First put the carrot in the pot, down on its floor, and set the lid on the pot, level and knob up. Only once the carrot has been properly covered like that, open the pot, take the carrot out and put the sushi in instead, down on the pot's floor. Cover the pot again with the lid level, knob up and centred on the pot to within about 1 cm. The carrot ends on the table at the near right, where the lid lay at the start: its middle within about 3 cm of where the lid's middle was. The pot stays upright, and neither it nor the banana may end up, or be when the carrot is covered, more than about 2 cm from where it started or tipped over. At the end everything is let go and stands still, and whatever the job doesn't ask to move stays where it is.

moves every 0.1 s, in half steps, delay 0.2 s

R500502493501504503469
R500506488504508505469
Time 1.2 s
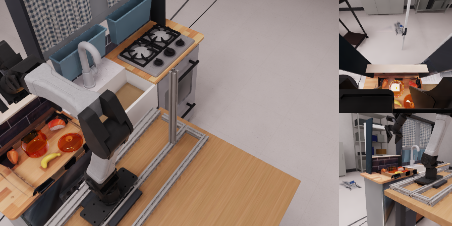C549 R385690427437567540557505582074

R497536477504518505482
R495574465500524500500
R502592469492526493500
R505600475492532490500
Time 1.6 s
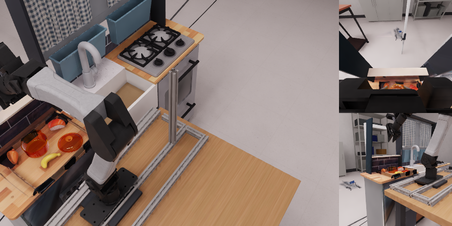C549 R383689425434560545559504581043

R502598478495536492500
R499606471497536493500
R507592481495532492500
R509598482494534490500
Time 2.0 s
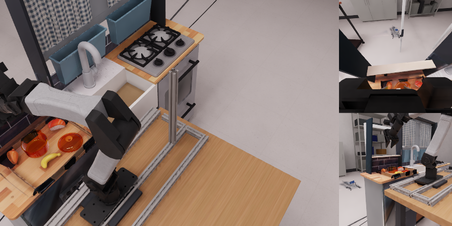C549 R380700419439560551567505574042

R505600480498534492500
R501612470498534492500
R511598481497530489500
R512590484498532492500
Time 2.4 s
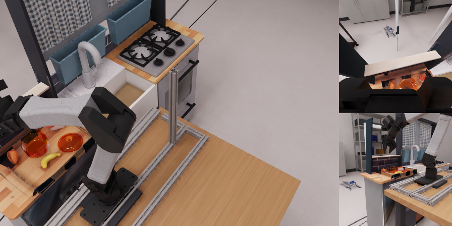C549 R378711415446561558576505565042

R509580485500530496500
R509582477501528494500
R516578481501526494500
R514564488501522494500
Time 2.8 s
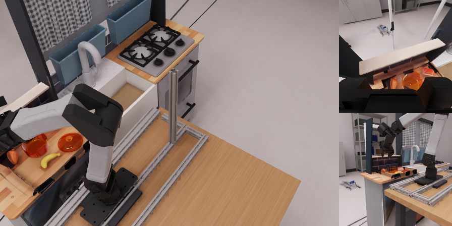C549 R376721411454561564583505555042

R515554490500516496500
R514548488501510494500
R514544485501506494500
R514546485501504491500
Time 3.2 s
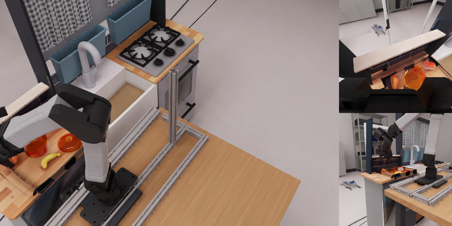C549 R375726409459561568587505548042

R515548486499504490500
R515546486499504490500
R515544486500504493500
R515538490500504493500
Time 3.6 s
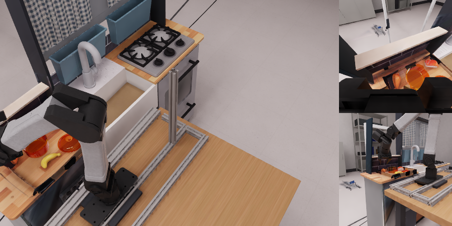C549 R374728407460561569588505547042

R517536494501502491500
R521534496501502491500
R521534496501502491500
R521534496502502489500
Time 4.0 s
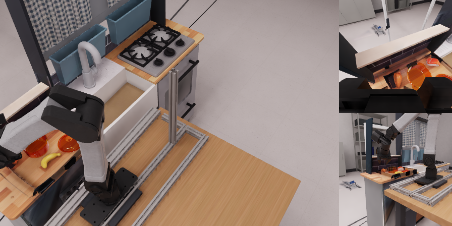C549 R374729406460560569588506547042

R521534496500502488500
R518528497501500491500
R513516498
R507508500
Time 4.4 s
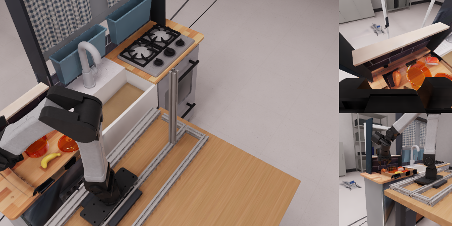C549 R375732405461561569589503546042

hold
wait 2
R496502507497498501500
R489506514
R479516532493492500500
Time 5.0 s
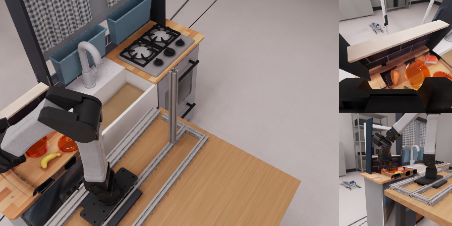C549 R376733405462561569589502546042

R478526545491488499500
R486524538491488495500
R494534522492486490500
R492536514492486493500
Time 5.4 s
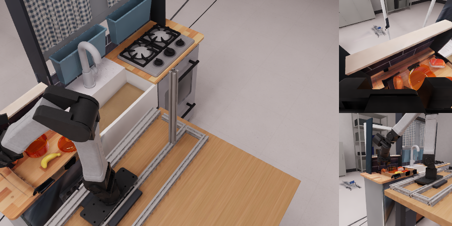C549 R372735410459560568588508546042

R494536515491488495500
R500530512494490494500
R501526505496492495500
R502522501496494495500
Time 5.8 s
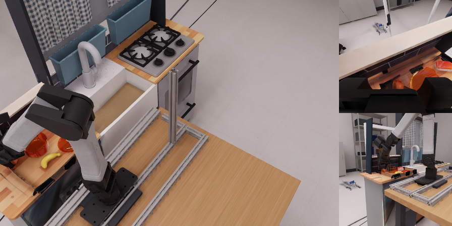C549 R370739413457562565587509549042

R503524502496494495500
R502524504498496496500
R504522505
R504524505498496496500
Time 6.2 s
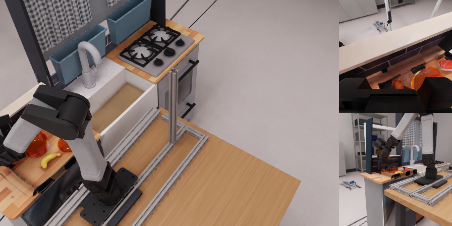C549 R370742413456563564586509551042

R504516505
R504510505
R504506505
R504506505
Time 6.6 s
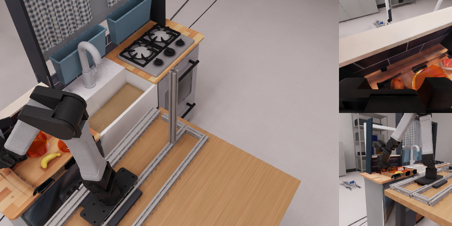C549 R370745413456563564586509551042

R504506505
R502504504
hold
hold
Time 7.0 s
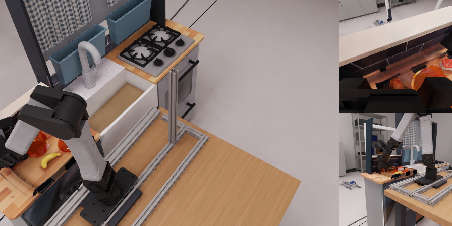C549 R370746414456564563585508552042

hold
hold
R500500500500502500474
R500500500500502500474
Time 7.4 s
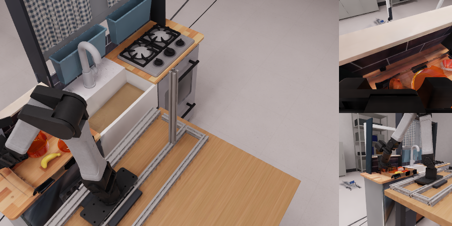C549 R370746414456564562585508552042

R499498502500502500486
R499498502500502500488
R499498502500500500489
R499498502500500500489
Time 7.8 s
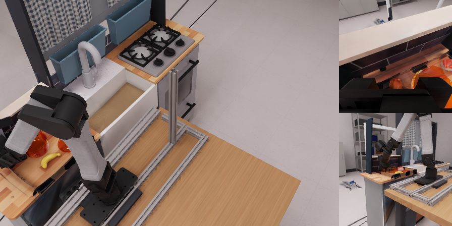C549 R370746414456565562585508552028

R486480503501500505490
R474462505503502511490
R475450506503502511490
R475440506503502514490
R478422506501496510490
R478402506499490509490
R478396510494480506490
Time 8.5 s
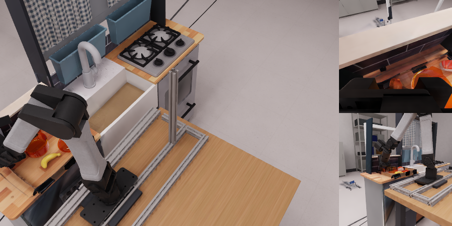C549 R371744414457566562585506552027

R484402511492470502490
R500420516489464496490
R510436515488458493490
R517444519488454493490
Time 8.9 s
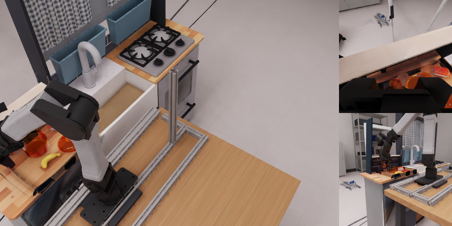C549 R372734416458572556582504557027

R520446521488452493490
R520446521488452493490
R517446522490452497490
R499450513495462504490
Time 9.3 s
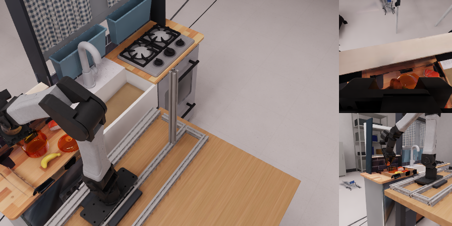C549 R380731421460582540572501569027

R496470507500472507490
R495486501502482508490
R502494504501490505490
R508502502502494504490
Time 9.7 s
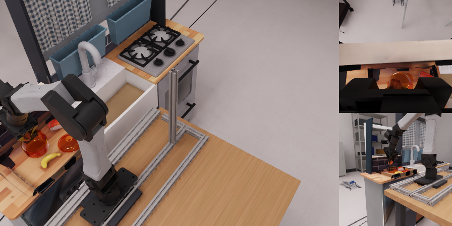C549 R383729423459586529561503579027

R512508500
R513508498501496503490
R509504501501496503490
R509504501
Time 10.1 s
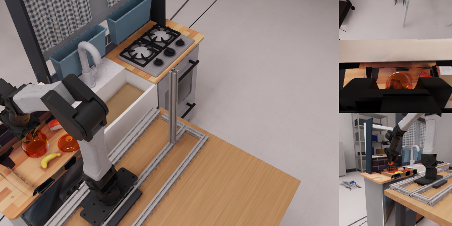C549 R385731424458587528560503580027

R507504500501496503490
R507504500
hold
hold
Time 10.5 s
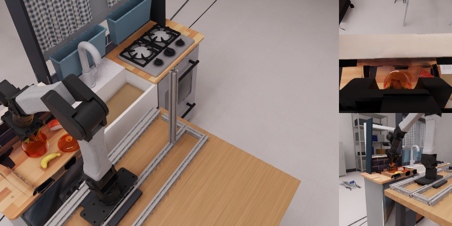C549 R386733424459587527560503580027

R501496498
R501496498
R501494498
R497492501
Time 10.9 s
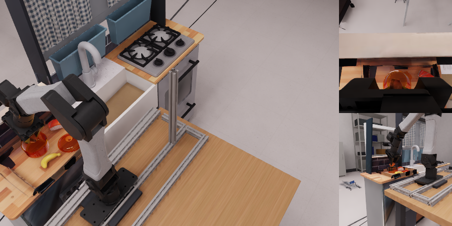C549 R387734424459587526559504581027

R497490501
R497492501
R499494502
hold
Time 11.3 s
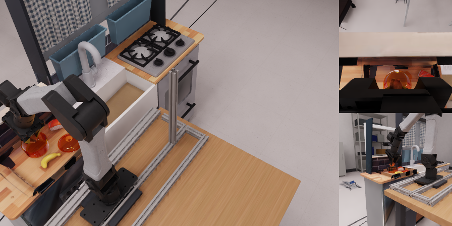C549 R387733424458587527558504581027

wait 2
R498514503
R497526505
R500540504
R504548500497500493490
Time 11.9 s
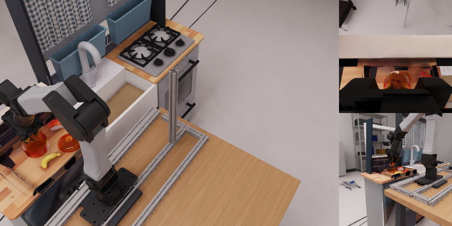C549 R386733425456585528558504581027

R505552499495500492490
R507548497495500492490
R505542499495500492490
R505538499495500492490
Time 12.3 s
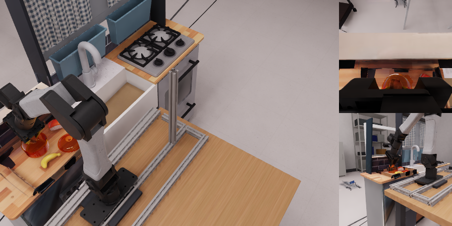C549 R385737425455584529558504581027

R503538499495500492490
R503538499495500492490
R503536499495500492490
R505530496497500493490
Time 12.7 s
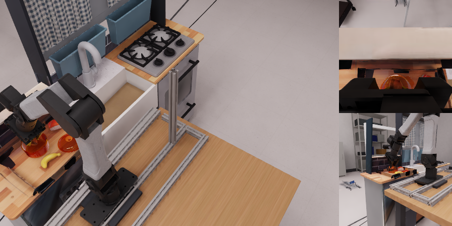C549 R385740426455585529558504581027

R507524497496500495490
R507522497497500493490
R505520496497500493490
R505520496496500495490
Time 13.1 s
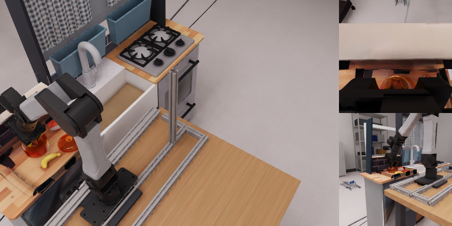C549 R385742426455585528558504581027

R504516498
R501510498
R501504498
hold
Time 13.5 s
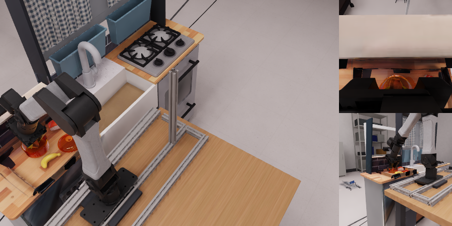C549 R385744426457586527559504581027

hold
hold
R500500500500500500514
R500500500500500500514
R500500500500500500511
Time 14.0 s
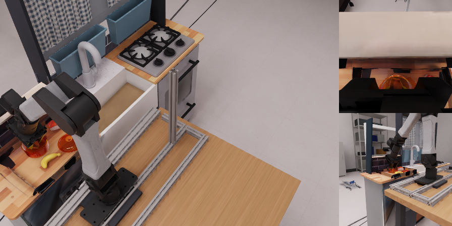C549 R385744426457586527558504581028

hold
hold
hold
hold
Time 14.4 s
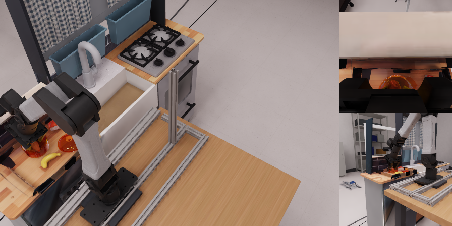C549 R385744426457586527558504581041

R490482508504500505500
R479464516508500510500
R480454514507500509500
R480442514507500509500
R501416517504506505500
R520396521503514502500
R539408525503516502500
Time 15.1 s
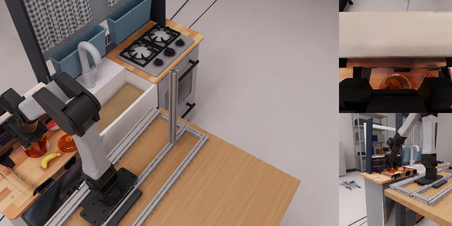C549 R386743425459588526559504581041

R549430527503518502500
R567456521501516498500
R551468516501512498500
R551470512501508498500
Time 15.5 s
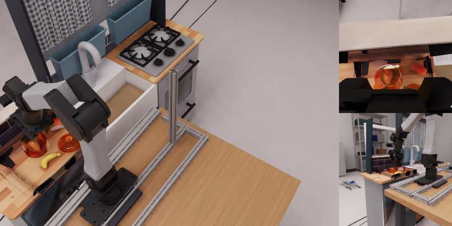C549 R396734426466591525565503576041

R555476505500508496500
R558476504500508496500
R551478505500506496500
R534482502
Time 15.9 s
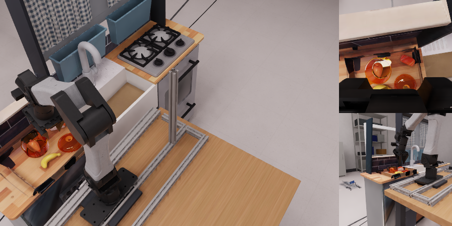C549 R406731428471592526571503570041

R525494501
R519500500
R519506500502498501500
R512504503
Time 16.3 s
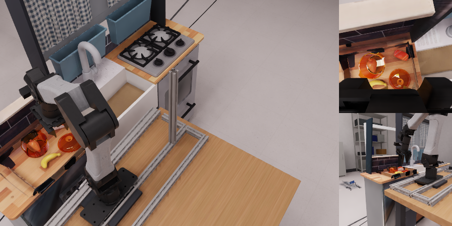C549 R412731429474593525573502568041

R510500503
R511502502502498501500
R511502502
R508500502
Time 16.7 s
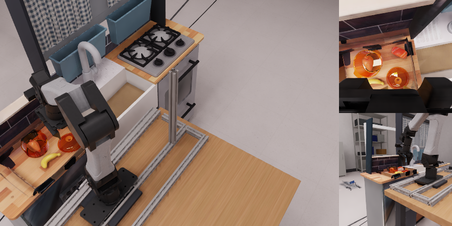C549 R414734428475594524573502569041

R503496502
R502492501
R499490502
R499490502
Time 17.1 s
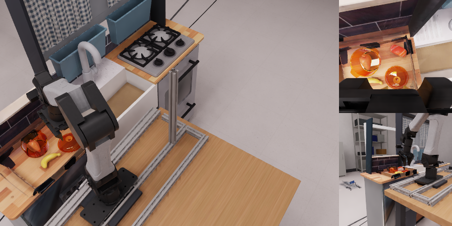C549 R416735428476594523573502569041

R501490503
R501492503
R499494502
hold
hold
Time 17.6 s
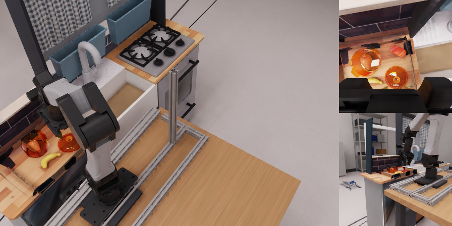C549 R416734429475594524572502569041

hold
R497510505
R495522509
R497522505
R503528499495500497500
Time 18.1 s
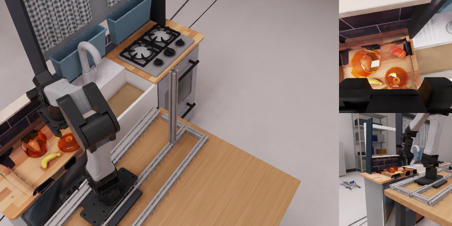C549 R415734430473593526572501569041

R504532498493500496500
R503534499493500496500
R504532498493500496500
R504530498495500497500
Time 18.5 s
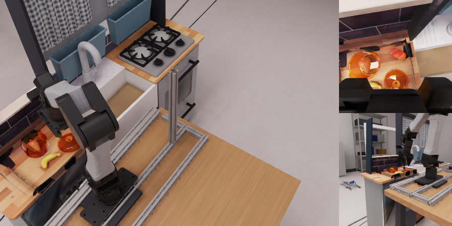C549 R414737431472592527572501569041

R504530498496500495500
R504530498494500494500
R504526498494500494500
R504520498496500495500
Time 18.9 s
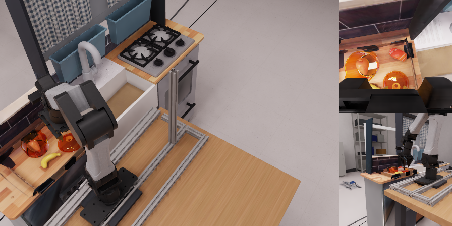C549 R414740431472592527572502569041

R504514498
R505514496496500495500
R505512496496500495500
R504512498496500495500
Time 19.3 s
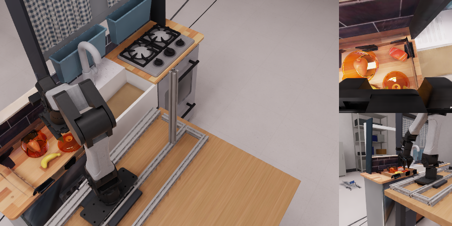C549 R414741431472592526572502569041

R504510498
R503506499
hold
hold
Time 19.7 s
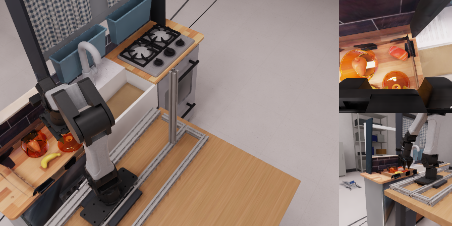C549 R414742430473593525572502569041

hold
hold
R500500500500500500467
R500500500500500500467
R500498500500500500481
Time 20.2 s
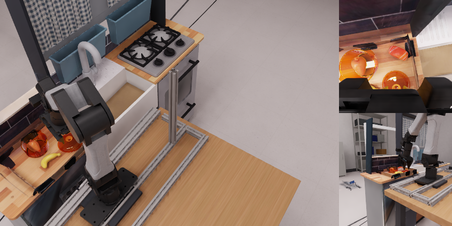C549 R415742430474593525572502569034

R500498500500500500488
R500500500500500500488
R497498501500500500488
R491484511504500505490
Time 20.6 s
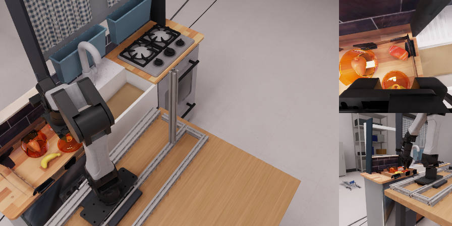C549 R415742430474593524572502569020

R483468520509500508490
R483456520509500508490
R486444520509500508490
R475418515511498509490
R463394511511494509490
R435402508513492510490
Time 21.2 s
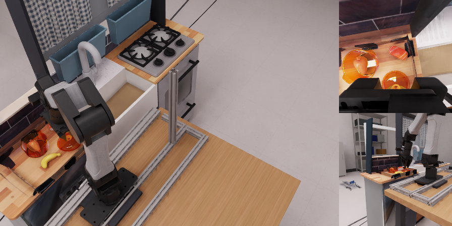C549 R415740430475594523572502569020

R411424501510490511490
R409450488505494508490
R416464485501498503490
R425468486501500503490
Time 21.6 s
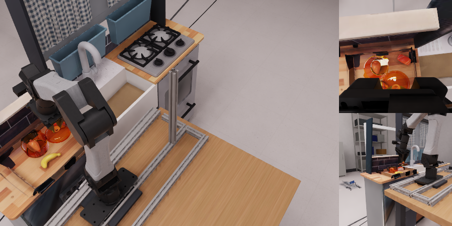C549 R406727430471593524566502575020

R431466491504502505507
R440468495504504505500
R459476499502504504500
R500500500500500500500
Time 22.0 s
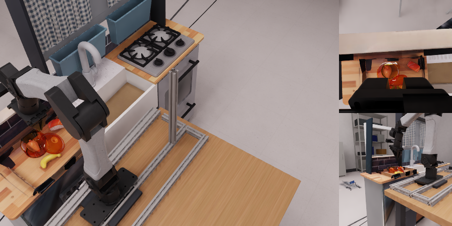C549 R395724426470593521563502578005

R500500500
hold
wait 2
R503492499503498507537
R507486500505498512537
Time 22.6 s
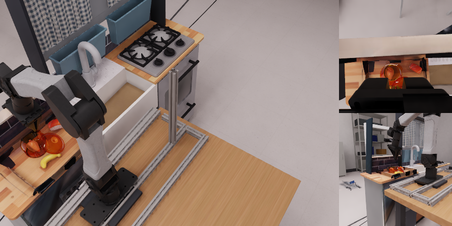C549 R392723426470593521563502578005

R521492496505492524523
R533494499504490533500
R544500493503484539500
R542508488500478542500
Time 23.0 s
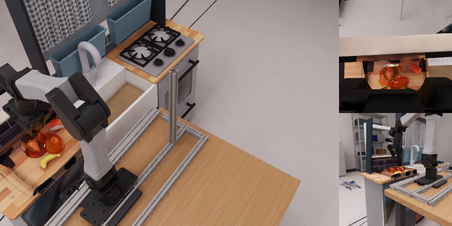C549 R394724427465591523562504578043

R541514482499474544500
R536516482500472547500
R528514480499472544500
R519510479500472542500
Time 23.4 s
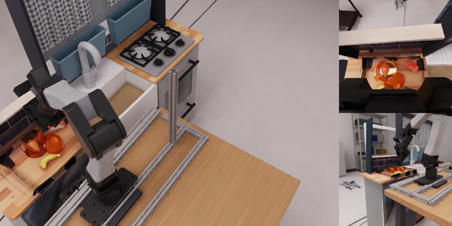C549 R404727428446581523557515581042

R511504481503472539500
R503498483504478528500
R498496485503482523500
R497496489504486521500
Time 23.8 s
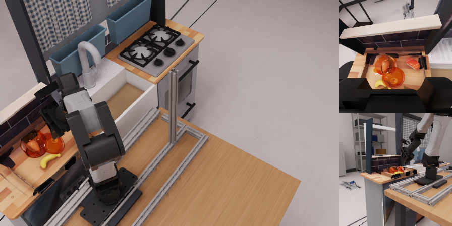C549 R409731426431571517547525584042

R504500493503488518500
R505504491501490517500
R505504491501490517500
R505508491500490516500
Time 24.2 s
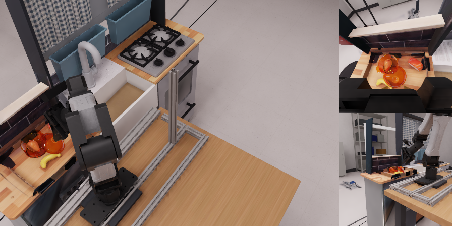C549 R410732425425565514541529587042

R502506492500492512500
R499502495501494510500
R496500495500496507500
R498500496501496505500
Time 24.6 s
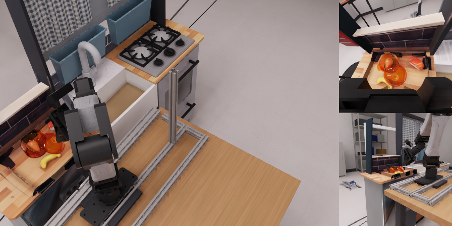C549 R411733425421561511537531588042

R498500496
hold
hold
hold
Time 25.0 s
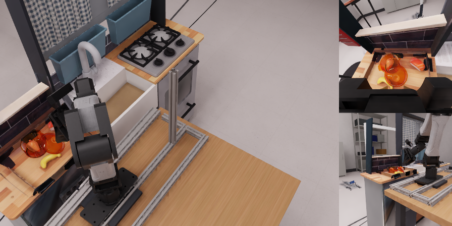C549 R411733425420559510535531588042

hold
hold
hold
R489506503502502501500
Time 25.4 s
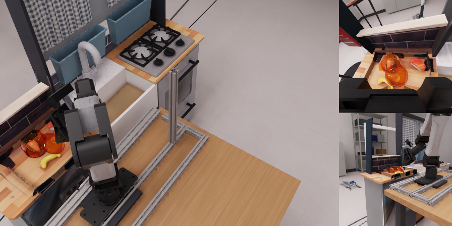C549 R411733424420559510534532589042

R478510506503502502500
R479510499
R481518493492504498500
R482520494492504498500
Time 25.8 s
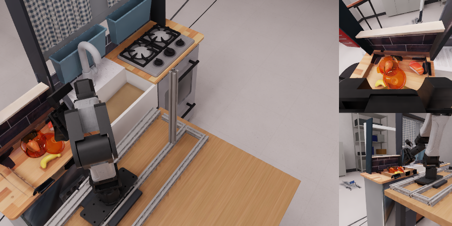C549 R409733426418556513533528590042

R484522495492506498500
R486522492493506496500
R486520492493504496500
R487520495493504496500
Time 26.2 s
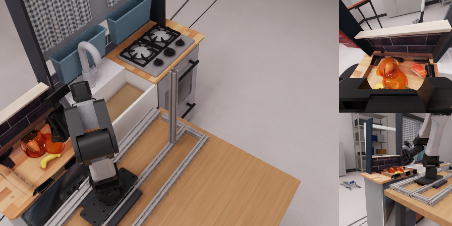C549 R406735426417555513532528590042

R488520497493504496500
R491516495493504496500
R494512494493504496500
R496508495496504495500
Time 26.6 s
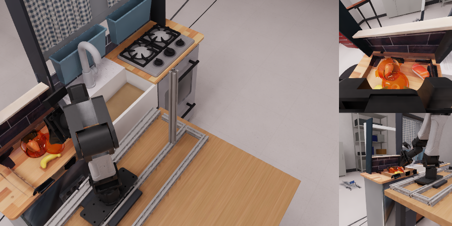C549 R404737426417554512532529590042

R498506496496504495500
R498506496498504496500
R499504497498504496500
R499504497
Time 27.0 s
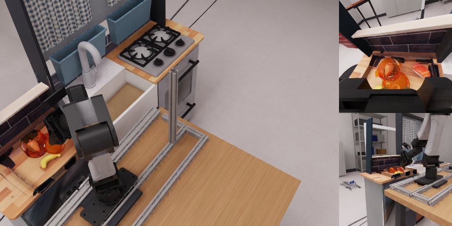C549 R403738426417555512533529590042

hold
hold
hold
hold
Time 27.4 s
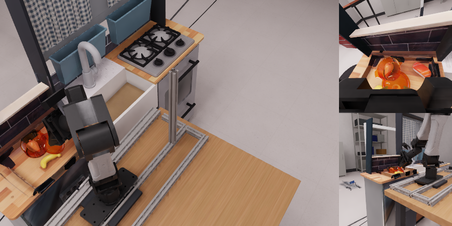C549 R403738426418556513535530589042

R500498500500500500465
R500498500500498500465
R500498500500498500480
R500498500502498501488
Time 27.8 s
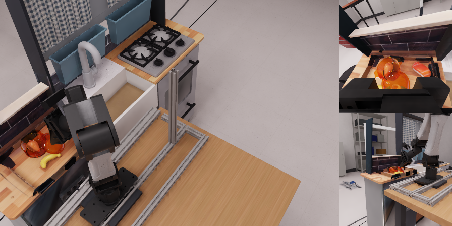C549 R403739426419557513535530589024

R499498502502500501488
R500498500500500500488
R496482511505500503490
R492466521513500505490
R492456521513500505490
R492448521511500504490
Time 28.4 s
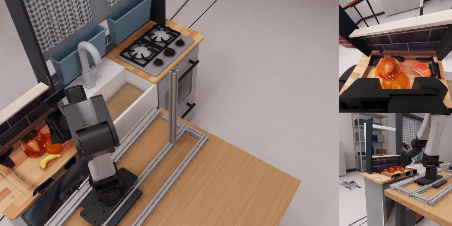C549 R403738426419557513535530589020

R490442520510500499490
R488436521511502493490
R483446520510504480490
R480458523508508470490
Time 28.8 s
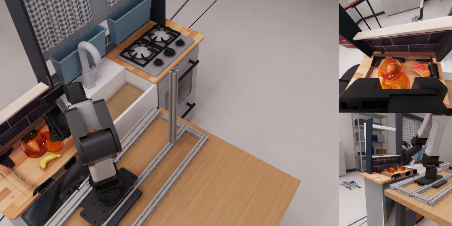C549 R403734425419558512536530588020

R478466524508512463490
R482472526507516460490
R477478526506518459490
R471478525507520460490
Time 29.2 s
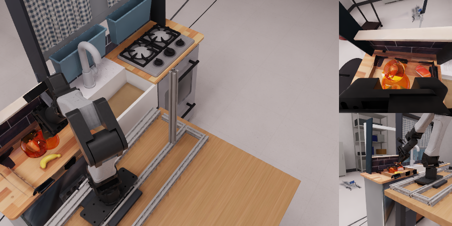C549 R400728423430571511538524589020

R455482520507520460490
R451486520508520463490
R459490522508518475490
R465490523510518480490
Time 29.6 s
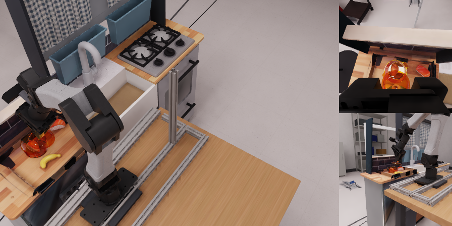C549 R395726422449585512544514588020

R468488518509516482490
R464488518506514485490
R471488518506512490490
R484496516505510496490
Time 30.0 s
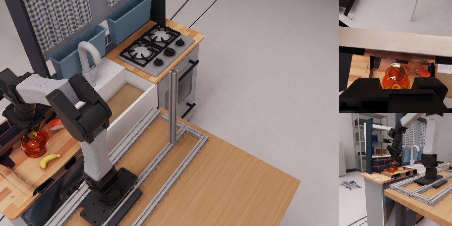C549 R390726422462591515549506587020

R492500509504508498490
R497506505501506498490
R499510502499504497490
R501514498498504496490
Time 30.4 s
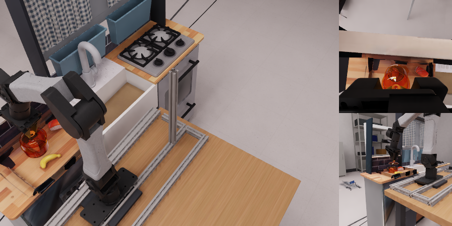C549 R389726423466592518552503585020

R501514498
R501514498
R501514498
R501514498
R501512498
R500506500
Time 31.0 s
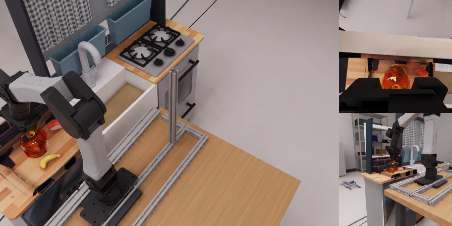C549 R390726423467593518553503585020

hold
hold
hold
R492508505
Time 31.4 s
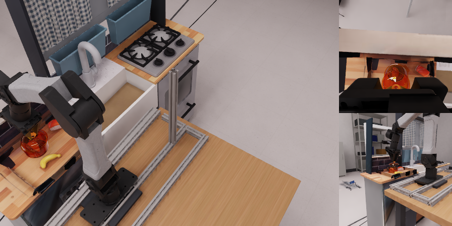C549 R390727422468593517554503584020

R486516508
R487520506
R491518504
R492514505
R496510502
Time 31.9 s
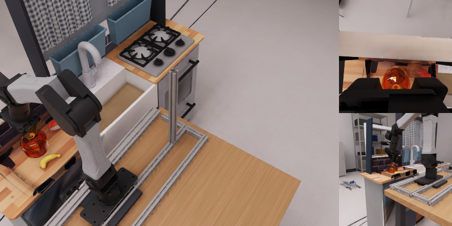C549 R388730424468593518554503584020

R497512501
R497514501
R497516501
R500512500
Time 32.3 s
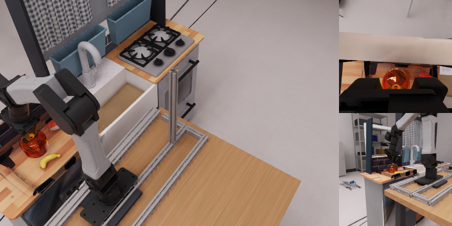C549 R387732424468593518554503584020

R501506498
hold
hold
hold
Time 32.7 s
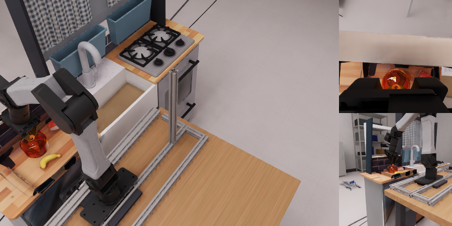C549 R387733424468593517554503584020

R500504500
R500508500
R500508500501498498521
R503506499499498497521
R503506499499498497517
hold
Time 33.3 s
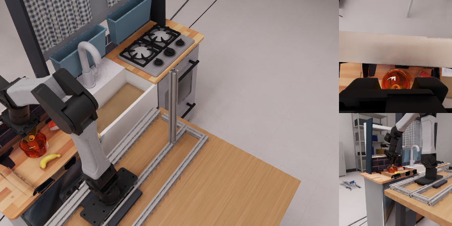C549 R386734424468593518554502584033

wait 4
R494484506504500505500
R484466511506500510500
R488456509506500510500
R491446507507500509500
R498416503507500511500
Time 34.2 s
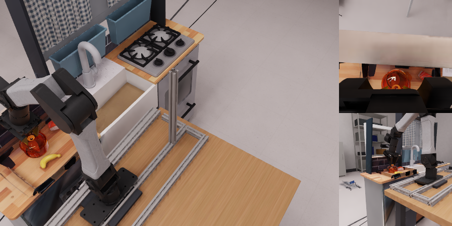C549 R386734424468593517554502584041

R501388503510500515500
R494410506510500515500
R489446510510500515500
R494482506505500508500
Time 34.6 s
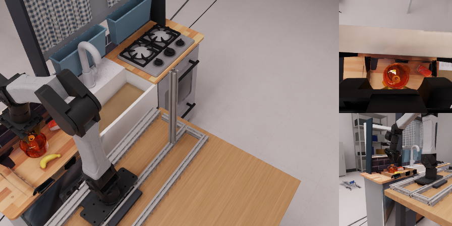C549 R390728422470594516554502584041

R500494504
R502500501501500503500
R505504499
R504504500
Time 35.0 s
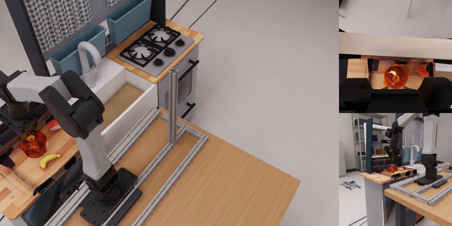C549 R389726423468593518554502584041

R505506499500500500500
R503502499
R501498503
hold
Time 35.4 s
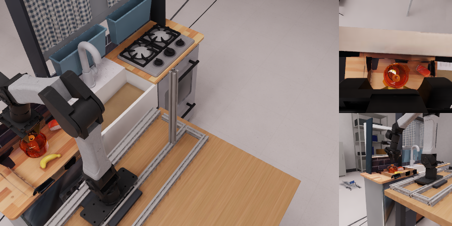C549 R390728422469594517554502584041

R501496503
R498496503
R498496503
R499496502
R501496503
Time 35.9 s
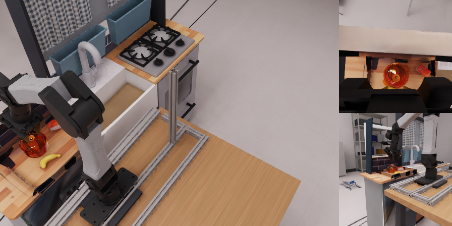C549 R390728422469594517554502584041

R500496500
R500494500
R500494500
R499496502
R500496500
R498496499
R490500506
R484504511
R484504511
R484512511
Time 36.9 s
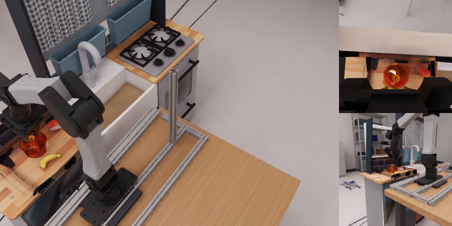C549 R390728422468593517553502585041

R482518510
R483522509
R486524508
R489526507
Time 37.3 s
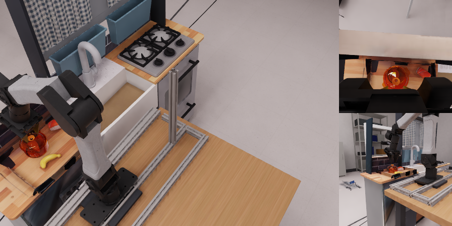C549 R388729423467593518553502585041

R491528507
R495526504
R499524502496500495500
R500520500496498495500
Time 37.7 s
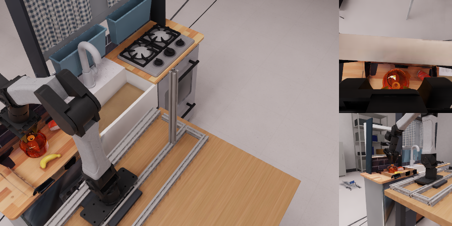C549 R386731425466592519553502585041

R499518497496498495500
R501518498496500495500
R501518498496500495500
R501514498
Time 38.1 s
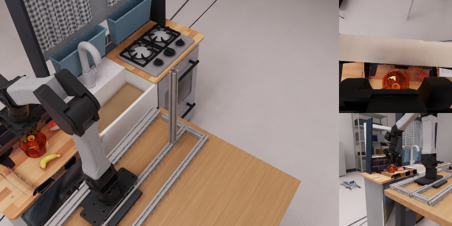C549 R386732425466592519553502585041

R501508498
hold
hold
hold
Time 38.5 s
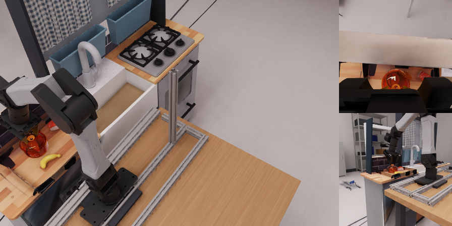C549 R386733425468593518553502585041

R500502500500500500467
R500502500500500500467
R501502498498500499482
R501502498498500499488
R501502498498500499488
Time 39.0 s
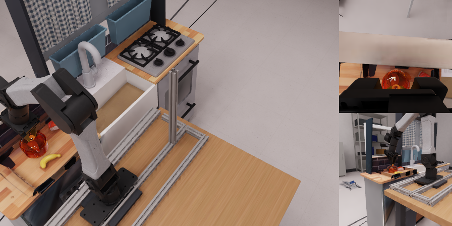C549 R386733425468593518553502585020

R501502498500500500488
R492484505502500504490
R484466511507500509490
R485454510507500509490
R485440510507498509490
R483438481507494509490
R481440454507492509490
R483446443505490508490
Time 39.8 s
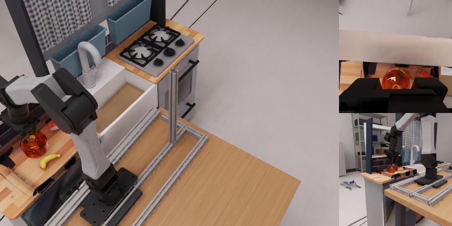C549 R387732424470594517553502585020

R477452433506492510490
R479464429506496510490
R481470419504498509490
R490476438503502507490
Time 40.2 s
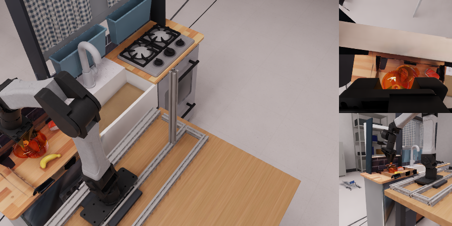C549 R384728414468594514545502589020

R491478441503502507490
R491478434503502507490
R488478418503500507490
R490478438502502508490
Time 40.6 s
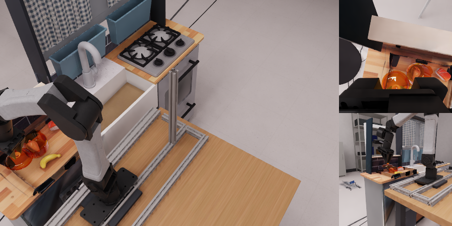C549 R382727402467593513541502591020

R485478442502504508490
R481478438502502508490
R472478423502500508490
R475478441499502509490
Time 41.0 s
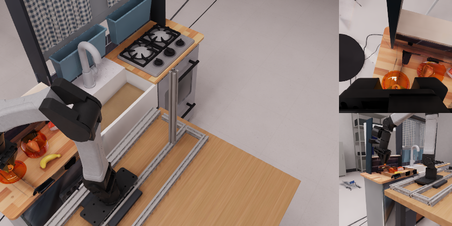C549 R379727391466593511537502593020

R482504464500506507490
R488526481501508505490
R496542484502506501490
R512546484501504494490
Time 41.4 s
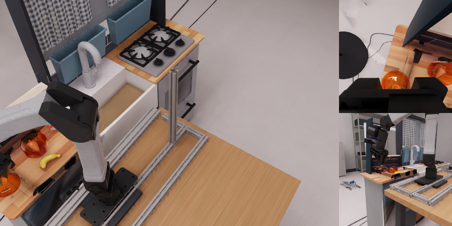C549 R377728381464593510534503594020

R506536490
R499526495
R497522498501504503490
R498520499
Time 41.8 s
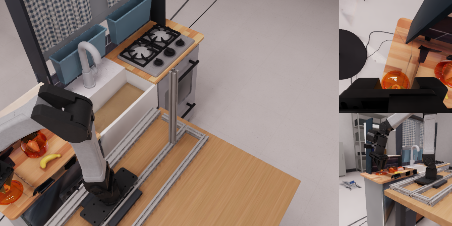C549 R378736379467594511534501594020

R498516499
R497514498
R497514498
R498514499
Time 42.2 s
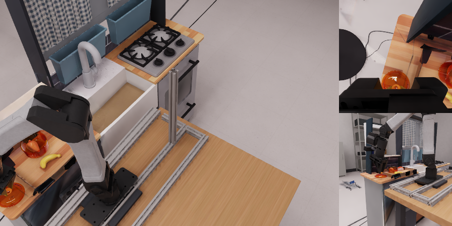C549 R378740379467594511534501594020

R499510497
R498504499
hold
hold
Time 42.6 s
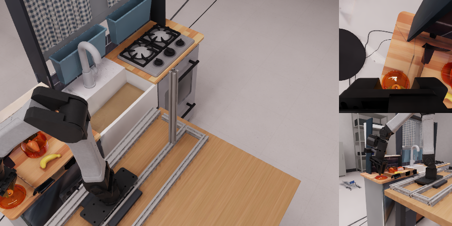C549 R378742379467594511534501594020

hold
hold
hold
hold
hold
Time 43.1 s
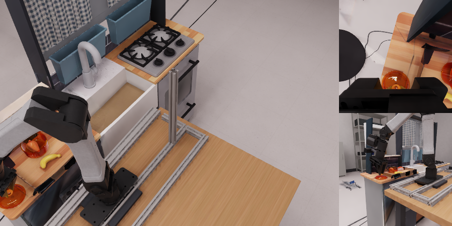C549 R378742379466593511535501594020

hold
R500500496499500502522
R499500497499500502522
R502498497500500500517
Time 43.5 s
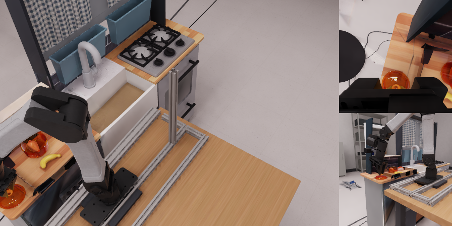C549 R378742379466593512536501593022

R497494498
R497492498
R496492500
R496492500
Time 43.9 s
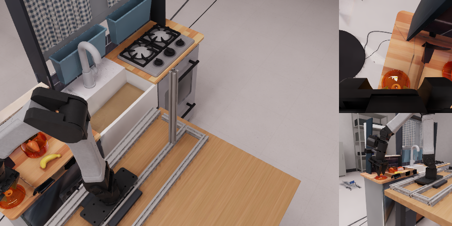C549 R378743379466593512536501593041

R496492500
R481476500499500509500
R468460499500500516500
R469448500500500516500
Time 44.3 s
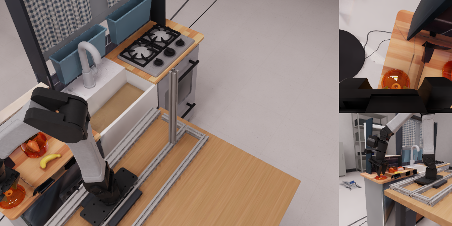C549 R379743379467594512536501593041

R476438502501502514500
R495442527503508511500
R510450553504514509500
R516460559505514508500
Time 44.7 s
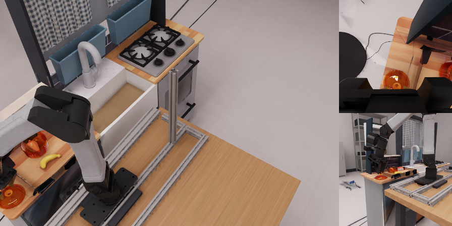C549 R377739379464593512536502593041

R516468575507516509500
R521476582509514508500
R528482594510514506500
R526490569508506502500
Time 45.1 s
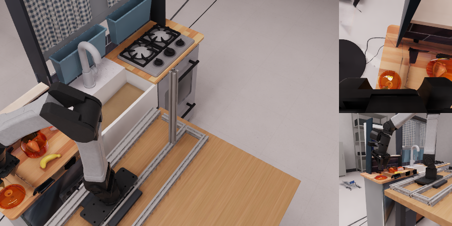C549 R379733387462591516544503590041

R520488568509504505500
R517482573508506507500
R518474587508510510500
R515478569507506509500
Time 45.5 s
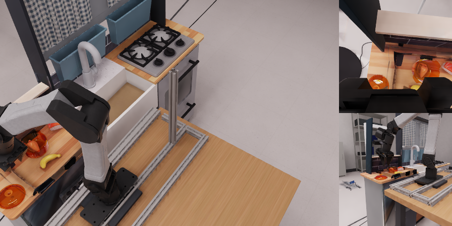C549 R382730399461589522551501586041

R513482568508504507500
R514486566506502506500
R515486569506504506500
R510486562504502505500
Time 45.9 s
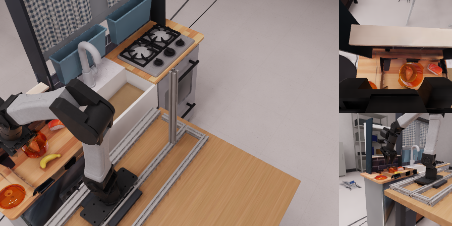C549 R385728410461588528558500582041

R503486539504498505500
R500496528
R501504522501496503500
R507512520
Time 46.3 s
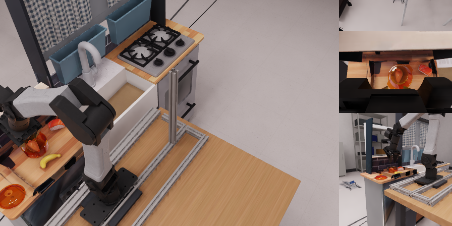C549 R388728418461587531561499580041

R511518516
R513524513
R521530508497496493500
R521532508497496493500
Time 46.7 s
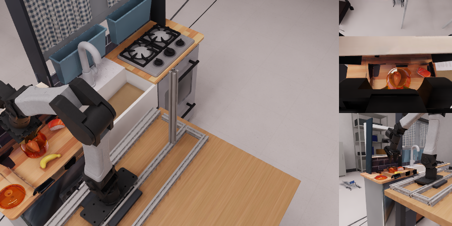C549 R387728421459586532561500580041

R518532509497496493500
R518528506497498493500
R516524505497498493500
R512518503
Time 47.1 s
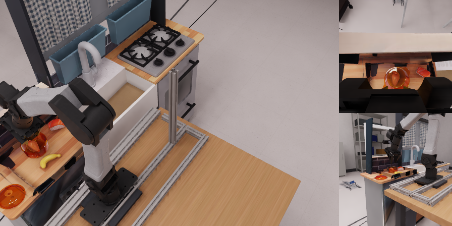C549 R389730422460586531560499580041

R511516504
R511516504
R511516504
R509514501
R504510500
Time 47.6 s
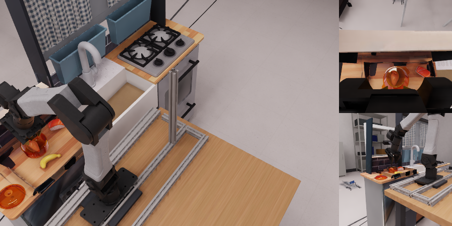C549 R389731422461587531560499580041

hold
hold
hold
hold
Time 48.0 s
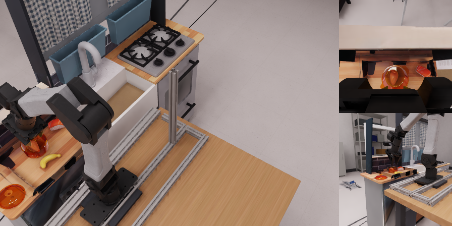C549 R390733422462588530559499580041

R497500501496500502500
R495500501493500503500
R485502502484498504500
R475502504474496508500
R465498505470496512500
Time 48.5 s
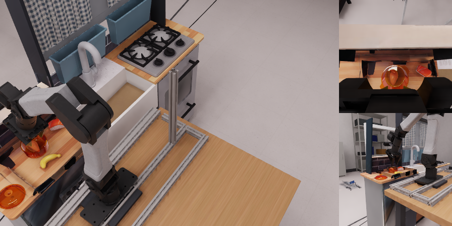C549 R391734422462588527560501580041

R459490506471494518500
R461500503479494516500
R467510501488494512500
R471514501498496508500
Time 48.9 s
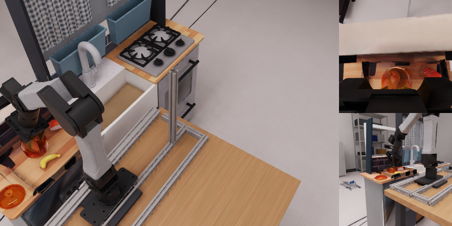C549 R389738423460591513560515579041

R480504502500498504500
R489508498
R492512498
R493516496
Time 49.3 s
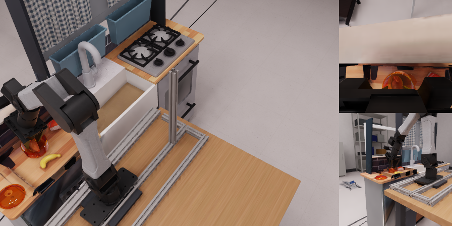C549 R385740423456589510558519579041

R497518493
R500520493
R499518495
R497514493
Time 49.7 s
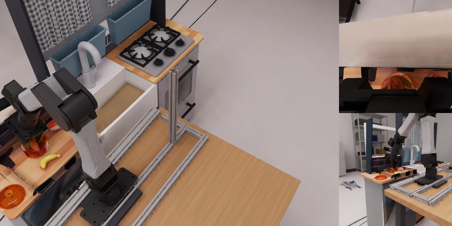C549 R385743424456589510558520579041

R497508493
R497504493
R497502493
R497502493
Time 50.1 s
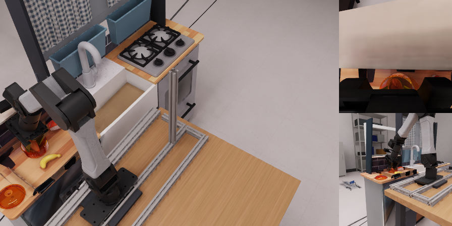C549 R385745424456589510558520579041

R497500493
R496500495
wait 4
R498498499499500502475
R498500499499500502475
R498498499500500500486
R498500499500500500488
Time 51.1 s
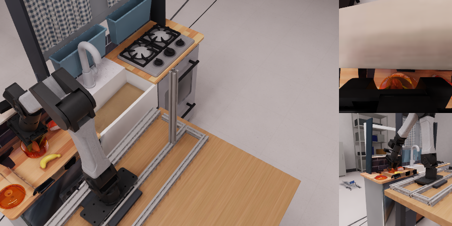C549 R385745423456589510558520579030

R500500500500500500488
R500500500500500500488
R490482508504500505490
R479466516508500510490
R481452517508500510490
R483440518508500510490
R482416519508496510490
R482396522509490512490
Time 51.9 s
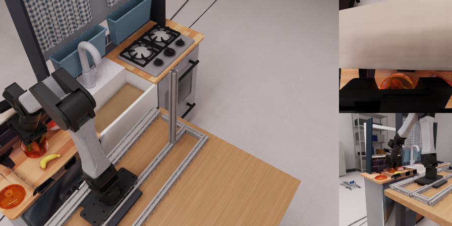C549 R385745423457590509558520579028

R487396525512476514490
R495404525512462514490
R523440523511454509490
R545470522508450507490
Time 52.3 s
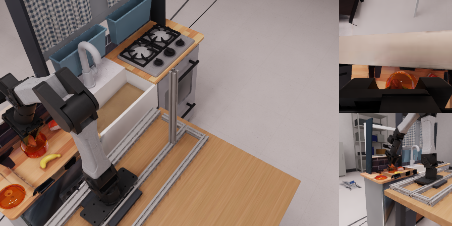C549 R384735423456590505553521582028

R558492520506446506490
R560504524506442506490
R556500531511440509490
R555496537513440510490
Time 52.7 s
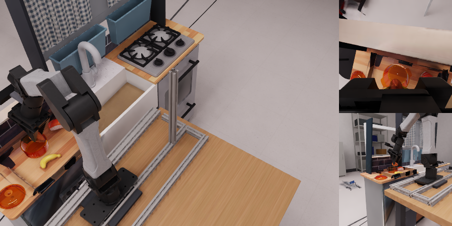C549 R392733425457590494535523591028

R556500535513440510490
R558504535511440509490
R554514527509444508490
R543520521507450509490
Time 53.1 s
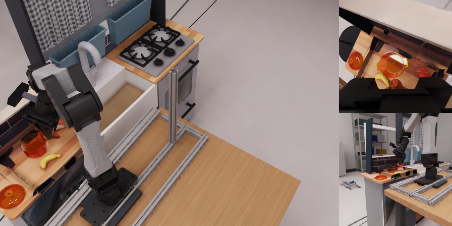C549 R403734427459590482510524597028

R535522516507458509490
R523526512506472506490
R515528506504482505490
R512530500501490503490
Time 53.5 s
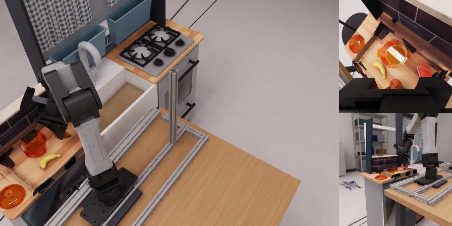C549 R409738430462589475488523597028

R510526503
R510520503
R509518505
R509518505
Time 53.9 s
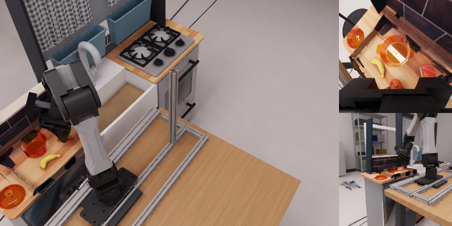C549 R410742429462589473483522596028

R510520503
R510516503
R510508503
R507504504
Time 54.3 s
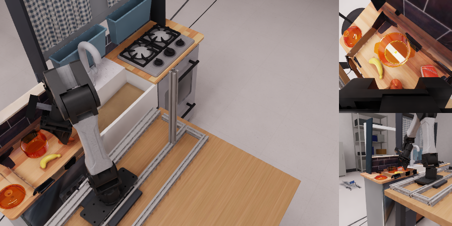C549 R410745429462588473483522596028

R507502504
R507502504
R507502504
R507502504
R502500504
hold
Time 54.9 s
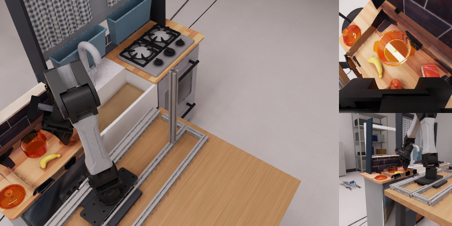C549 R411745429462588473483522596028

hold
hold
R500500500501500498517
R500500500501500498517
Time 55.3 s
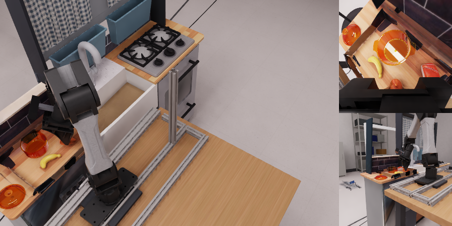C549 R411746430462588473482522596028

R500500500500500500513
hold
hold
hold
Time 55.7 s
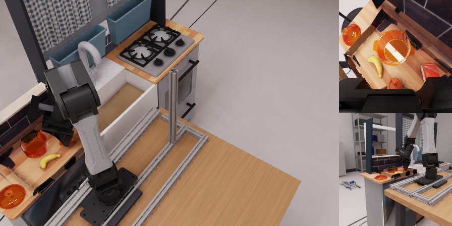C549 R411746430462588473482522596045

hold
R493486512506500501500
R488474523511500504500
R488460523511500504510
R489448522513500505510
R487430530520496517505
R486420531527492525500
R481428552529486534500
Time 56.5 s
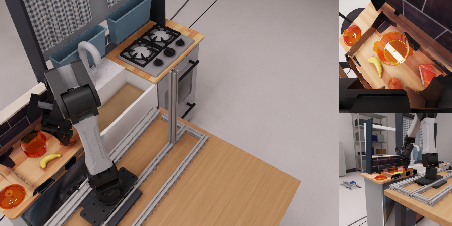C549 R411743430461588474482520596056

R476440565528482535500
R468450577529480538500
R464452583530478539500
R469462563524482530500
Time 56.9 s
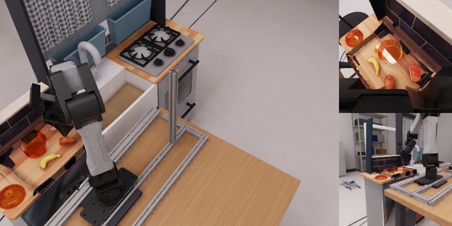C549 R409735437450585482476507597054

R473468554521484527500
R473470549520486526500
R474468555520488526500
R479472543514490520500
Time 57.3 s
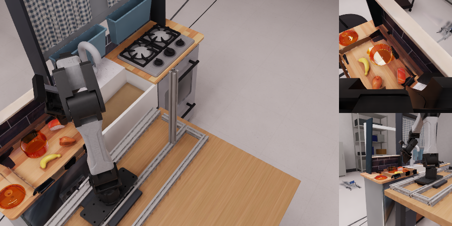C549 R406731446439578487469492595054

R486486527509492512500
R491498515505494508500
R496504511504496505500
R499508509
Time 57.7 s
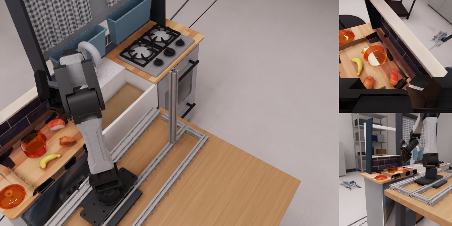C549 R404730450433574488466485593054

R501512505499498502500
R504518500
R505522496
R505514496
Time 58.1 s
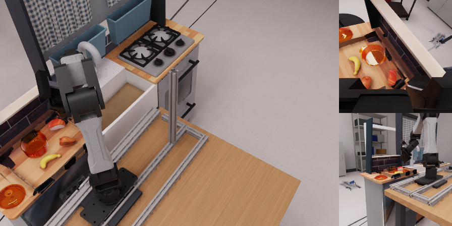C549 R404731452433573489466483592054

R502508497
R501506498
R501504498
R501504498
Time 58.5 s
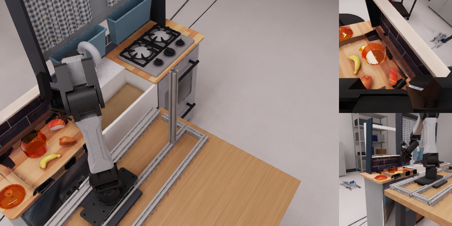C549 R404732451433573488465483592054

R501504498
R501504498
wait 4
R491492495503500499500
R482482494504500500500
R463484485
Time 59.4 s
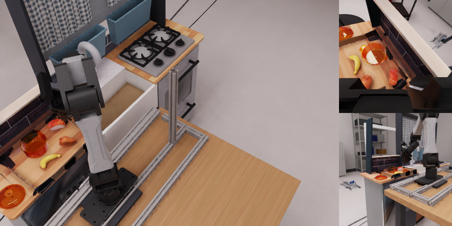C549 R404733451432573487465483592054

R446488477505498499500
R457508474
R478522482499504495500
R496530491497506493500
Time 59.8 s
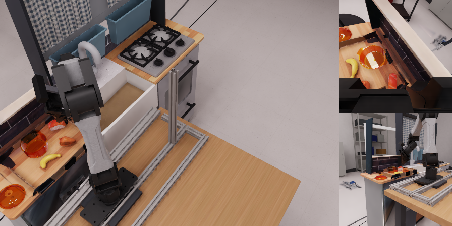C549 R399734449432572487463482591054

R499522497500506493500
R498526496499504495500
R499526495499502495500
R499528495497502493500
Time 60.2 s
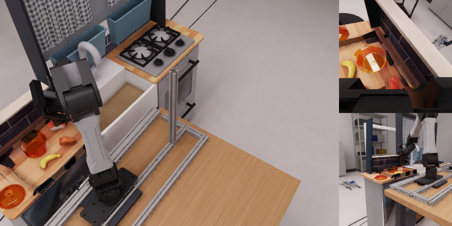C549 R397738449432572488464481591054

R499524495497502493500
R498522496
R498514496
R497514498
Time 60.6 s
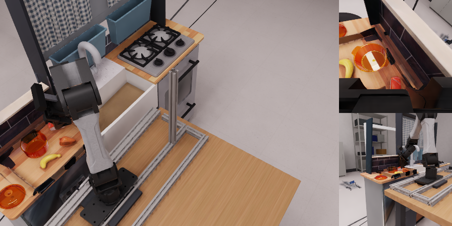C549 R398742448432572487464483592054

R495516501
R495516501
R496512500
R497506498
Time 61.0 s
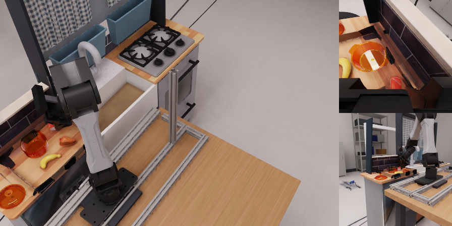C549 R397744449432572488464483592054

R497502498
R496502500
R497502498
hold
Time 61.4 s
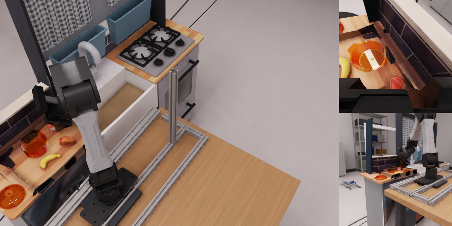C549 R397745449432573487464483592054

hold
hold
hold
hold
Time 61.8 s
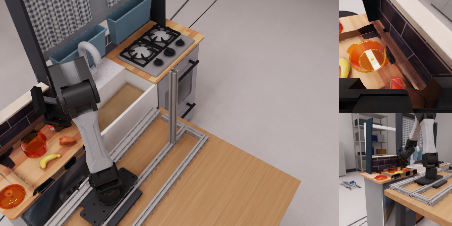C549 R397745448434574487465484592054

R499498502502500501460
R499498502502500501460
R500498500500500500472
R501498498500498500486
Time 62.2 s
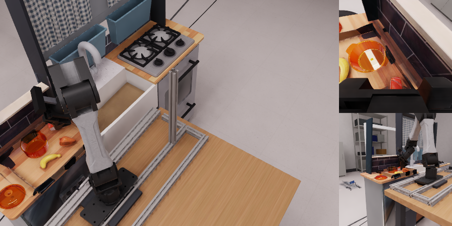C549 R397745449434574488465484592033

R500498500500498500487
R500498500500498500487
R494482510505500503490
R488464523513500505490
R489454522511498504490
R489442522511500504490
R488422523513506505490
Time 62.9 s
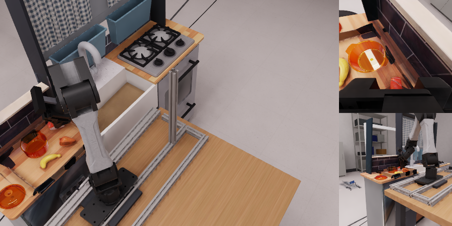C549 R397745448434574488465484592026

R487408525513514505490
R491418511505528503490
R495438497498538499490
R495452485495546497490
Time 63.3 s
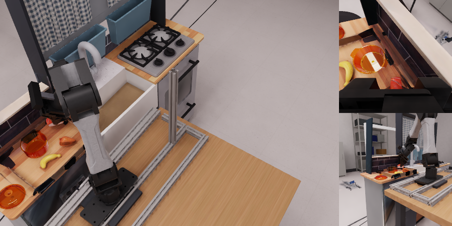C549 R397738449434575491468483593026

R496464475491552495490
R494474466490554494490
R494478464490556494490
R495482462490558494490
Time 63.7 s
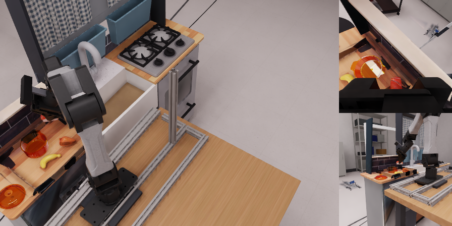C549 R395731446435576503485484598026

R496482463491560495490
R495482465492560498490
R495480465492562498490
R489470472496562500490
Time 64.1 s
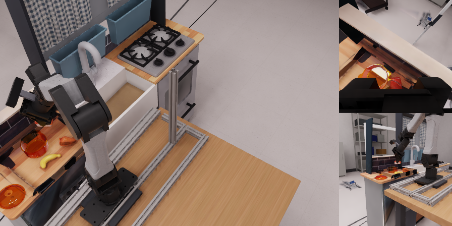C549 R392730439440579515508488599026

R483460478498562503490
R486462477498560503490
R484462479498560503490
R487474487500546504490
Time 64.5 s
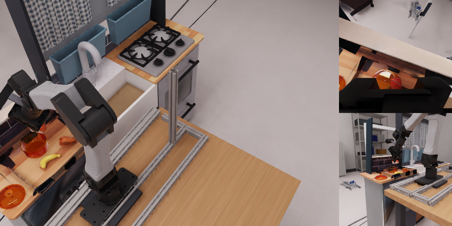C549 R390728431448582525531490594026

R486482496503532507490
R493492500501520505490
R493498496502512504490
R494504494501508503490
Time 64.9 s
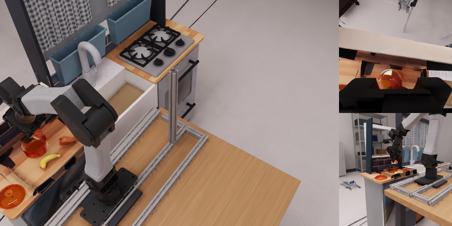C549 R389728427456584533548491587026

R497510493
R502516492
R502518492498502499490
R502516489
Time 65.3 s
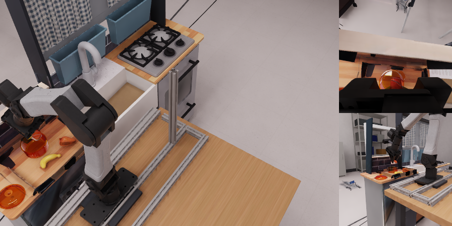C549 R389729426456583535551491586026

R499512495
R500510496
R501506498
R498506499
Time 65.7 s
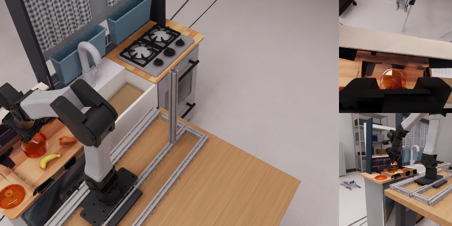C549 R389730424457583534551491586026

R498504499
R498504499
R500504500
R500504500
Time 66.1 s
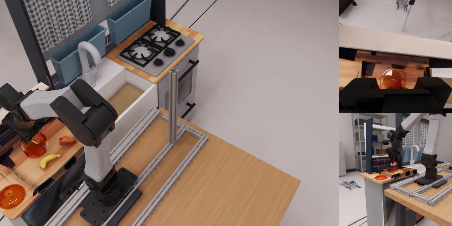C549 R389731424457583535551491586026

hold
hold
hold
hold
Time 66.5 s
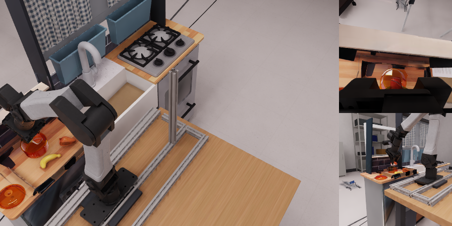C549 R389731424457583535551491585026

R497506501
R495514504498500499490
R493528503
R493536503
R497530501
R500528500
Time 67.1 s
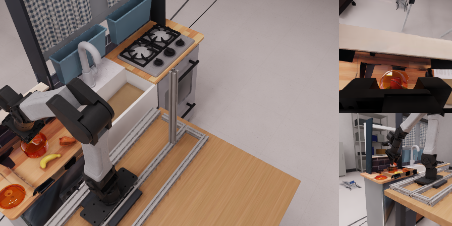C549 R387734425457583535552491585026

R500522500
R500520500
R501520498
R500516500
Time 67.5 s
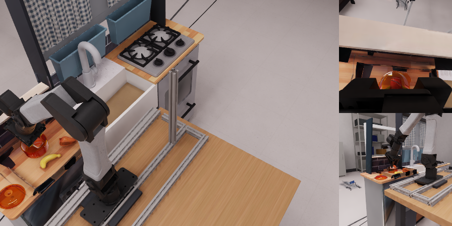C549 R387739425457584534552491585026

R500516500
R497514501
R496512502
R497508501
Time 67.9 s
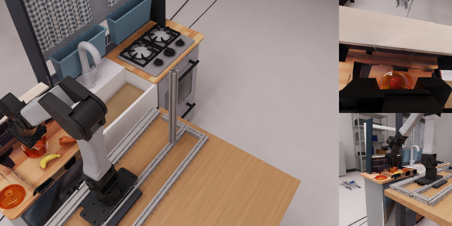C549 R387742425457584534552491585026

hold
hold
hold
hold
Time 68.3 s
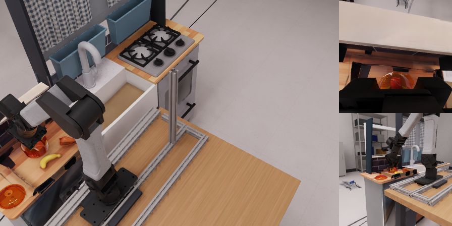C549 R387743426458584534552491585026

R500500500500500500514
R500500500500500500513
R500500500500500500511
hold
hold
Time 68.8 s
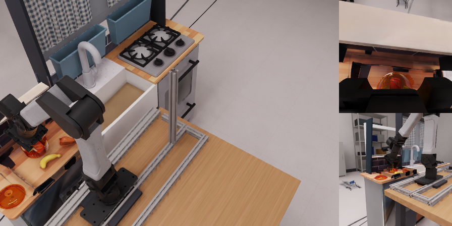C549 R387743426458584534552491585040

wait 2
R489482507504500505500
R478464513506500510500
R480454514506500510500
R480444514506500510500
R479420497502498508500
R475400483500494507500
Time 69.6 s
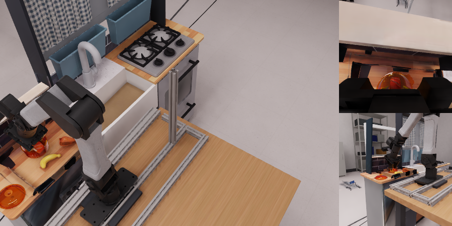C549 R387743425458584534551491585039

R465408458499492509500
R460426441498490511500
R466450431495492509500
R475464429493496503500
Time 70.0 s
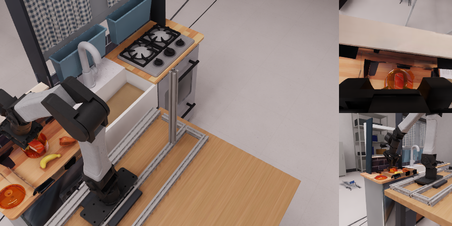C549 R386735420460587529548493588039

R472466430493498503500
R471466432493498503500
R471466432493498503500
R471466427493498503500
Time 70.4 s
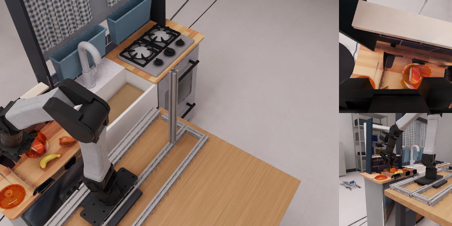C549 R384734405462590521542496591039

R470468429493498503500
R472470430492500502500
R475474436492500502500
R475476443493500503500
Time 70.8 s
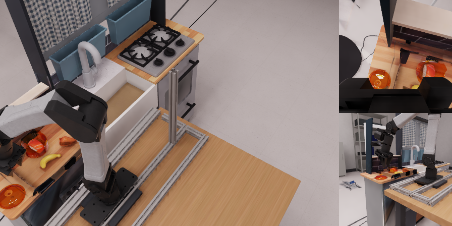C549 R382732392464592515537499593039

R477476456495502504500
R483486469496504502500
R487496478
R490500485500504500500
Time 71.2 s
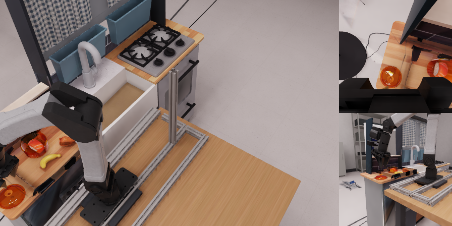C549 R381731382465593511535502594039

R493502489
R493504491
R495504492
R501508491
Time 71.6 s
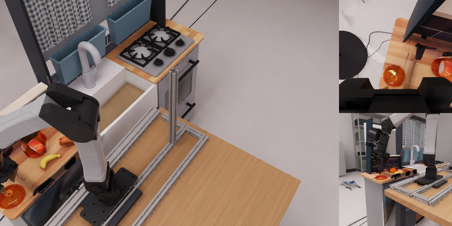C549 R380733379466594510536503593039

R507514492502500497500
R505510496
R503504499
hold
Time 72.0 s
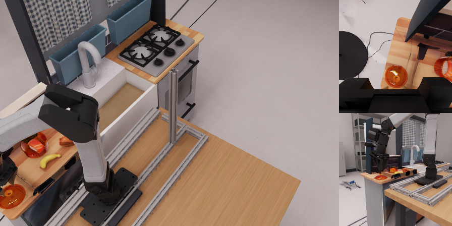C549 R380734378466593511536503593039

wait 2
R493510503
R489522507
R491520507
R499522506
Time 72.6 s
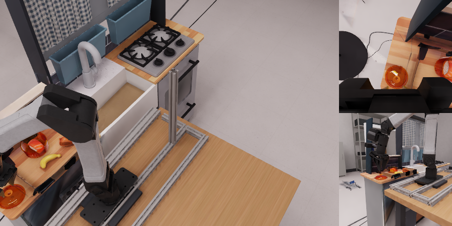C549 R379735378466593511536502593039

R498520508
R498520508
R500520507
R499518506
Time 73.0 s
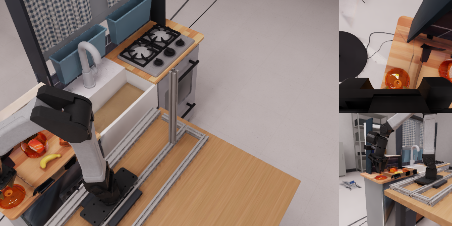C549 R378739378466593511536502593039

R498518508
R498520508
R500514507
R502508508
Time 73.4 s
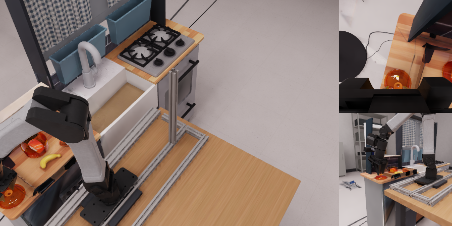C549 R377742378466593511536502593039

R502502508
R500500507
R500500507
R500500507
R500500507
R500500507
R500500504
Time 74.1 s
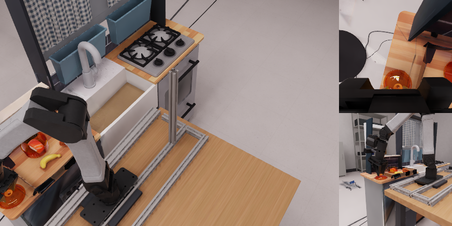C549 R378743378466593511536502593039

hold
hold
hold
R500500500500500500469
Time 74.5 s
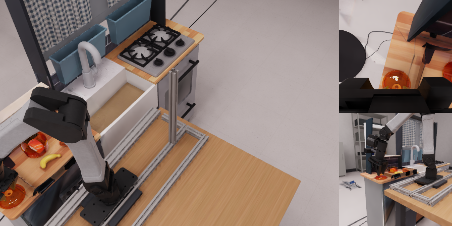C549 R378743379466594511536502593039

R500500500500500500469
R500500500500502500483
R498500499500502500488
R500500500500500500488
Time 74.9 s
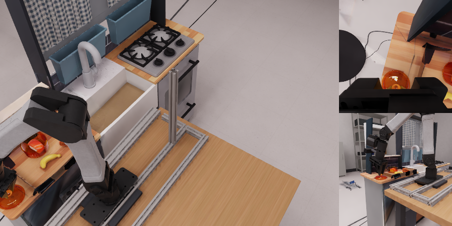C549 R378743379466593511536502593020

R500500500500500500488
R487484499500500507490
R475468499502500513490
R474458496500500512490
R473448495500500512490
R476418502502504513490
R477394507501506514490
R481398535501508517490
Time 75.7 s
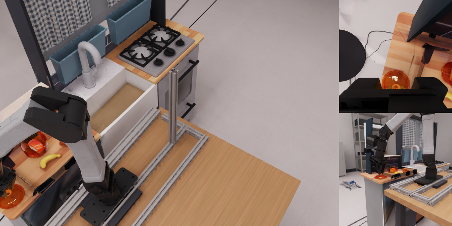C549 R378741379468594511536501593020

R483414564501512522490
R498436578502510515490
R508448577501504510490
R507450574501500510490
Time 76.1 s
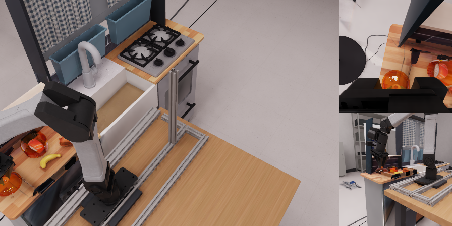C549 R378731386466593515542501591020

R505448573501500510490
R503450574501498510490
R502454575501498510490
R503458574501498510490
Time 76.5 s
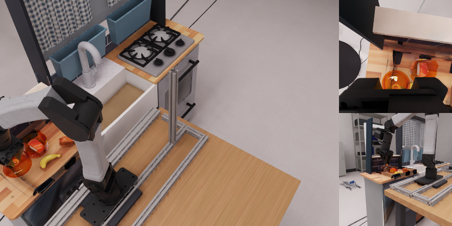C549 R383729400469594517548500588020

R504460572502498508490
R503460565500496507490
R498462557500496507490
R496470546500496507490
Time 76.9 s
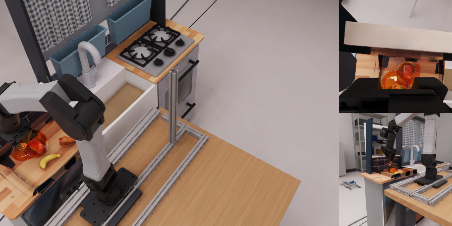C549 R386726413469593519552500585020

R497486528500494504490
R500496516498494503490
R498502511498494503490
R498504508498494503490
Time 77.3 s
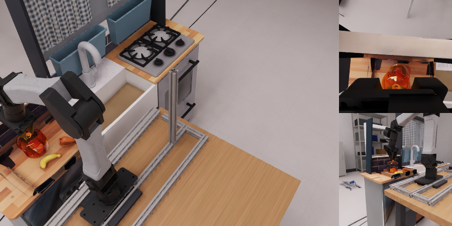C549 R388724420469593519553500585020

R501508505
R504512500
R507514500497496498490
R507514500
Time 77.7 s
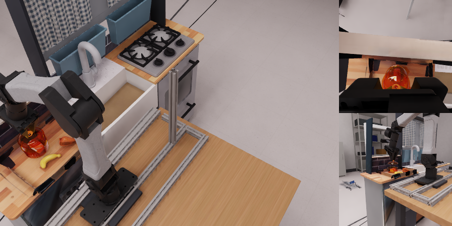C549 R388725422468593519552501585020

R504510500
R502506497
R500502496
R499500495
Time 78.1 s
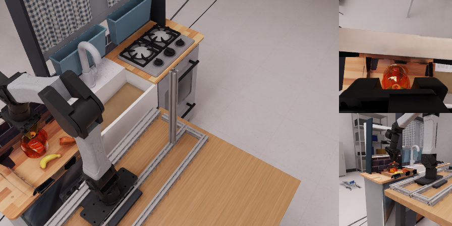C549 R390727423469593518552500586020

R499500495
R498500496
R498500496
hold
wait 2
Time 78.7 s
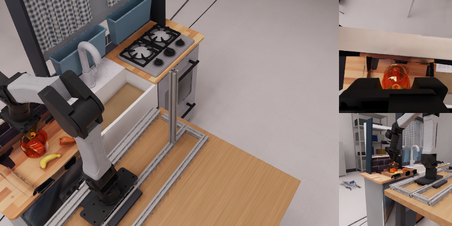C549 R390727423469593517551501586020

hold
R493508503
R488514505
R488520505
R490522501
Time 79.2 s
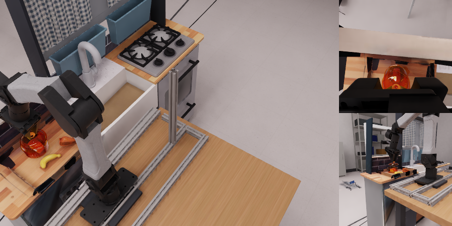C549 R389728423468593517551502586020

R491518499
R494518499
R494518499
R497520498
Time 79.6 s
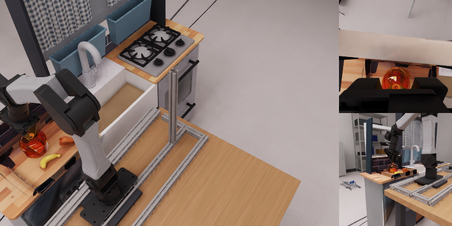C549 R387731424468593517551502586020

R498514496
R499508495
R498504496
R498504496
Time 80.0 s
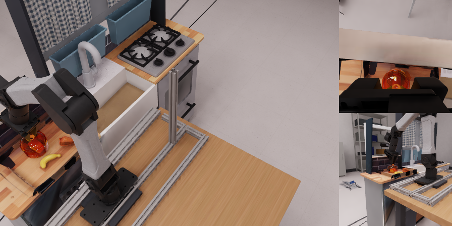C549 R387733424468593517551502586020

R498504496
R498504496
R499502497
hold
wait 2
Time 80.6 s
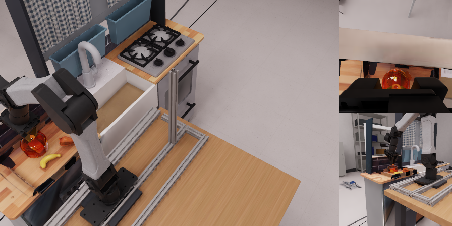C549 R387733424468593517551502586020

R500504500
R500510500
R501508498498500499525
R502506497498500499525
R501504498498500499520
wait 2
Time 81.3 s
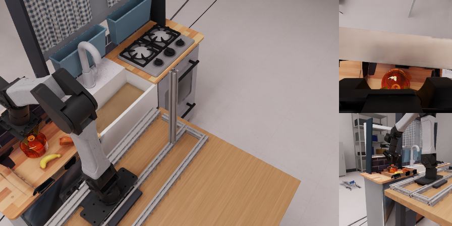C549 R386734424468593517551502586045

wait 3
R492482505503500507500
R482466510507500511500
R485454510506500510500
R485444510506500510500
R505432499507500509500
R518428490506500510500
R527428486506500510500
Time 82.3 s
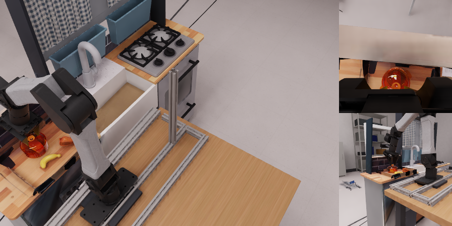C549 R388733424470594515551502586045

R514446492507500509500
R517464491504498505500
R522472490
R526470488
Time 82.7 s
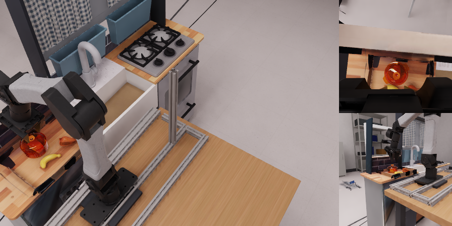C549 R391726421468594516550502586045

R522470490504498505500
R520474491
R518478492501500503500
R520480493
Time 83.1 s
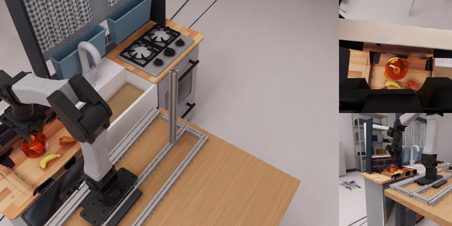C549 R394724419469594516550502586045

R517480494
R518478497
R515480498
R509482501
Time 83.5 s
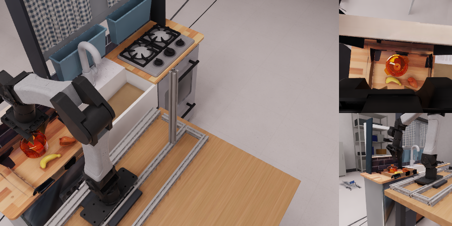C549 R397723417470594515550503586045

R508486502
R508486502
R508486502
R506486501
R503488502
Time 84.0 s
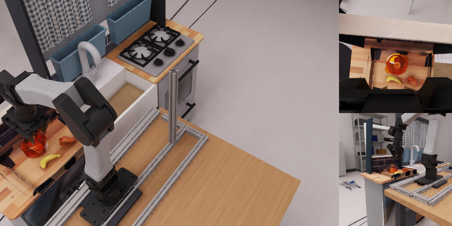C549 R397722417469594515551503586045

R503494502
hold
hold
hold
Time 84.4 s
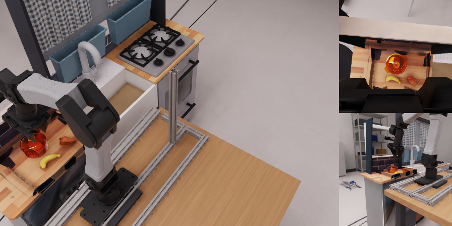C549 R398721417468593516551503586045

hold
hold
hold
hold
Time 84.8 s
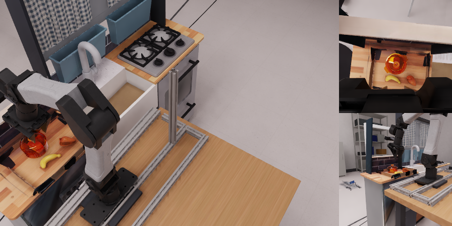C549 R398721417468593516550502586045

hold
hold
hold
hold
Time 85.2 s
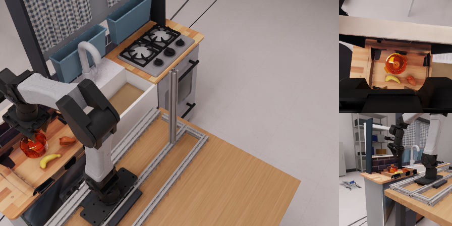C549 R398721417468593516550502586045

hold
hold
hold
hold
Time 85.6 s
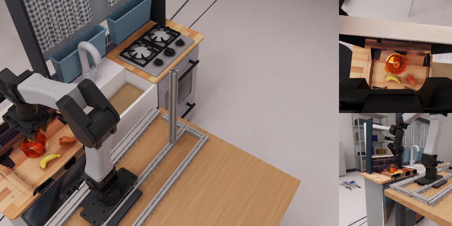C549 R398721417468593516550502586045

done
